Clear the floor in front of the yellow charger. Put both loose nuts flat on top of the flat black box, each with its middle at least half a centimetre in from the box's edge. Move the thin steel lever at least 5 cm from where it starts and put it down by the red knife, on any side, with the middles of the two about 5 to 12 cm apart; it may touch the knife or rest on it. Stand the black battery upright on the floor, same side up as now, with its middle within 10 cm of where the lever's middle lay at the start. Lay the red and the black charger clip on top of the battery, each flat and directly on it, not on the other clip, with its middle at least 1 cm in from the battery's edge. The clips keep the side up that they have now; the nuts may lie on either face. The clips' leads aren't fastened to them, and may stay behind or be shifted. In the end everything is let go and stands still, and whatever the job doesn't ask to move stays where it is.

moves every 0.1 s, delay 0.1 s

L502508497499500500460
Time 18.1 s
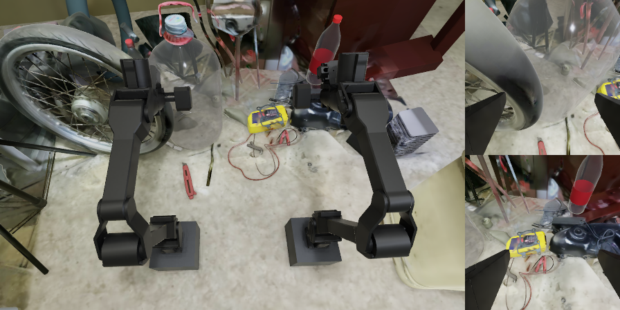C560 R562632382497562578600497506086 L450633378499561579600499502087

L504516494498500500460
L508530490495501500460
L512539486494502500481
L515551484491502500500
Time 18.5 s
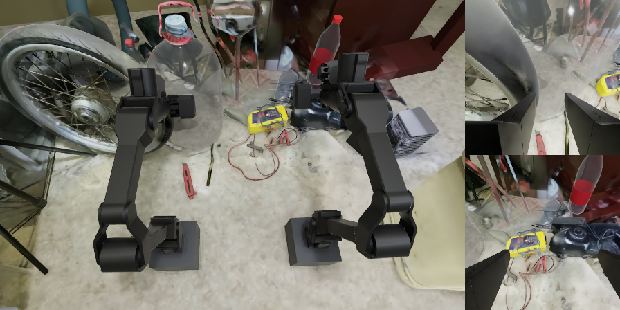C560 R562632382497562578600497506086 L452641375500564577600498501029

L516557483489502500500
L517560484487503500500
L517561485486503501500
L516561488486503501500
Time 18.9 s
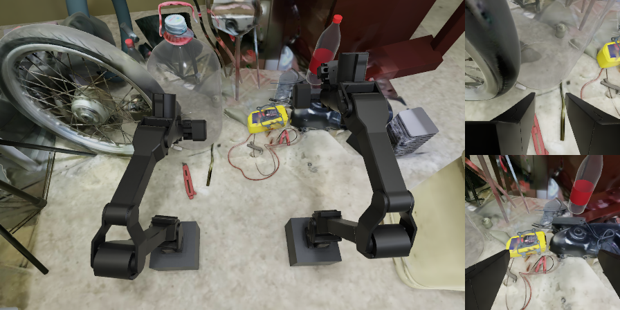C560 R562632382497562578600497506086 L459664368503576565600498498028

L516563489486503501500
L515562491486503501500
L516562493486503501500
L515562496488503502500
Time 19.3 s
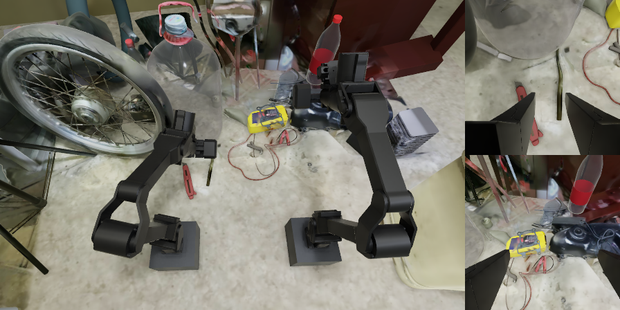C560 R562633382497562578600497506086 L466689364504587549600499493028

L515562498489502502500
L514558500490502501500
L512553502492502501500
L509541502496501500500
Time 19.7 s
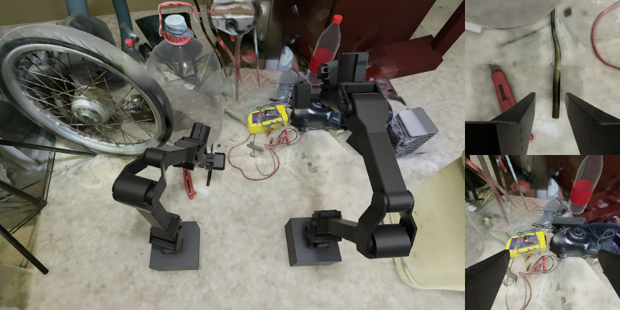C560 R562633382497562578600497506086 L471713363503594535600500491028

L507530503
L504515502
L501505500
hold
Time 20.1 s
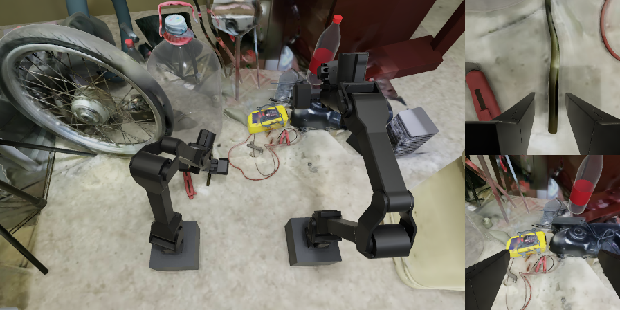C560 R562633382497562578600497506086 L474723364504594533599500490028

hold
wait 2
L503510506500501500500
L506520511500502501500
L506524512
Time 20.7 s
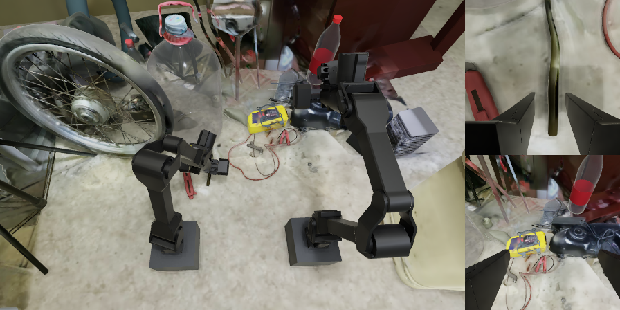C560 R562633382497562578600497506086 L474726365504595532599500489028

L505525509
L502518504
L500511502
L500505500
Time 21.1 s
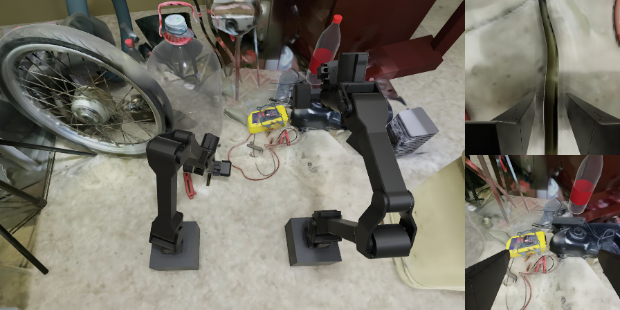C560 R562633382497562578600497506086 L476734367504594533599500488028

hold
hold
hold
L500500500499500500472
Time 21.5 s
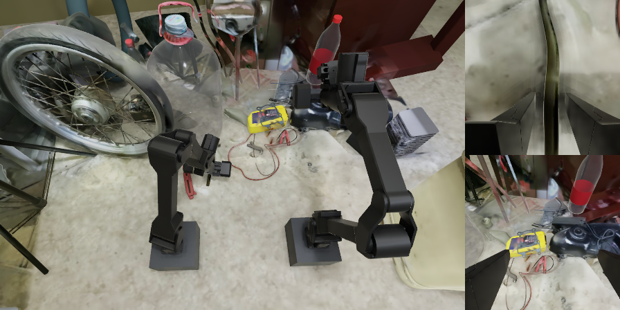C560 R562633382497562578600497506086 L476735367504594533599500488028

L500499501500500500472
L500499501500500500485
L500500500500500500490
L500500500500500500490
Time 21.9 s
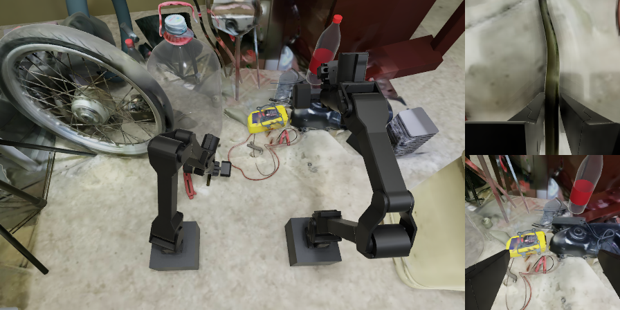C560 R562633382497562578600497506086 L476735367503595532599501488011

L500500500500500500490
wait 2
L499498494
L499497489
L499495484
L498493482
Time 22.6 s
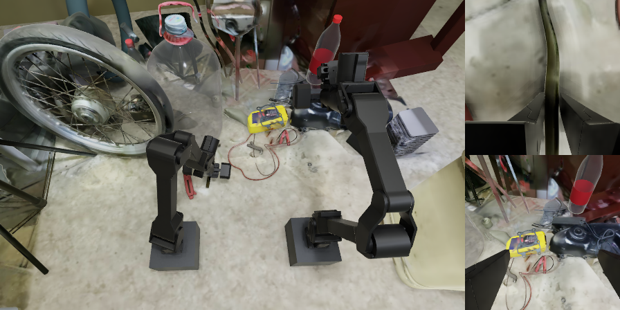C560 R562633382497562578600497506086 L475734364503595532599501488011

L489489475
L481487469
L464487478500498499490
L451487490500497500490
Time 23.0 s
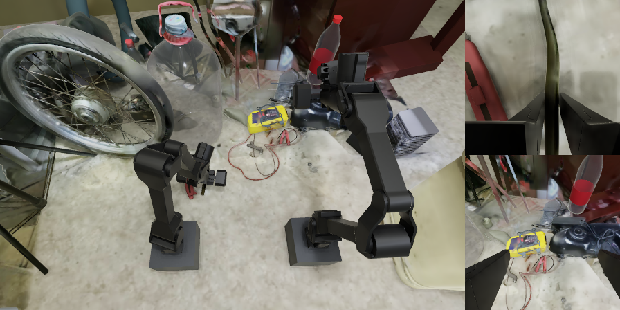C560 R562633382497562578600497506086 L469730354503595532599500489011

L440488499501495500490
L436489501501495500490
L439495501500495499490
L444501502500496499490
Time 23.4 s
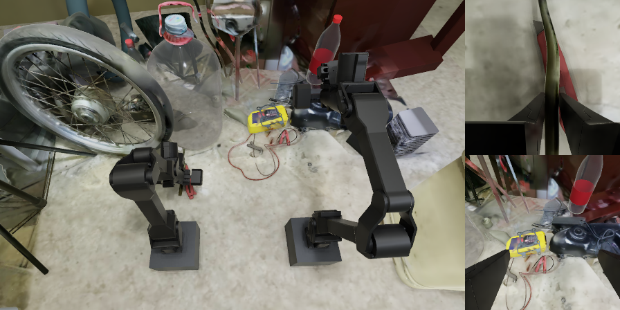C560 R562633382497562578600497506086 L446725353502594533600500496011

L462514502
L476524501
L491523500
L497517501
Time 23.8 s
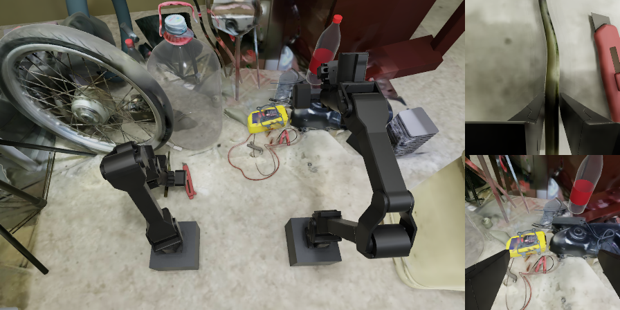C560 R562633382497562578600497506086 L432731354502594533600499499011

L500508502
L500503501
hold
hold
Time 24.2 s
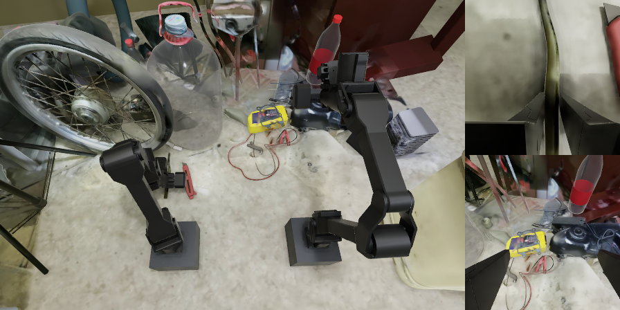C560 R562633382497562578600497506086 L432735354502594533600499499011

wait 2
R508506501498499500500 L500499501500499500522
R516512503497498499500 L500499500500499500522
R530523505493496498500 L501499500500500500520
R539531507490494498500
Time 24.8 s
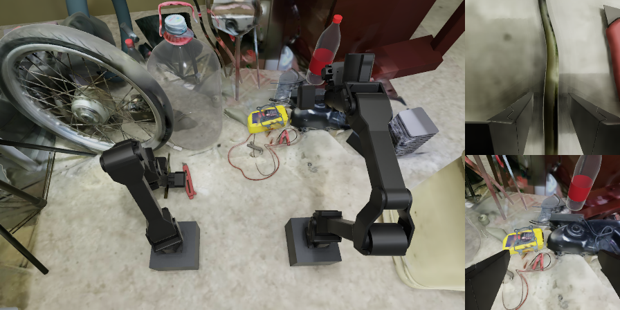C560 R567636383496565576600497507086 L432735354502594533600498500033

R549537508486492497500 L500490500
R554540509483491495500 L500480499
R556541509481490494500 L498465494
R556541509481489493500 L497456489500499500500
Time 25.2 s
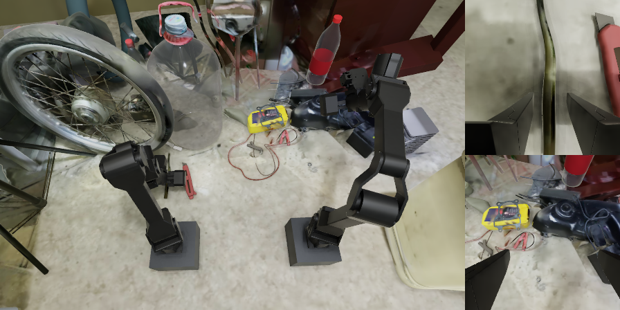C560 R587651387493580560598495519086 L432729354502594533600499499032

R556541509481488491500 L494449479498487500500
R556542509481488490500 L492445472496476500500
R556542509482488489500 L489445467495468500500
R557542509483488489500 L489447466496466499500
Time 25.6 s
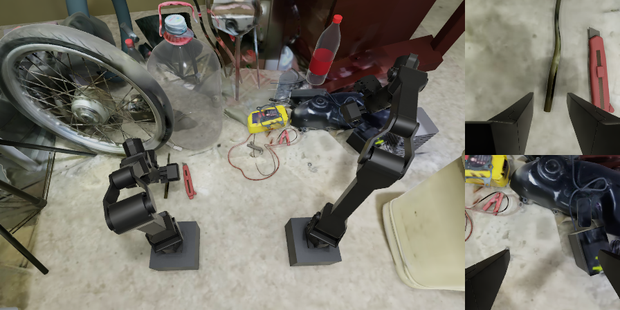C560 R609669390495593535592491537086 L429708346495595530598499521032

R556542509484489489500 L490452468497471499500
R556542509485489488500 L492456470497477499500
R552543508488491490500 L494466478498489499500
R548541507490492491500 L495475484499496500500
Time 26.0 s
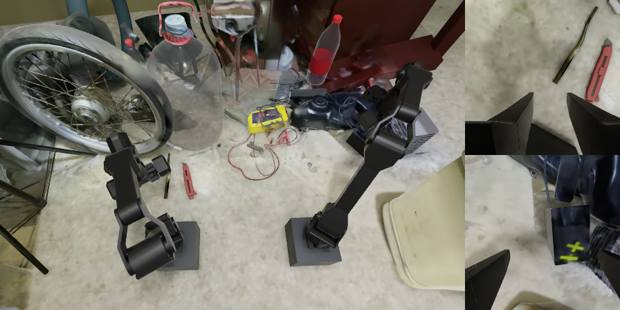C560 R631687394506599514584488553086 L425690334486597522584500554032

R536533506494495495500 L497488492
R527525505497498497500 L500496497
R513512503
R504504501
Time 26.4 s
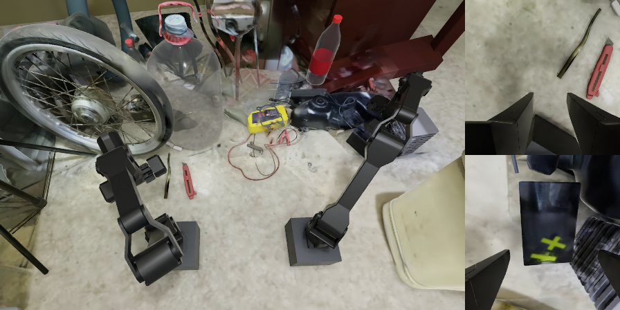C560 R644700396511599507580487559086 L424685331486597521584500555032

hold
hold
hold
hold
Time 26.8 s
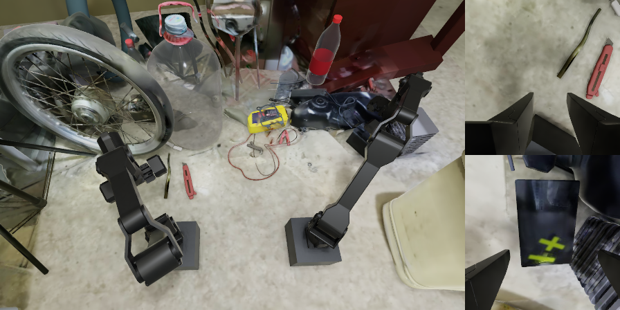C560 R644700396511599507580487559086 L425685331486597521584500555032

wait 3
R497510503
R495521505499501501500
R496534505
R498540506
R501535504
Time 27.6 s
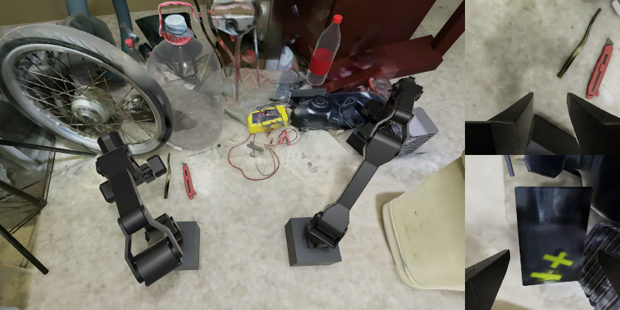C560 R643709398511599506580488558086 L425685331486597521584500555032

R503528502
R502516502
R501511501
R501505500
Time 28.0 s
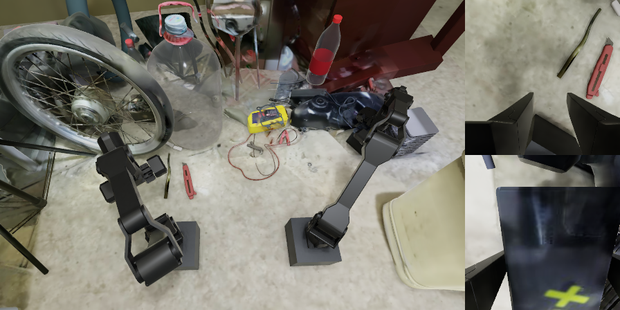C560 R643719398511599506580488558086 L425685331486597521584500555032

hold
hold
hold
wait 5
R500499501499500500460
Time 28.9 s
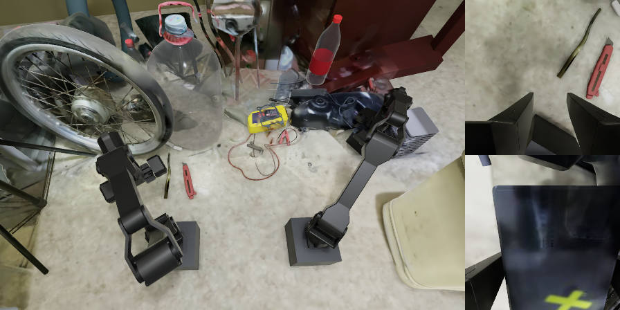C560 R643720398511599506580488558086 L425685331486597521584500555032

R499500500499500501460
R500499500500500500460
R501500500500500500460
R500500500500500500460
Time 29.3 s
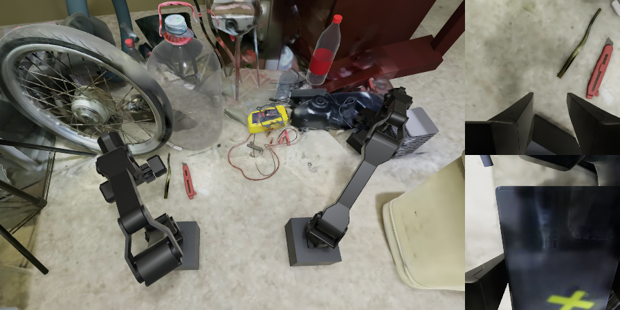C560 R643720398510599505580489558076 L425685331486597521584500555032

hold
hold
hold
hold
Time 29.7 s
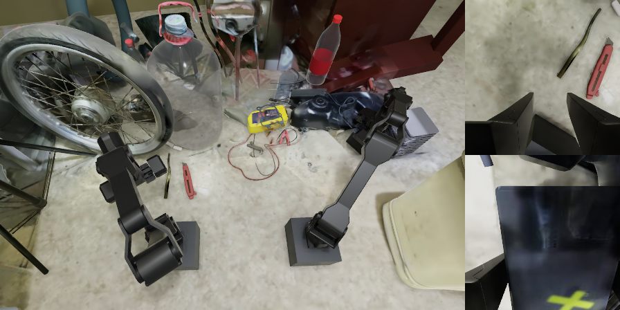C560 R643720398510599505580489558076 L425685331486597521584500555032

R500492499
R500485498
R494475495
R488464495
R470463493502502499490
R455468494503503498490
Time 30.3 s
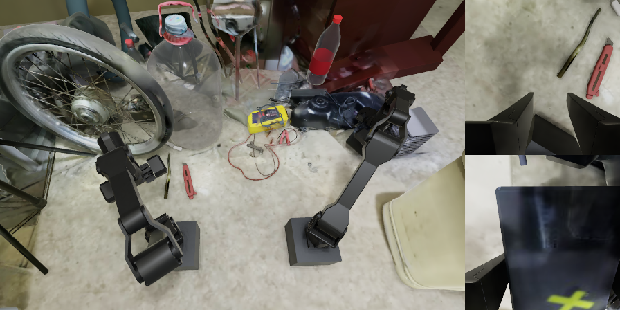C560 R639713395509600503581491558076 L425685331486597521584500555032

R444480491502504499490
R441488491501506500490
R440490492502507499490
R440492492502508499490
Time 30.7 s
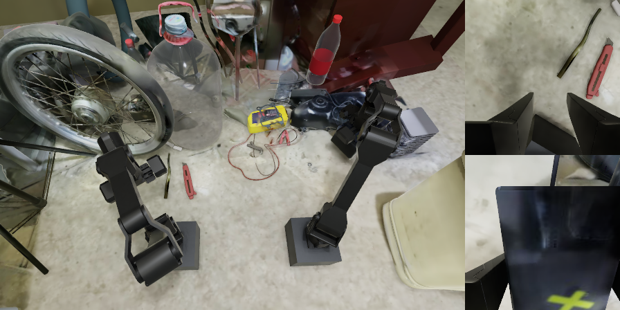C560 R617707391509600502585491553076 L425685331486597521584500555032

R440494492501508499490
R441494492501509499490
R440494492501509499490
R439494492502509500490
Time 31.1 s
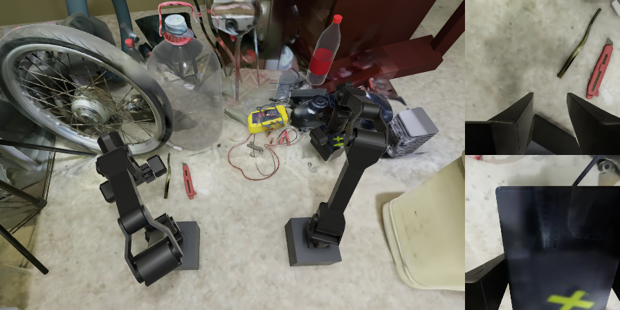C560 R593706387511599501590489543076 L425685331486597521584500555032

R440494492502510500490
R440495492502510500490
R440495492501510500490
R440495491501510500490
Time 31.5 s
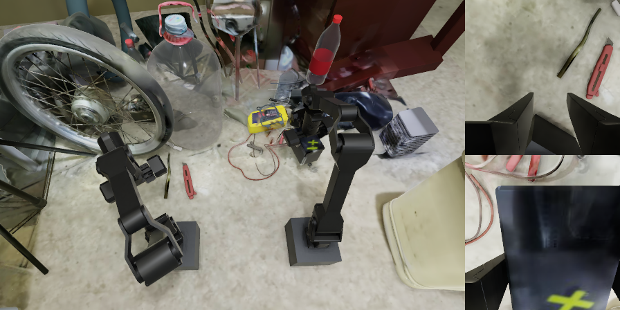C560 R569706383512599500595488530076 L425685331486597521584500555032

R439495491501510500490
R439495491501510500490
R439495492502510500490
R439495492502511501490
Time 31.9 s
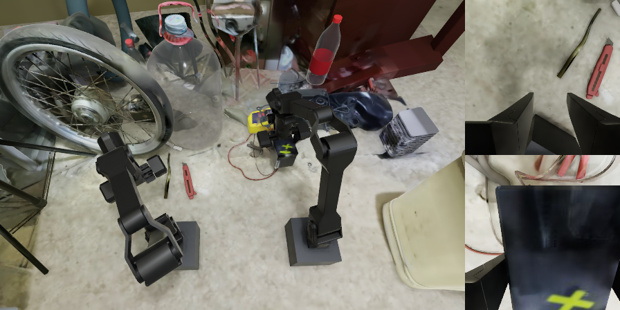C560 R545706378513599499598487517076 L425685331486597521584500555032

R438496492501510501490
R438496491501509501490
R438495490501509501490
R438495491501509501490
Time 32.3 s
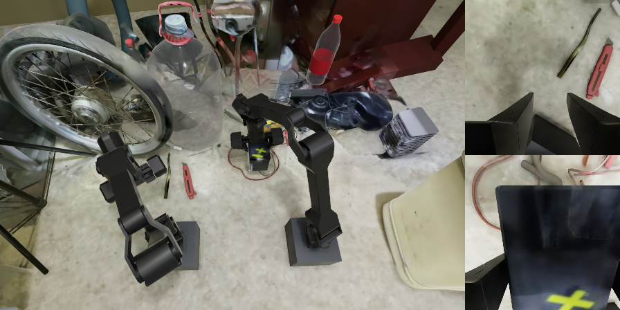C560 R521706374513599498599487503076 L425685331486597521584500555032

R438496491501509501490
R439498490501508501490
R440502491501507501490
R442505492501507501490
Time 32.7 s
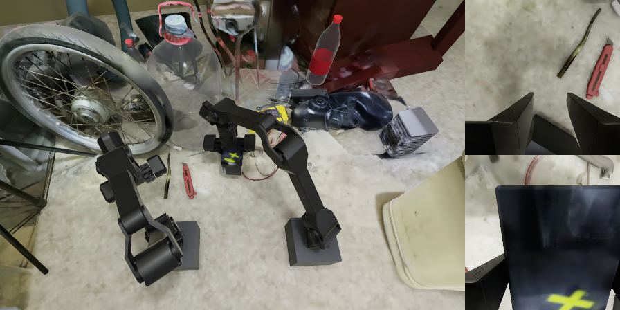C560 R496707370513599497599487492076 L425685331486597521584500555032

R455513493501506501490
R467518496501505501490
R483517499
R493513501
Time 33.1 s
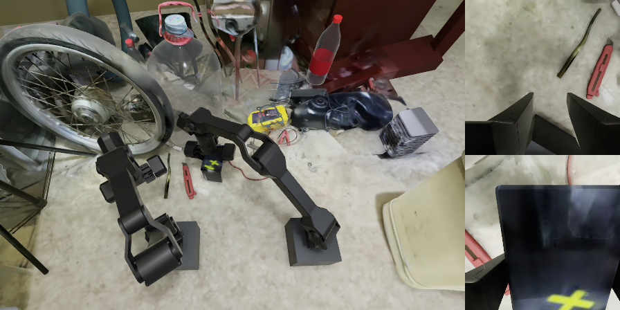C560 R481716367513599495598486484076 L425685331486597521584500555032

R498507500
R499503501
R498501502
R498501501
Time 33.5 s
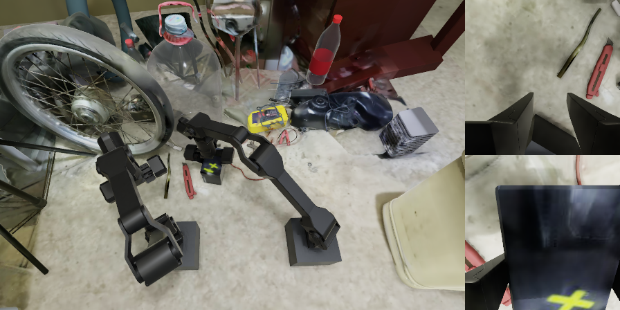C560 R480720367513599495598486484076 L425685331486597521584500555032

hold
hold
hold
hold
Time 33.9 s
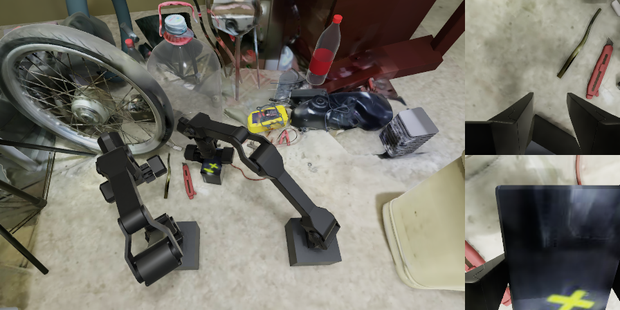C560 R480720367513599496598486484076 L425685331486597521584500555032

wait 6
R502499499501500500514
R503499498501500500512
R502499499500500501511
hold
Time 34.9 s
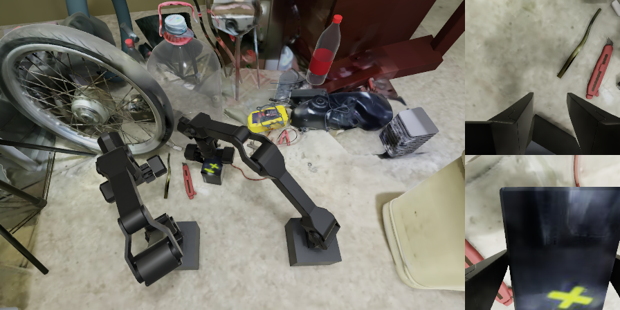C560 R480719367512599498598488483087 L425685331486597521584500555032

R502495497
R501485497
R502472499
R504464499
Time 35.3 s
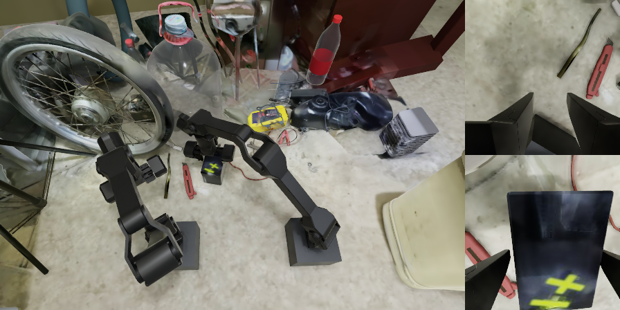C560 R480714367511599498598489483086 L425685331486597521584500555032

R518473505500496499500
R532484512501492499500
R544501520504480499500
R550510523507470500500
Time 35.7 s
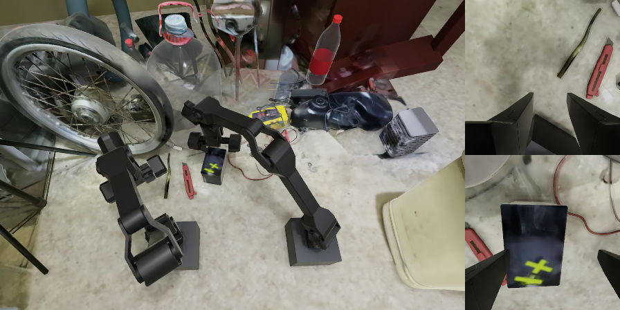C560 R488703371511599501599490491086 L425685331486597521584500555032

R551516524508463502500
R550518523508461504500
R549521521507460505500
R549525520506460505500
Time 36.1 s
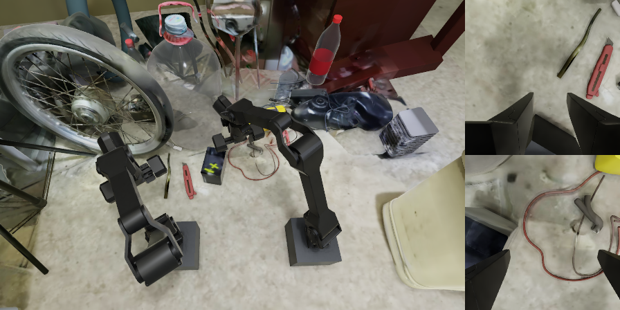C560 R507707382501599516592493539086 L425685331486597521584500555032

R544529518504466505500
R540531516503471505500
R530528511501484503500
R521526506499494501500
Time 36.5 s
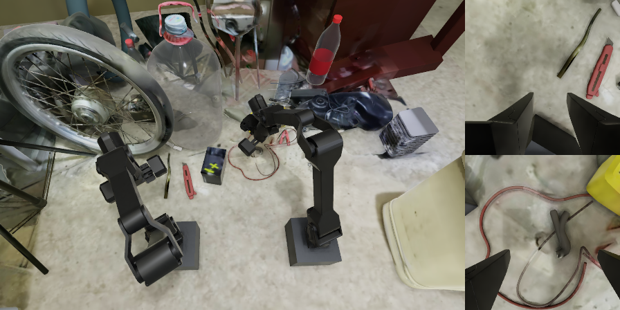C560 R524716390485597520567495574086 L425685331486597521584500555032

R509516501
R504508497
R500504496
R501504496
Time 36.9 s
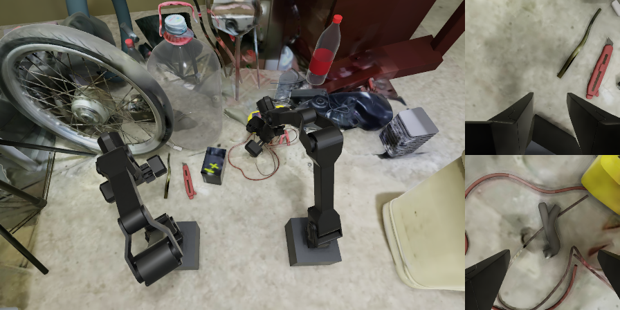C560 R527721392484597519566496575086 L425685331486597521584500555032

R501504497
R501504497
R500503497
R500502498
hold
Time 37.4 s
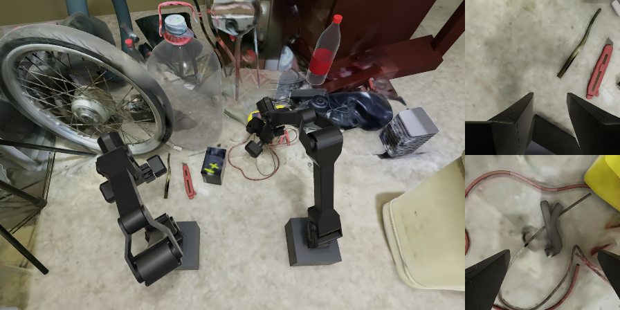C560 R527721391484597518565496575086 L425685331486597521584500555032

hold
hold
hold
R498507505502503502461
R496514509504506504461
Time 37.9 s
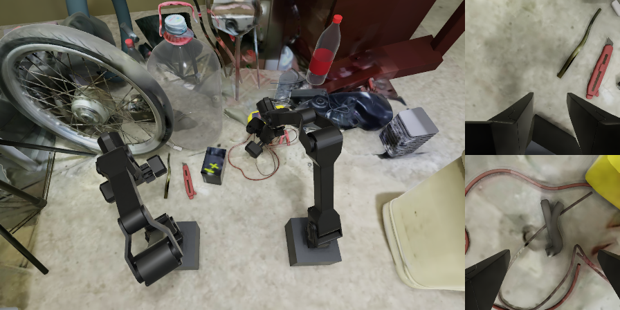C560 R527722391484597518566496575078 L425685331486597521584500555032

R496523511504506504475
R496527511504505504500
R498524506502503502509
R500518502
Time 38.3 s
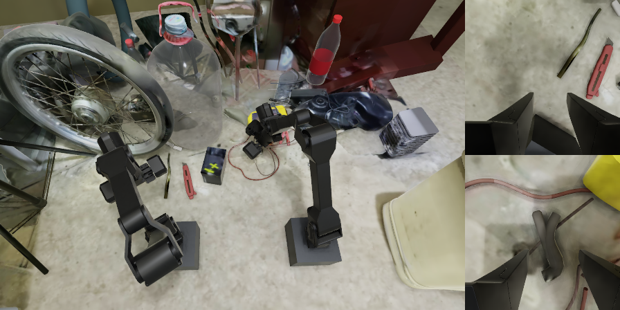C560 R526731395481595525571496570047 L425685331486597521584500555032

R501511501
R500508500
R501504501
hold
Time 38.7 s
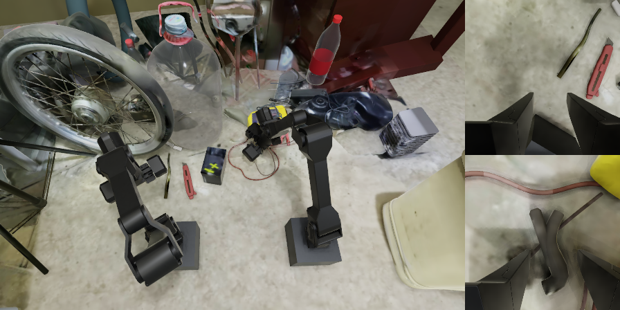C560 R526735395480595525571496570045 L425685331486597521584500555032

hold
hold
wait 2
R500499500500500500460
R500499500500500500460
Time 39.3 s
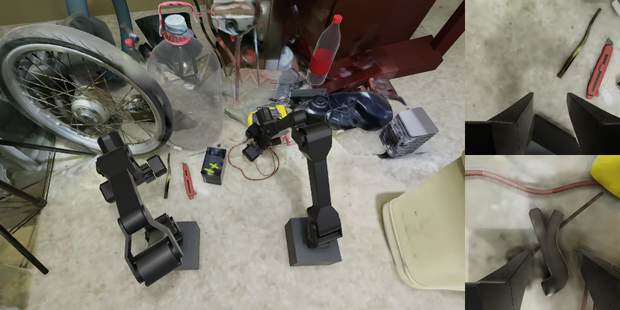C560 R526735395480595525571496570038 L425685331486597521584500555032

R500500500500500500470
R500500500500500500475
R500500500500500500475
R500500500500500500475
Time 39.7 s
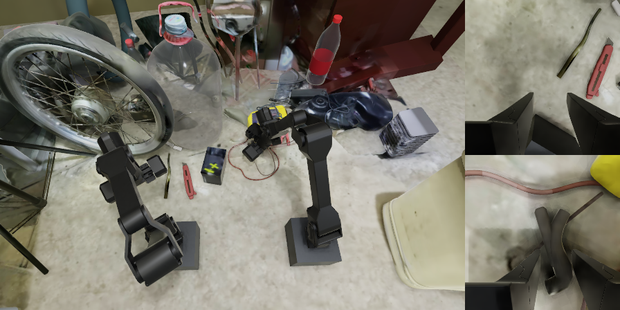C560 R526735395480595525571496570026 L425685331486597521584500555032

R500491500
R500482500
R496467497500497500490
R492456495500494500490
R483453488500490500490
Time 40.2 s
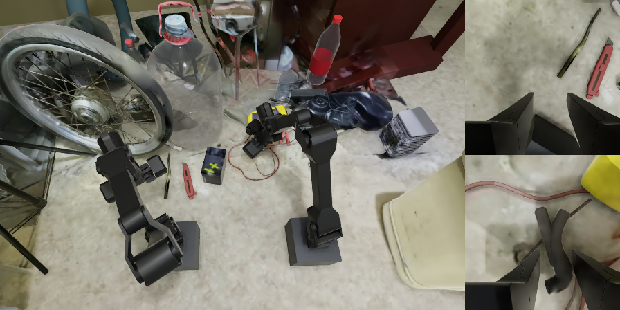C560 R525726394480595524570496571026 L425685331486597521584500555032

R477455483500488501490
R466463472500485500490
R457469465500482500490
R451478460500481500490
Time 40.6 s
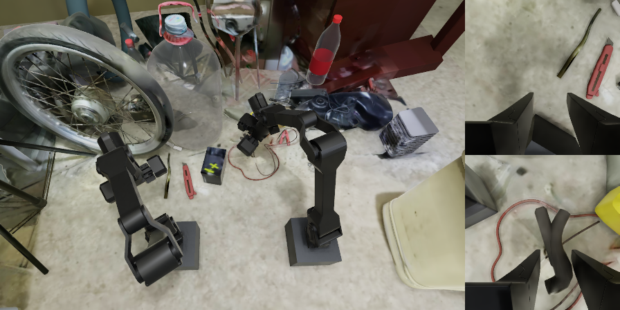C560 R514710386476595521557497582026 L425685331486597521584500555032

R451482460500481500490
R449484460500482500490
R449485459500482500490
R453492462500485500490
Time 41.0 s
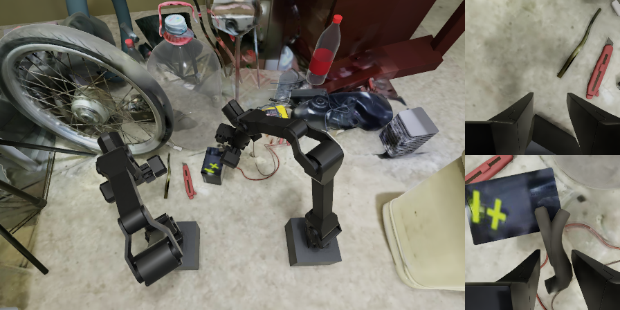C560 R495702370472595514533497594026 L425685331486597521584500555032

R456498464500487500490
R470511476500491500490
R483523486500494500490
R495523496
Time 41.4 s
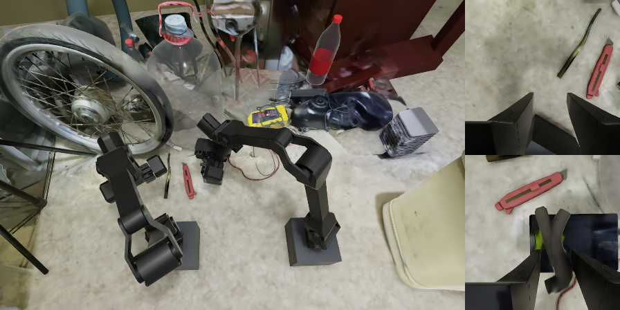C560 R480704358469595509518497598026 L425685331486597521584500555032

R498518498
R499508500
R500504499
R500500500
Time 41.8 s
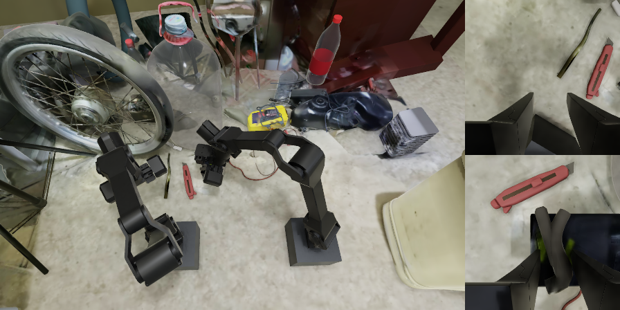C560 R479710357469595508517497599026 L425685331486597521584500555032

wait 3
R500499500500500500525
R500500500500500500525
R500499500500500500524
hold
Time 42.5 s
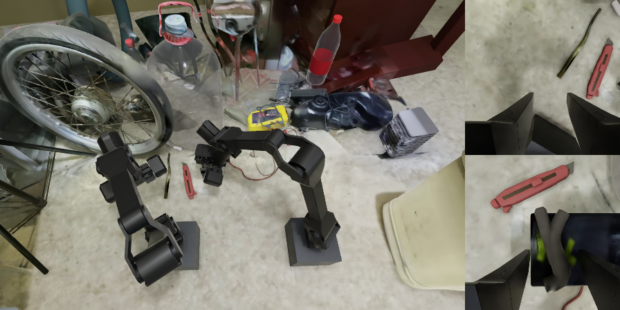C560 R479710357469595508516497599050 L425685331486597521584500555032

R500491500
R500482500
R510475506500501501500
R520474512500502501500
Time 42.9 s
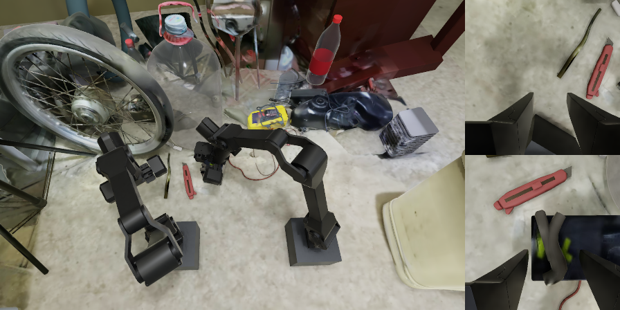C560 R479705357469595508517497599050 L425685331486597521584500555032

R536486522500512502500
R546496528500521503500
R553506531501528505500
R552508531502531505500
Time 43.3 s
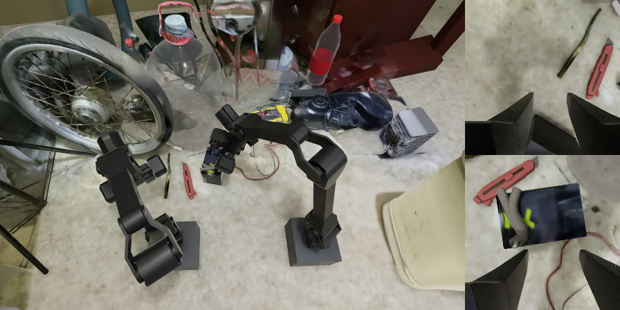C560 R494700367468594515535497593050 L425685331486597521584500555032

R551510531502534505500
R551509531503535505500
R551510531504536505500
R551510531504536505500
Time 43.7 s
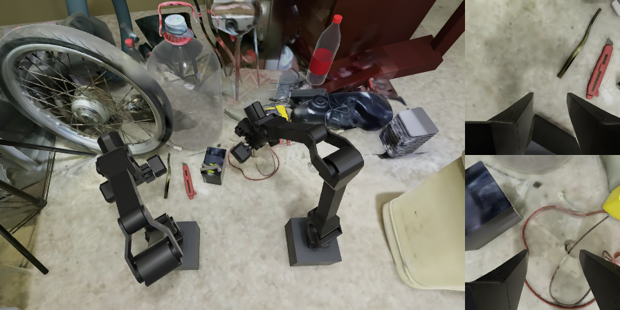C560 R515704380473591533574498567050 L425685331486597521584500555032

R551511531505536504500
R551513530505536503500
R552516530505534502500
R552518530505532501500
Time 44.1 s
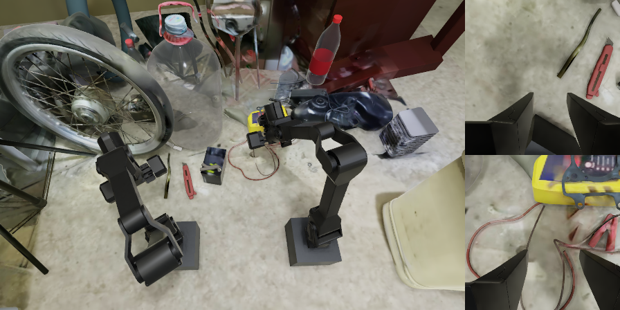C560 R535708392489587549597499523050 L425685331486597521584500555032

R548522527504527501500
R542524524504522501500
R530522518502512500500
R521520513501505500500
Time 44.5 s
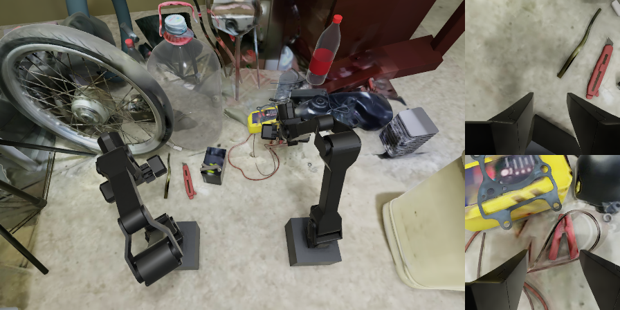C560 R554717403507584554599499489050 L425685331486597521584500555032

R509511506
R503504502
hold
hold
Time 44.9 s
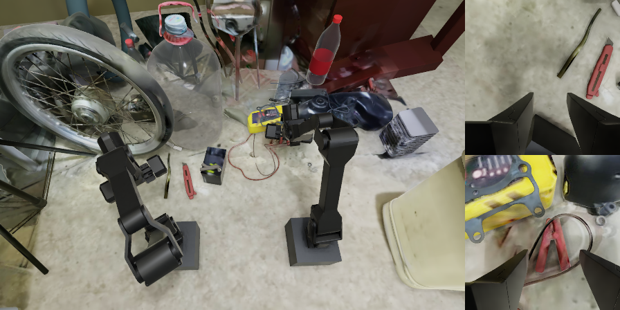C560 R557721405508583555599499487050 L425685331486597521584500555032

hold
R502507504
R503514508500501500500
R503522510
R503527510500502499500
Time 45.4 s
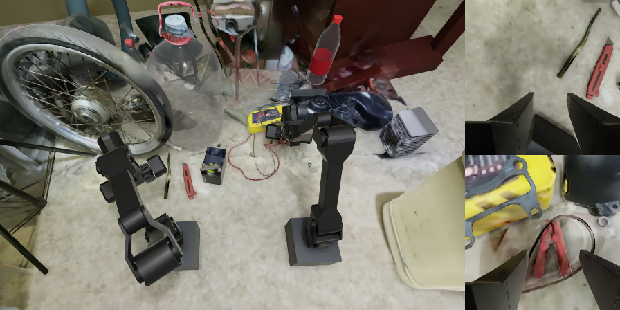C560 R558725407509583555599499486050 L425685331486597521584500555032

R502523507
R501517502
R500510500
R500508500
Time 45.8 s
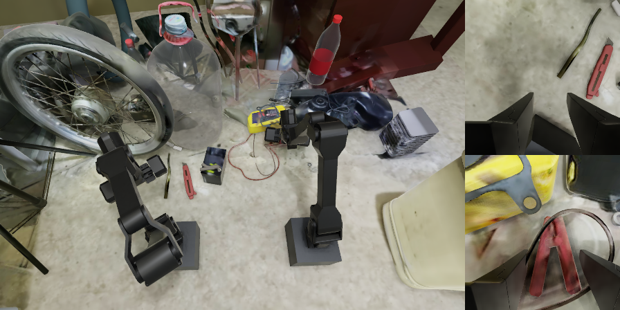C560 R559733409510583555599498485050 L425685331486597521584500555032

R500504500
hold
hold
hold
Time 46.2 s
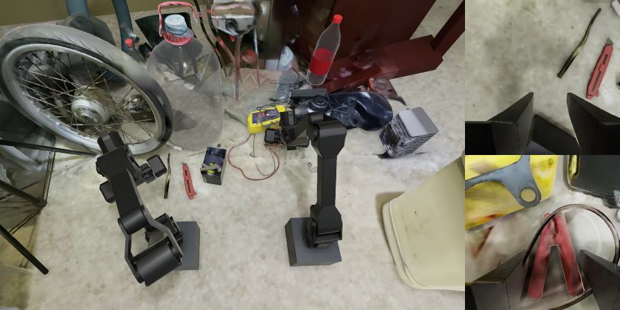C560 R559735409510583554599498485050 L425685331486597521584500555032

hold
R500500500500499500460
R500500500500500500460
R500500500500500500462
R500500500500500500464
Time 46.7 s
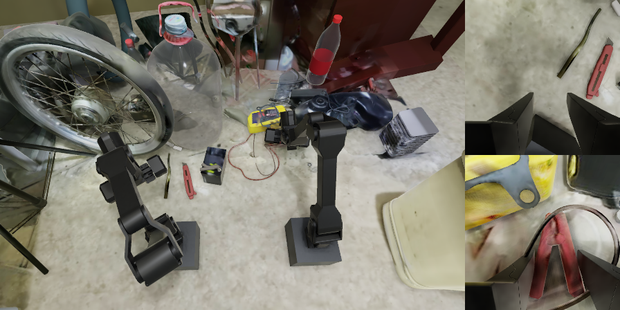C560 R559735409510583555599498485037 L425685331486597521584500555032

R500500500500500500464
R499500500500500501464
hold
R501494493
R503488487499500499490
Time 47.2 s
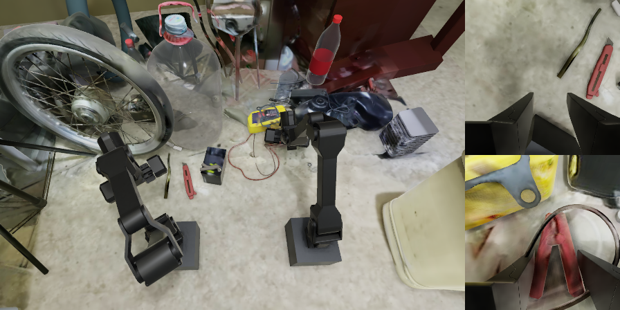C560 R559734408509583555599499485037 L425685331486597521584500555032

R502473483500495499490
R500461481500491500490
R490453480500484500490
R481452480500479500490
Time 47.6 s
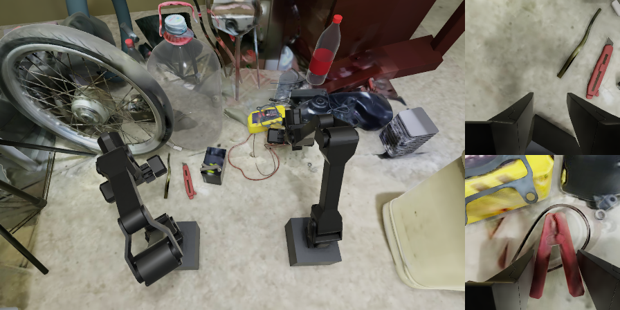C560 R559722402505583555600498493037 L425685331486597521584500555032

R463461479500474500490
R450470478500471500490
R441480478500469501490
R440485479500468501490
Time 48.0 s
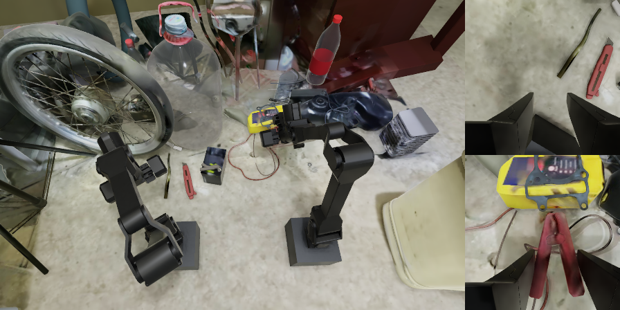C560 R543708394485583553596499529037 L425685331486597521584500555032

R439489479500466500490
R439489480500466500490
R439489480500467500490
R440489480500468500490
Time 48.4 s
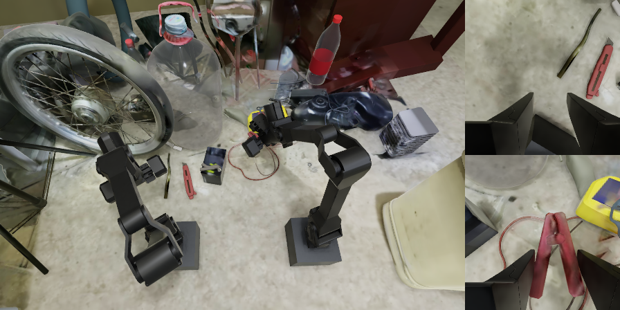C560 R519703385463584540572499569037 L425685331486597521584500555032

R440490479500469501490
R439490479500470501490
R441495480500474500490
R443501481500477500490
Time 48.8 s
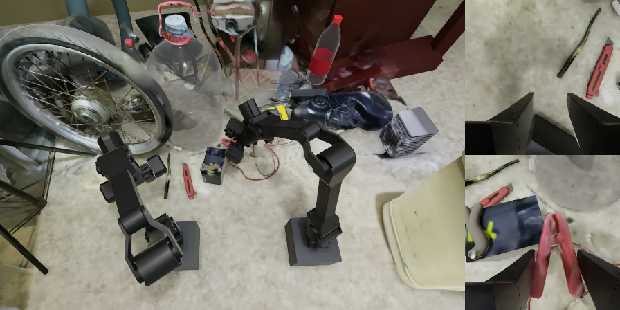C560 R494700376449584521537500593037 L425685331486597521584500555032

R461514486500484500490
R477523492500489500490
R492524497499495500490
R497518499
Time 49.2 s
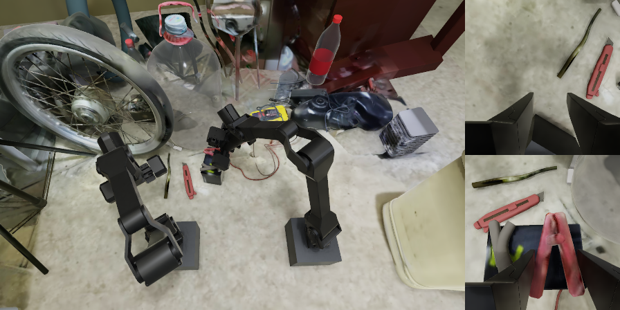C560 R481706371446584509518501598037 L425685331486597521584500555032

R499509500
R500503500
hold
hold
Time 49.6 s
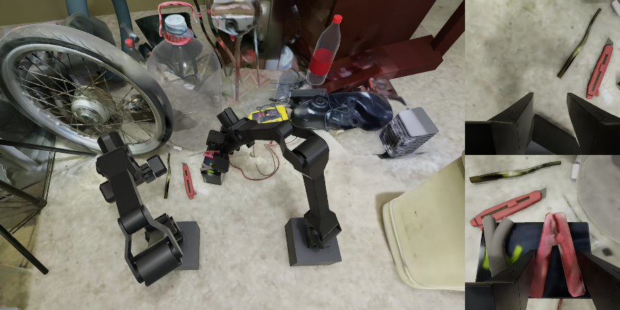C560 R480710371446584508516501599037 L425685331486597521584500555032

hold
R500499500500500500514
R500499500500500500514
R499499500500500500513
hold
R500489500
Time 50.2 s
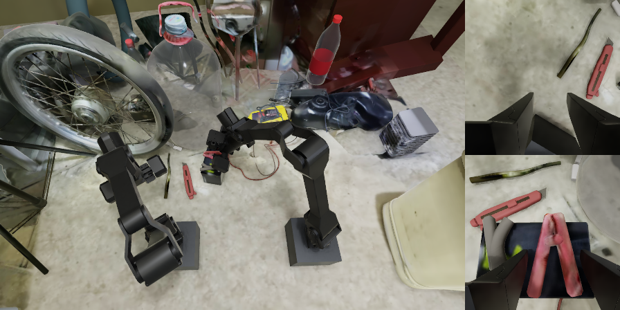C560 R480709371446584508516501599049 L425685331486597521584500555032

R501480501
R514475506501502500500
R527476511501505499500
R546490518501514501500
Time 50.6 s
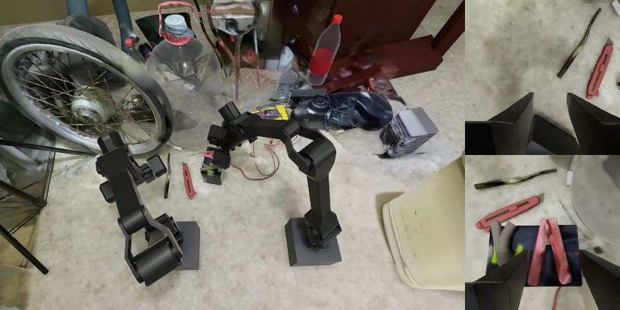C560 R483702373446584510519501598048 L425685331486597521584500555032

R557503522500521503500
R563512525500528504500
R563512525501531503500
R562513524503533503500
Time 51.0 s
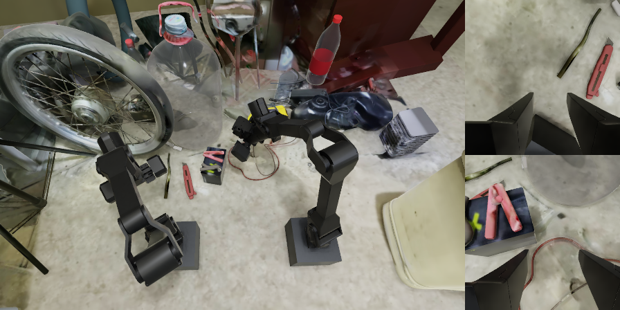C560 R506702382448581527547501588048 L425685331486597521584500555032

R562513525503535503500
R562513525503536503500
R562513524503537502500
R563515524504536501500
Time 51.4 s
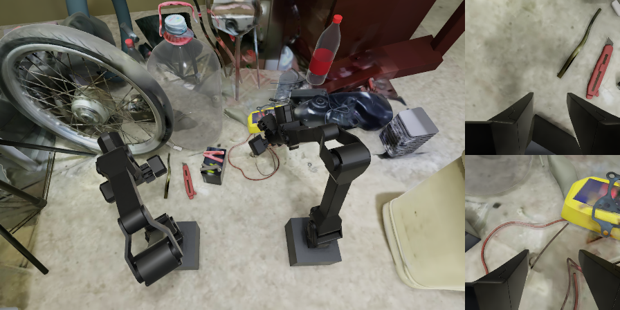C560 R531707392465578552583500555048 L425685331486597521584500555032

R563516524504536501500
R563519524504534501500
R562521523503532501500
R558524521503527500500
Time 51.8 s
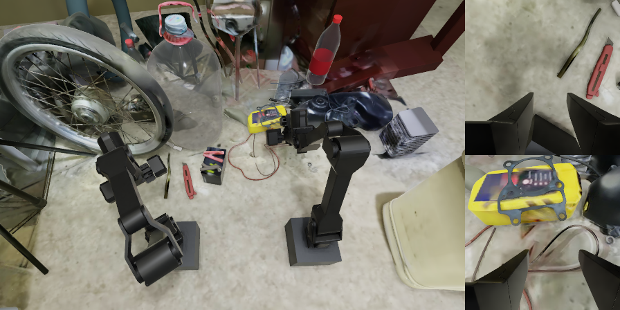C560 R556714402494574567600500510048 L425685331486597521584500555032

R553527519503523500500
R539526514501513499500
R526522511500506500500
R512513506
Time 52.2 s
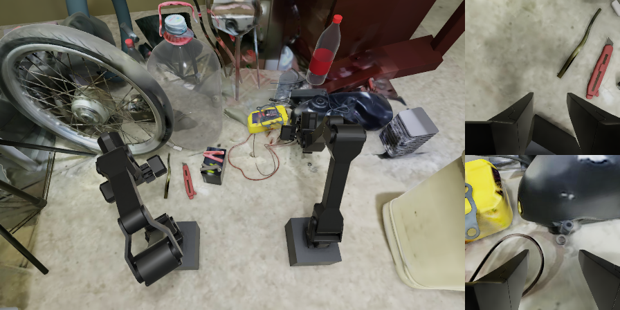C560 R575724409512573568599499483048 L425685331486597521584500555032

R503504502
hold
hold
hold
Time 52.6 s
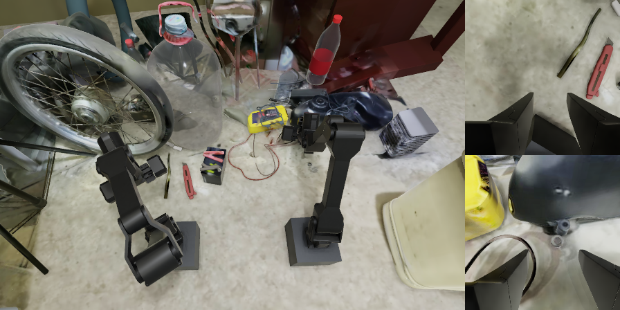C560 R576727410512573568598500483048 L425685331486597521584500555032

hold
R504504506500500499482
R506507512501499499482
R508509515501499499493
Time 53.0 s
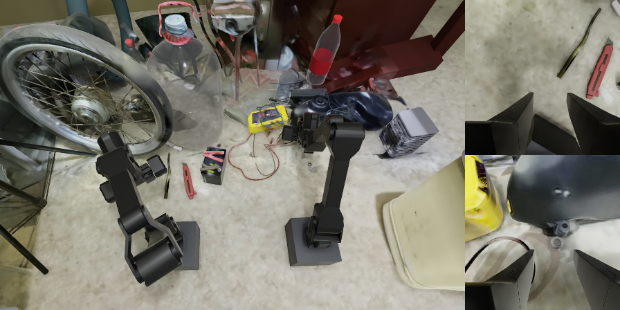C560 R577728411513573568598499483030 L425685331486597521584500555032

R507511515500500500509
R504511511
R502510507
R501508502
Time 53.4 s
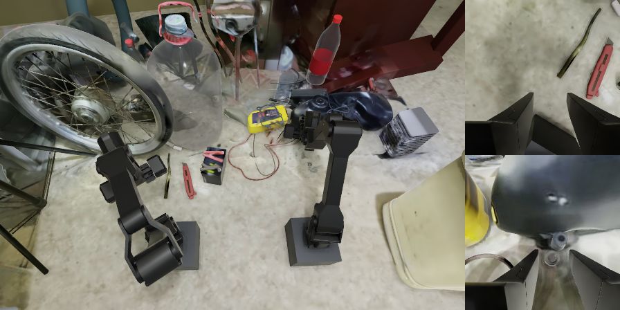C560 R580732416513572568598499483030 L425685331486597521584500555032

R500505501
R500503501
R499503501
R499503500
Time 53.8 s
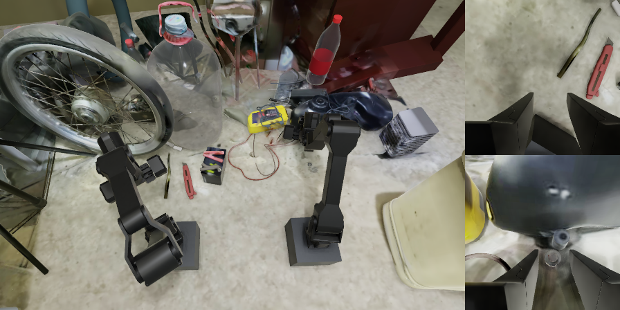C560 R580734416513572568598499483030 L425685331486597521584500555032

R500503500
R500502500
R499502501
R499503500
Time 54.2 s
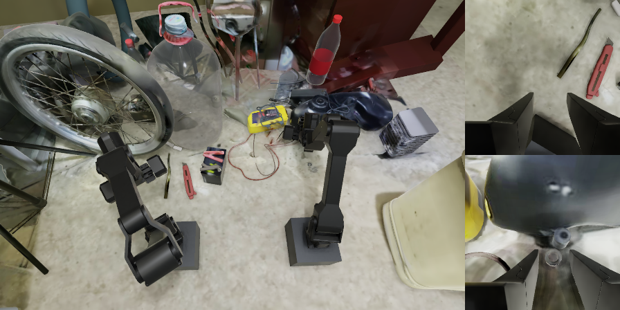C560 R580735416513572568598499483030 L425685331486597521584500555032

R499503500
R500502500
hold
hold
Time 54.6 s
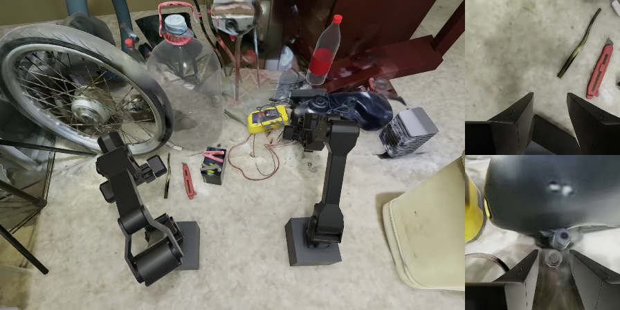C560 R580735417513572568598499483030 L425685331486597521584500555032

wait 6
R500500499500500500471
R500500499500500500471
R500500499500500500485
R501501499500500499488
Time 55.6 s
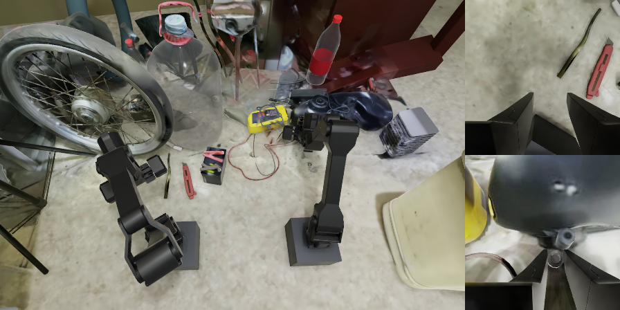C560 R579735417512572568599499484013 L425685331486597521584500555032

R502500500500500499488
R500500499500500500488
hold
R500494500
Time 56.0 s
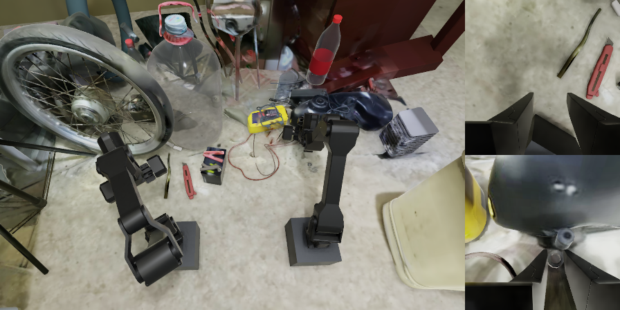C560 R579735417512572568599499484013 L425685331486597521584500555032

R501488499
R501484500
R499482501
R498478500
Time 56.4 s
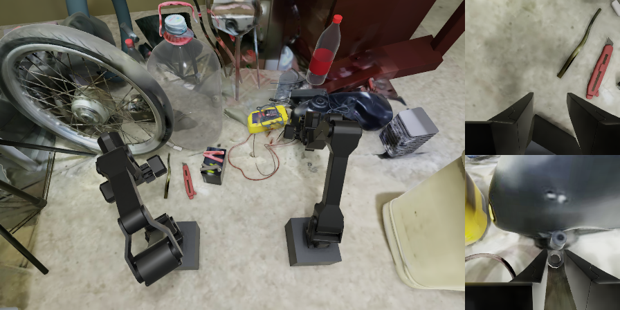C560 R580731416513572568599499483013 L425685331486597521584500555032

R499473500
R500460505
R500450510
R500450523499491495490
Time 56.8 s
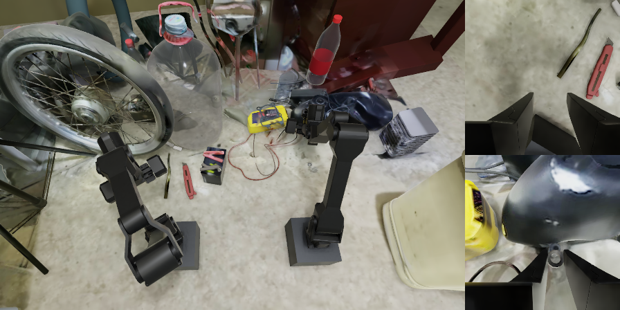C560 R580719417513573567599498483013 L425685331486597521584500555032

R500456533497482489490
R500468540498475483490
R499478542501473481490
R499487546504472482490
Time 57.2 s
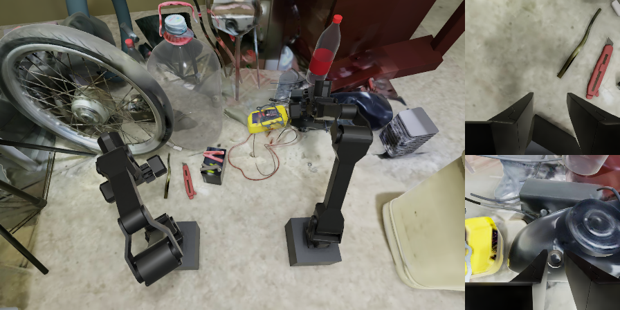C560 R581704430508573568598482508013 L425685331486597521584500555032

R500489550506472482490
R500501558505482489490
R499512563503492496490
R497523552
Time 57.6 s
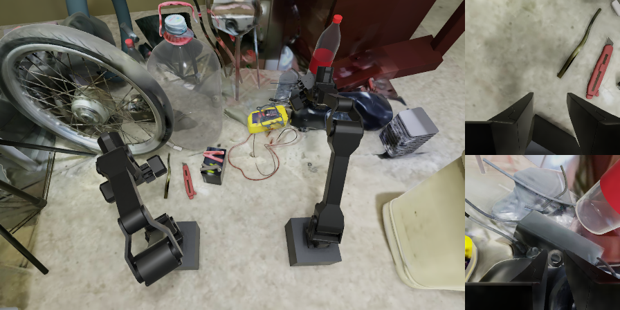C560 R580704451499569573586463536013 L425685331486597521584500555032

R498528539
R498524522
R498517511
R498506505
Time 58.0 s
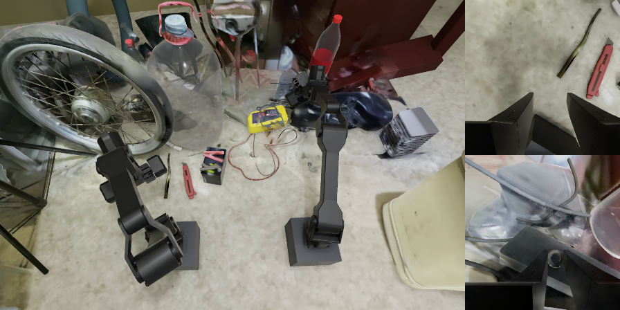C560 R580716463498569572586464537013 L425685331486597521584500555032

R499500503
R498495502
R498497501
R498497501
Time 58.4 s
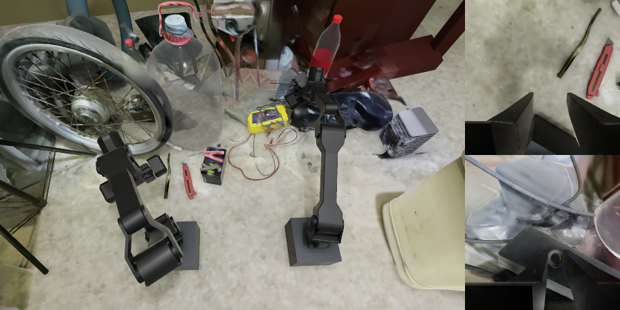C560 R579717464498569573586464536013 L425685331486597521584500555032

R499497501
hold
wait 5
R501501500500500500515
R501500500500500500515
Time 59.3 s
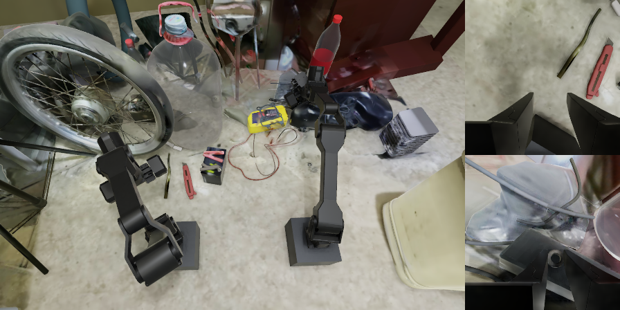C560 R579717464498568573586463536013 L425685331486597521584500555032

R500499500500500500515
hold
R500494498
R500488497
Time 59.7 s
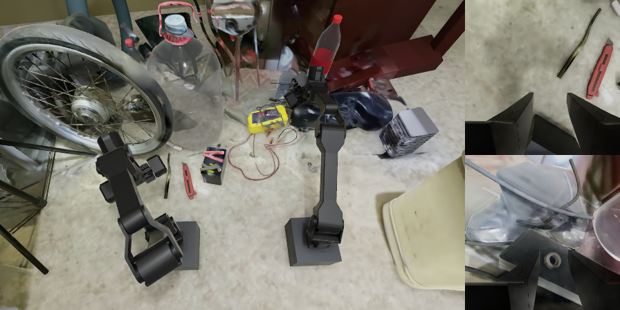C560 R579716464498568573586463536027 L425685331486597521584500555032

R501479490
R501472483
R500470465498504502500
R498469451498507504500
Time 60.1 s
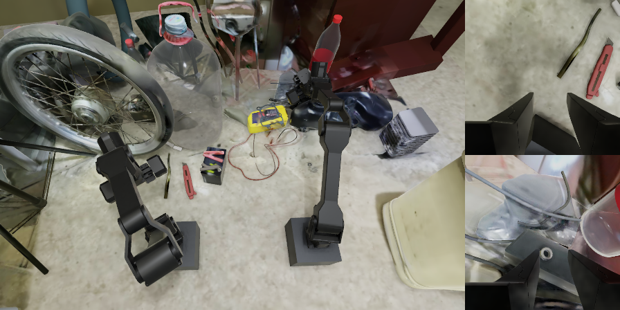C560 R579707459499569573586464536027 L425685331486597521584500555032

R497478439497510506500
R497489434497511507500
R499502432497513508500
R500512432498514509500
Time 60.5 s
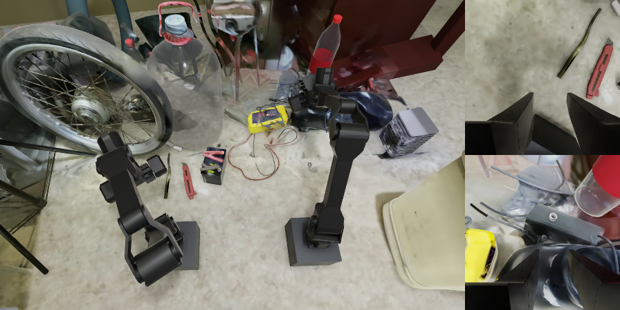C560 R578698435503571570593472524027 L425685331486597521584500555032

R502519434498514509500
R501523436499514509500
R503526436500514509500
R503527436500513509500
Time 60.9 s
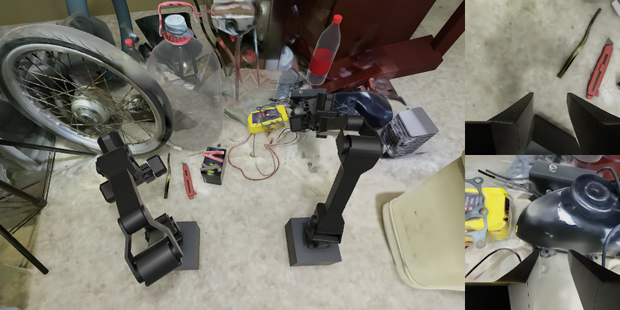C560 R579705409508573568598484506027 L425685331486597521584500555032

R503529437501513509500
R501531438502512508500
R502533444502510506500
R502533449501508505500
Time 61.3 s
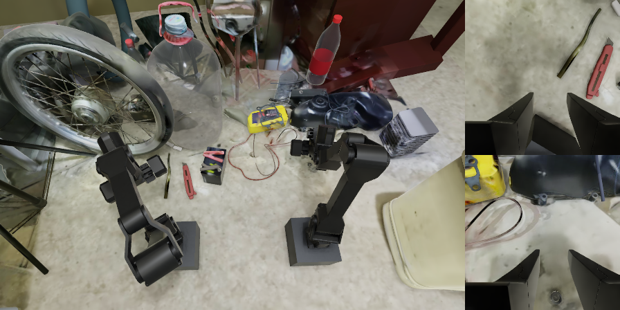C560 R580716384512573568599495488027 L425685331486597521584500555032

R501529463501505503500
R500523473
R499512487
R499504495
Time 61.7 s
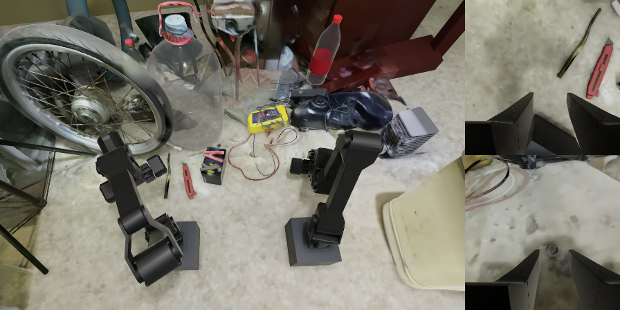C560 R581726371514572568598498482027 L425685331486597521584500555032

R500501500
hold
hold
hold
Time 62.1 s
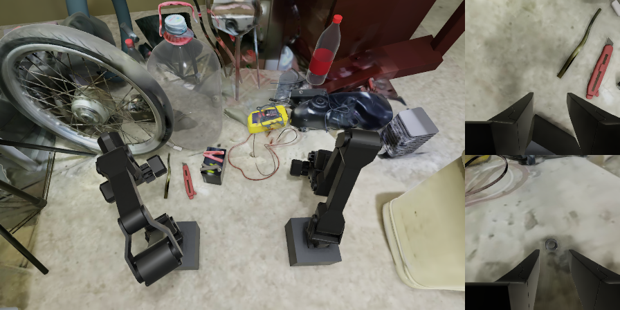C560 R581727370514572568598499482027 L425685331486597521584500555032

hold
R501507508
R503512518499500501500
R504515517
R502516513
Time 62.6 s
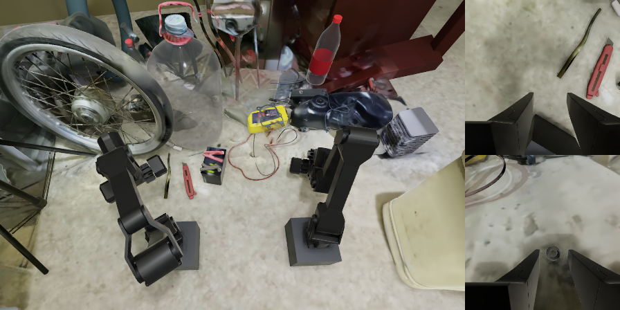C560 R582730374513572568598499482027 L425685331486597521584500555032

R501511506
R501505503
R501503500
R500503499
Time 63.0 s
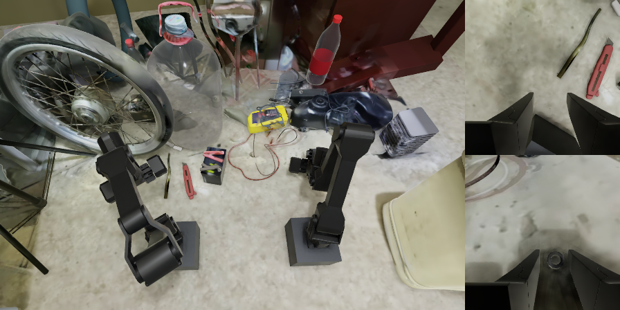C560 R582734376513573567598499482027 L425685331486597521584500555032

R500503500
R499503500
R500502500
R501502500
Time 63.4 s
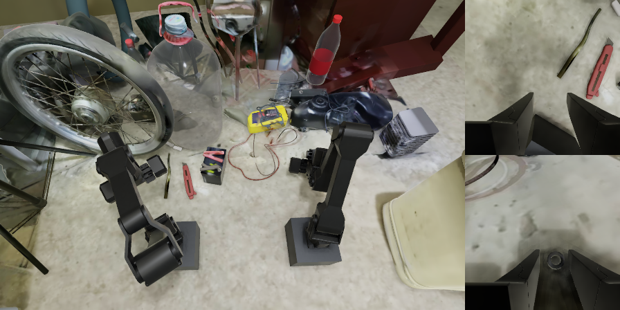C560 R582735376513572568598499482027 L425685331486597521584500555032

R500502499
R500502499
R500500500
R500500500
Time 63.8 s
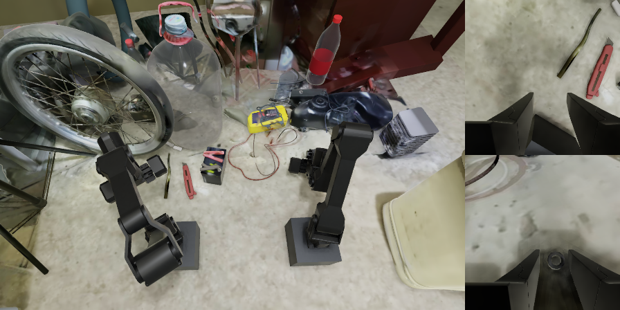C560 R582735376513572568598499482027 L425685331486597521584500555032

hold
hold
hold
R500501500500500500473
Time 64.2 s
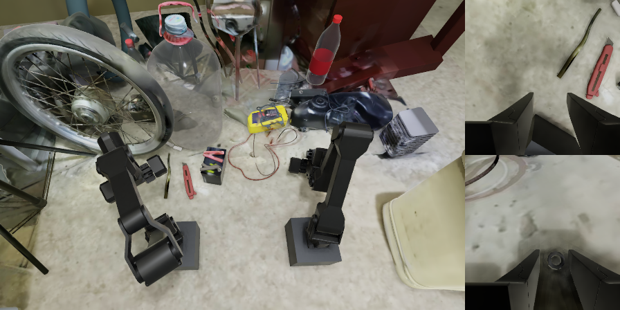C560 R582735376513572568598499482027 L425685331486597521584500555032

R500500500500500500473
R501500500500500500487
R501500499500501500488
R501500499500501500488
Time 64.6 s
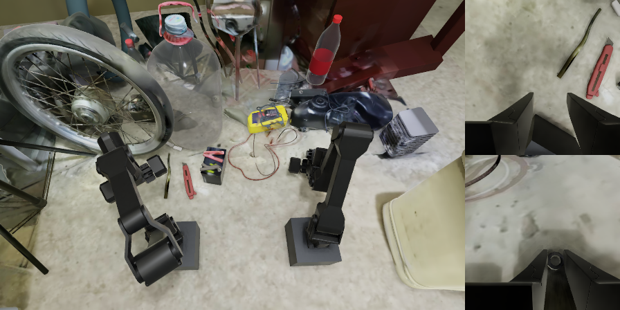C560 R582735377512572568598500483013 L425685331486597521584500555032

R500501499500500500488
hold
hold
hold
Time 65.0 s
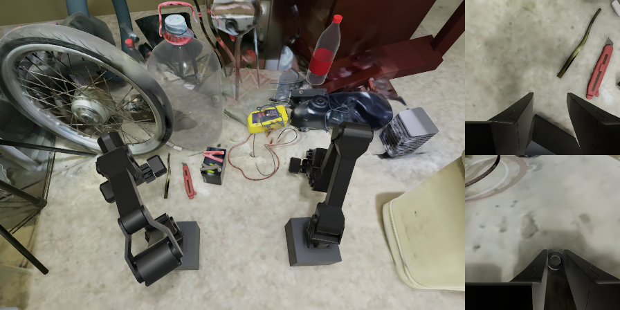C560 R582735377513572568598500482013 L425685331486597521584500555032

hold
R500490500
R500480500
R499463507
R498452512
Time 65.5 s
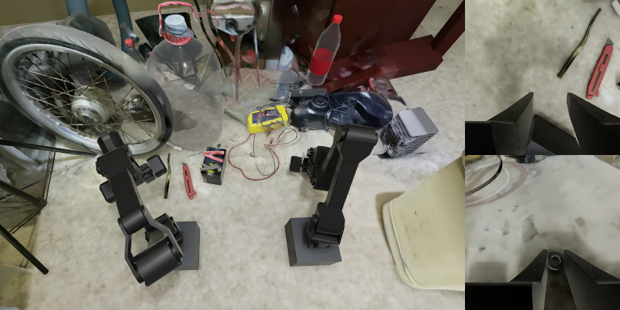C560 R582729376513572568598499482013 L425685331486597521584500555032

R497449531499496498490
R496452546499492496490
R493464560499487494490
R493476565500484492490
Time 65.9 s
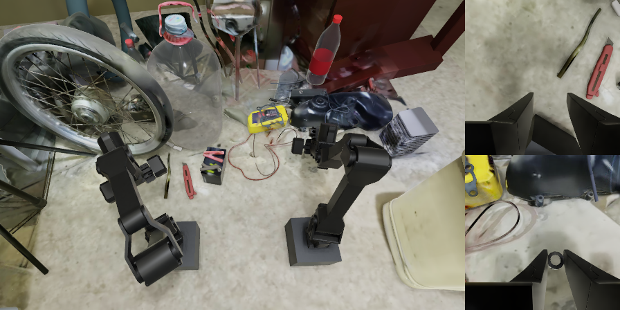C560 R581712390511574567599495489013 L425685331486597521584500555032

R493483568500481491490
R492485567501480491490
R492485568502480491490
R492484568503481491490
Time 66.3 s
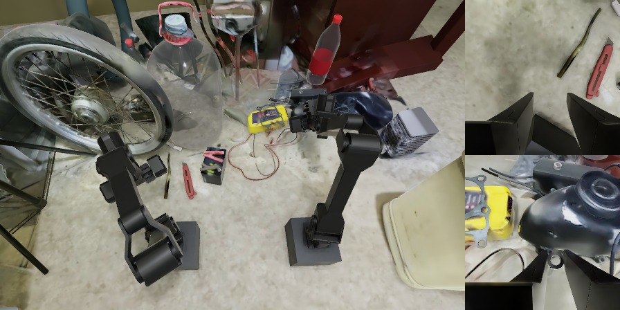C560 R578705416502573568598484514013 L425685331486597521584500555032

R492487569503483492490
R493490569503484493490
R494503568502490496490
R496514566501496499490
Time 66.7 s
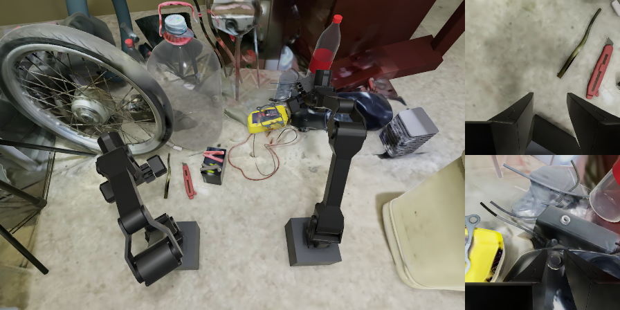C560 R575703444494571570590473535013 L425685331486597521584500555032

R497525552
R498529539
R498524523
R498518512
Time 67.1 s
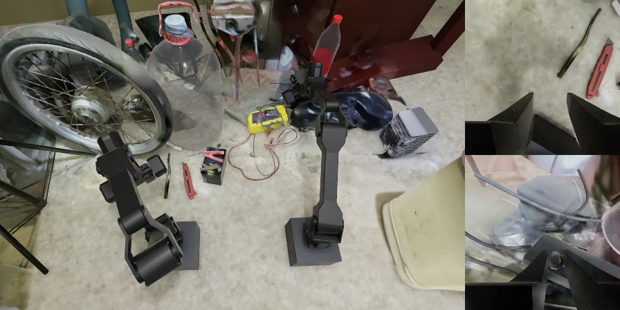C560 R574714462492571570589473537013 L425685331486597521584500555032

R499508505
R499501502
R499497501
R499498501
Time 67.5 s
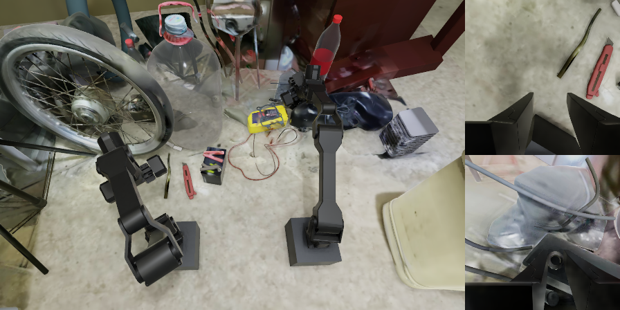C560 R574718464492571570589473537013 L425685331486597521584500555032

hold
hold
R499498501
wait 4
R500500500500500500515
R500500500500500500515
R500499500500500500514
hold
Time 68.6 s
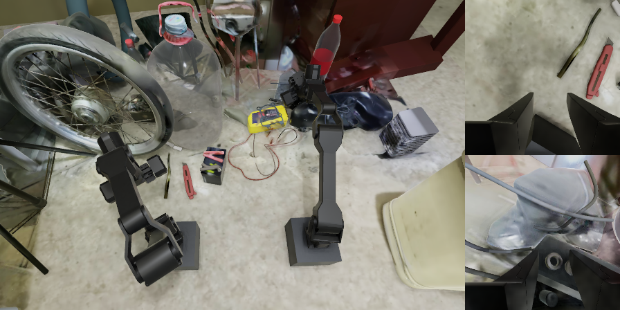C560 R574717464492571570589473537028 L425685331486597521584500555032

R499494499
R501489496
R501481492
R501476488
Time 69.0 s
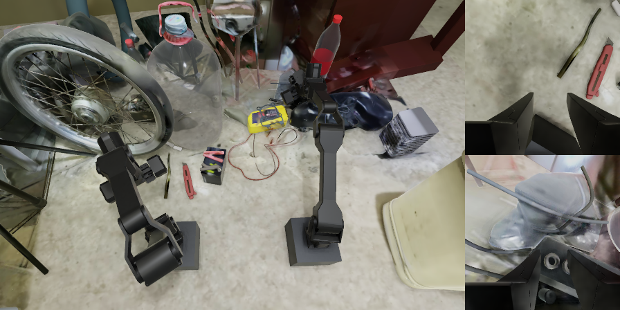C560 R574714463492571570589473537026 L425685331486597521584500555032

R499471475499507504500
R498469464497514508500
R496471457497520513500
R496472455497524516500
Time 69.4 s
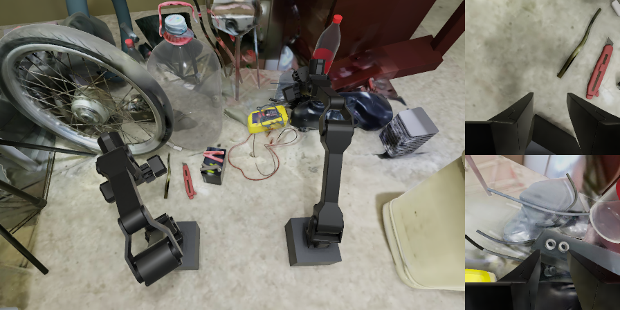C560 R573702453496572569595480526026 L425685331486597521584500555032

R496476456499522515500
R495476458501519512500
R496482466501510506500
R497485474500503502500
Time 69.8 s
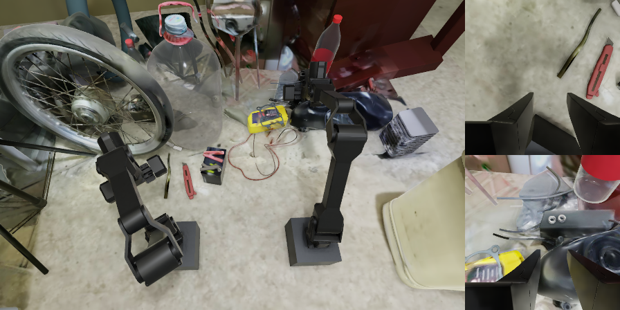C560 R572691436503572569600498498026 L425685331486597521584500555032

R499493487
R500498495
hold
hold
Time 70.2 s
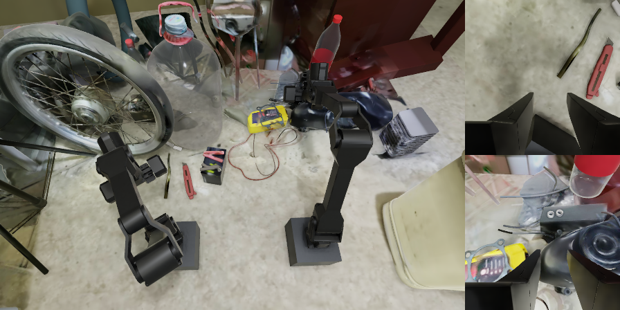C560 R572688431503572569600499497026 L425685331486597521584500555032

hold
hold
hold
hold
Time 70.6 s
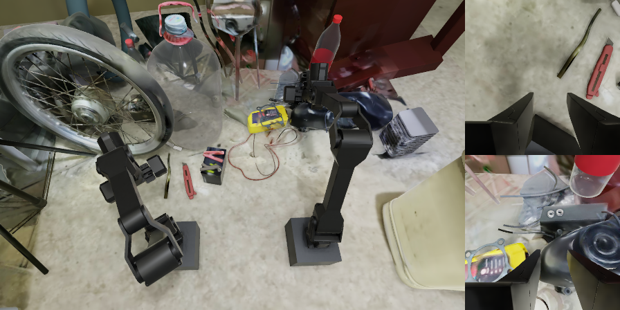C560 R572688431503572569600499497026 L425685331486597521584500555032

hold
hold
hold
hold
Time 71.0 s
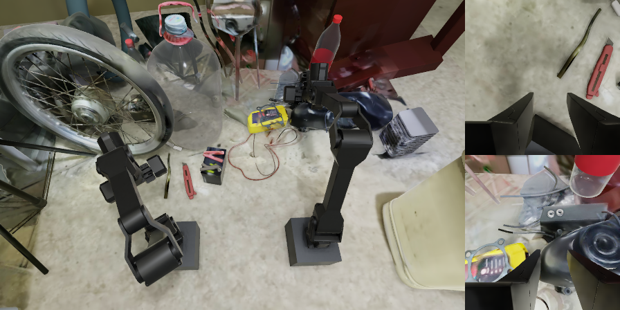C560 R572688431503572569600499497026 L425685331486597521584500555032

hold
hold
hold
hold
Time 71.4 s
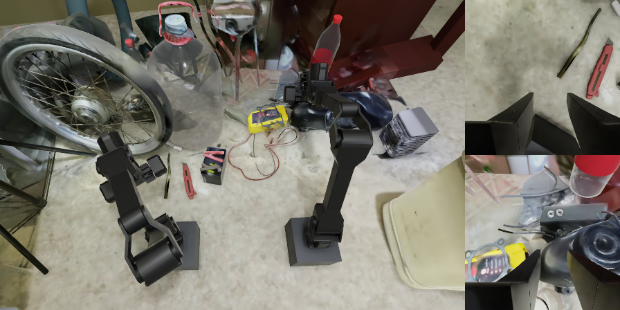C560 R572688431503572569600499497026 L425685331486597521584500555032

done
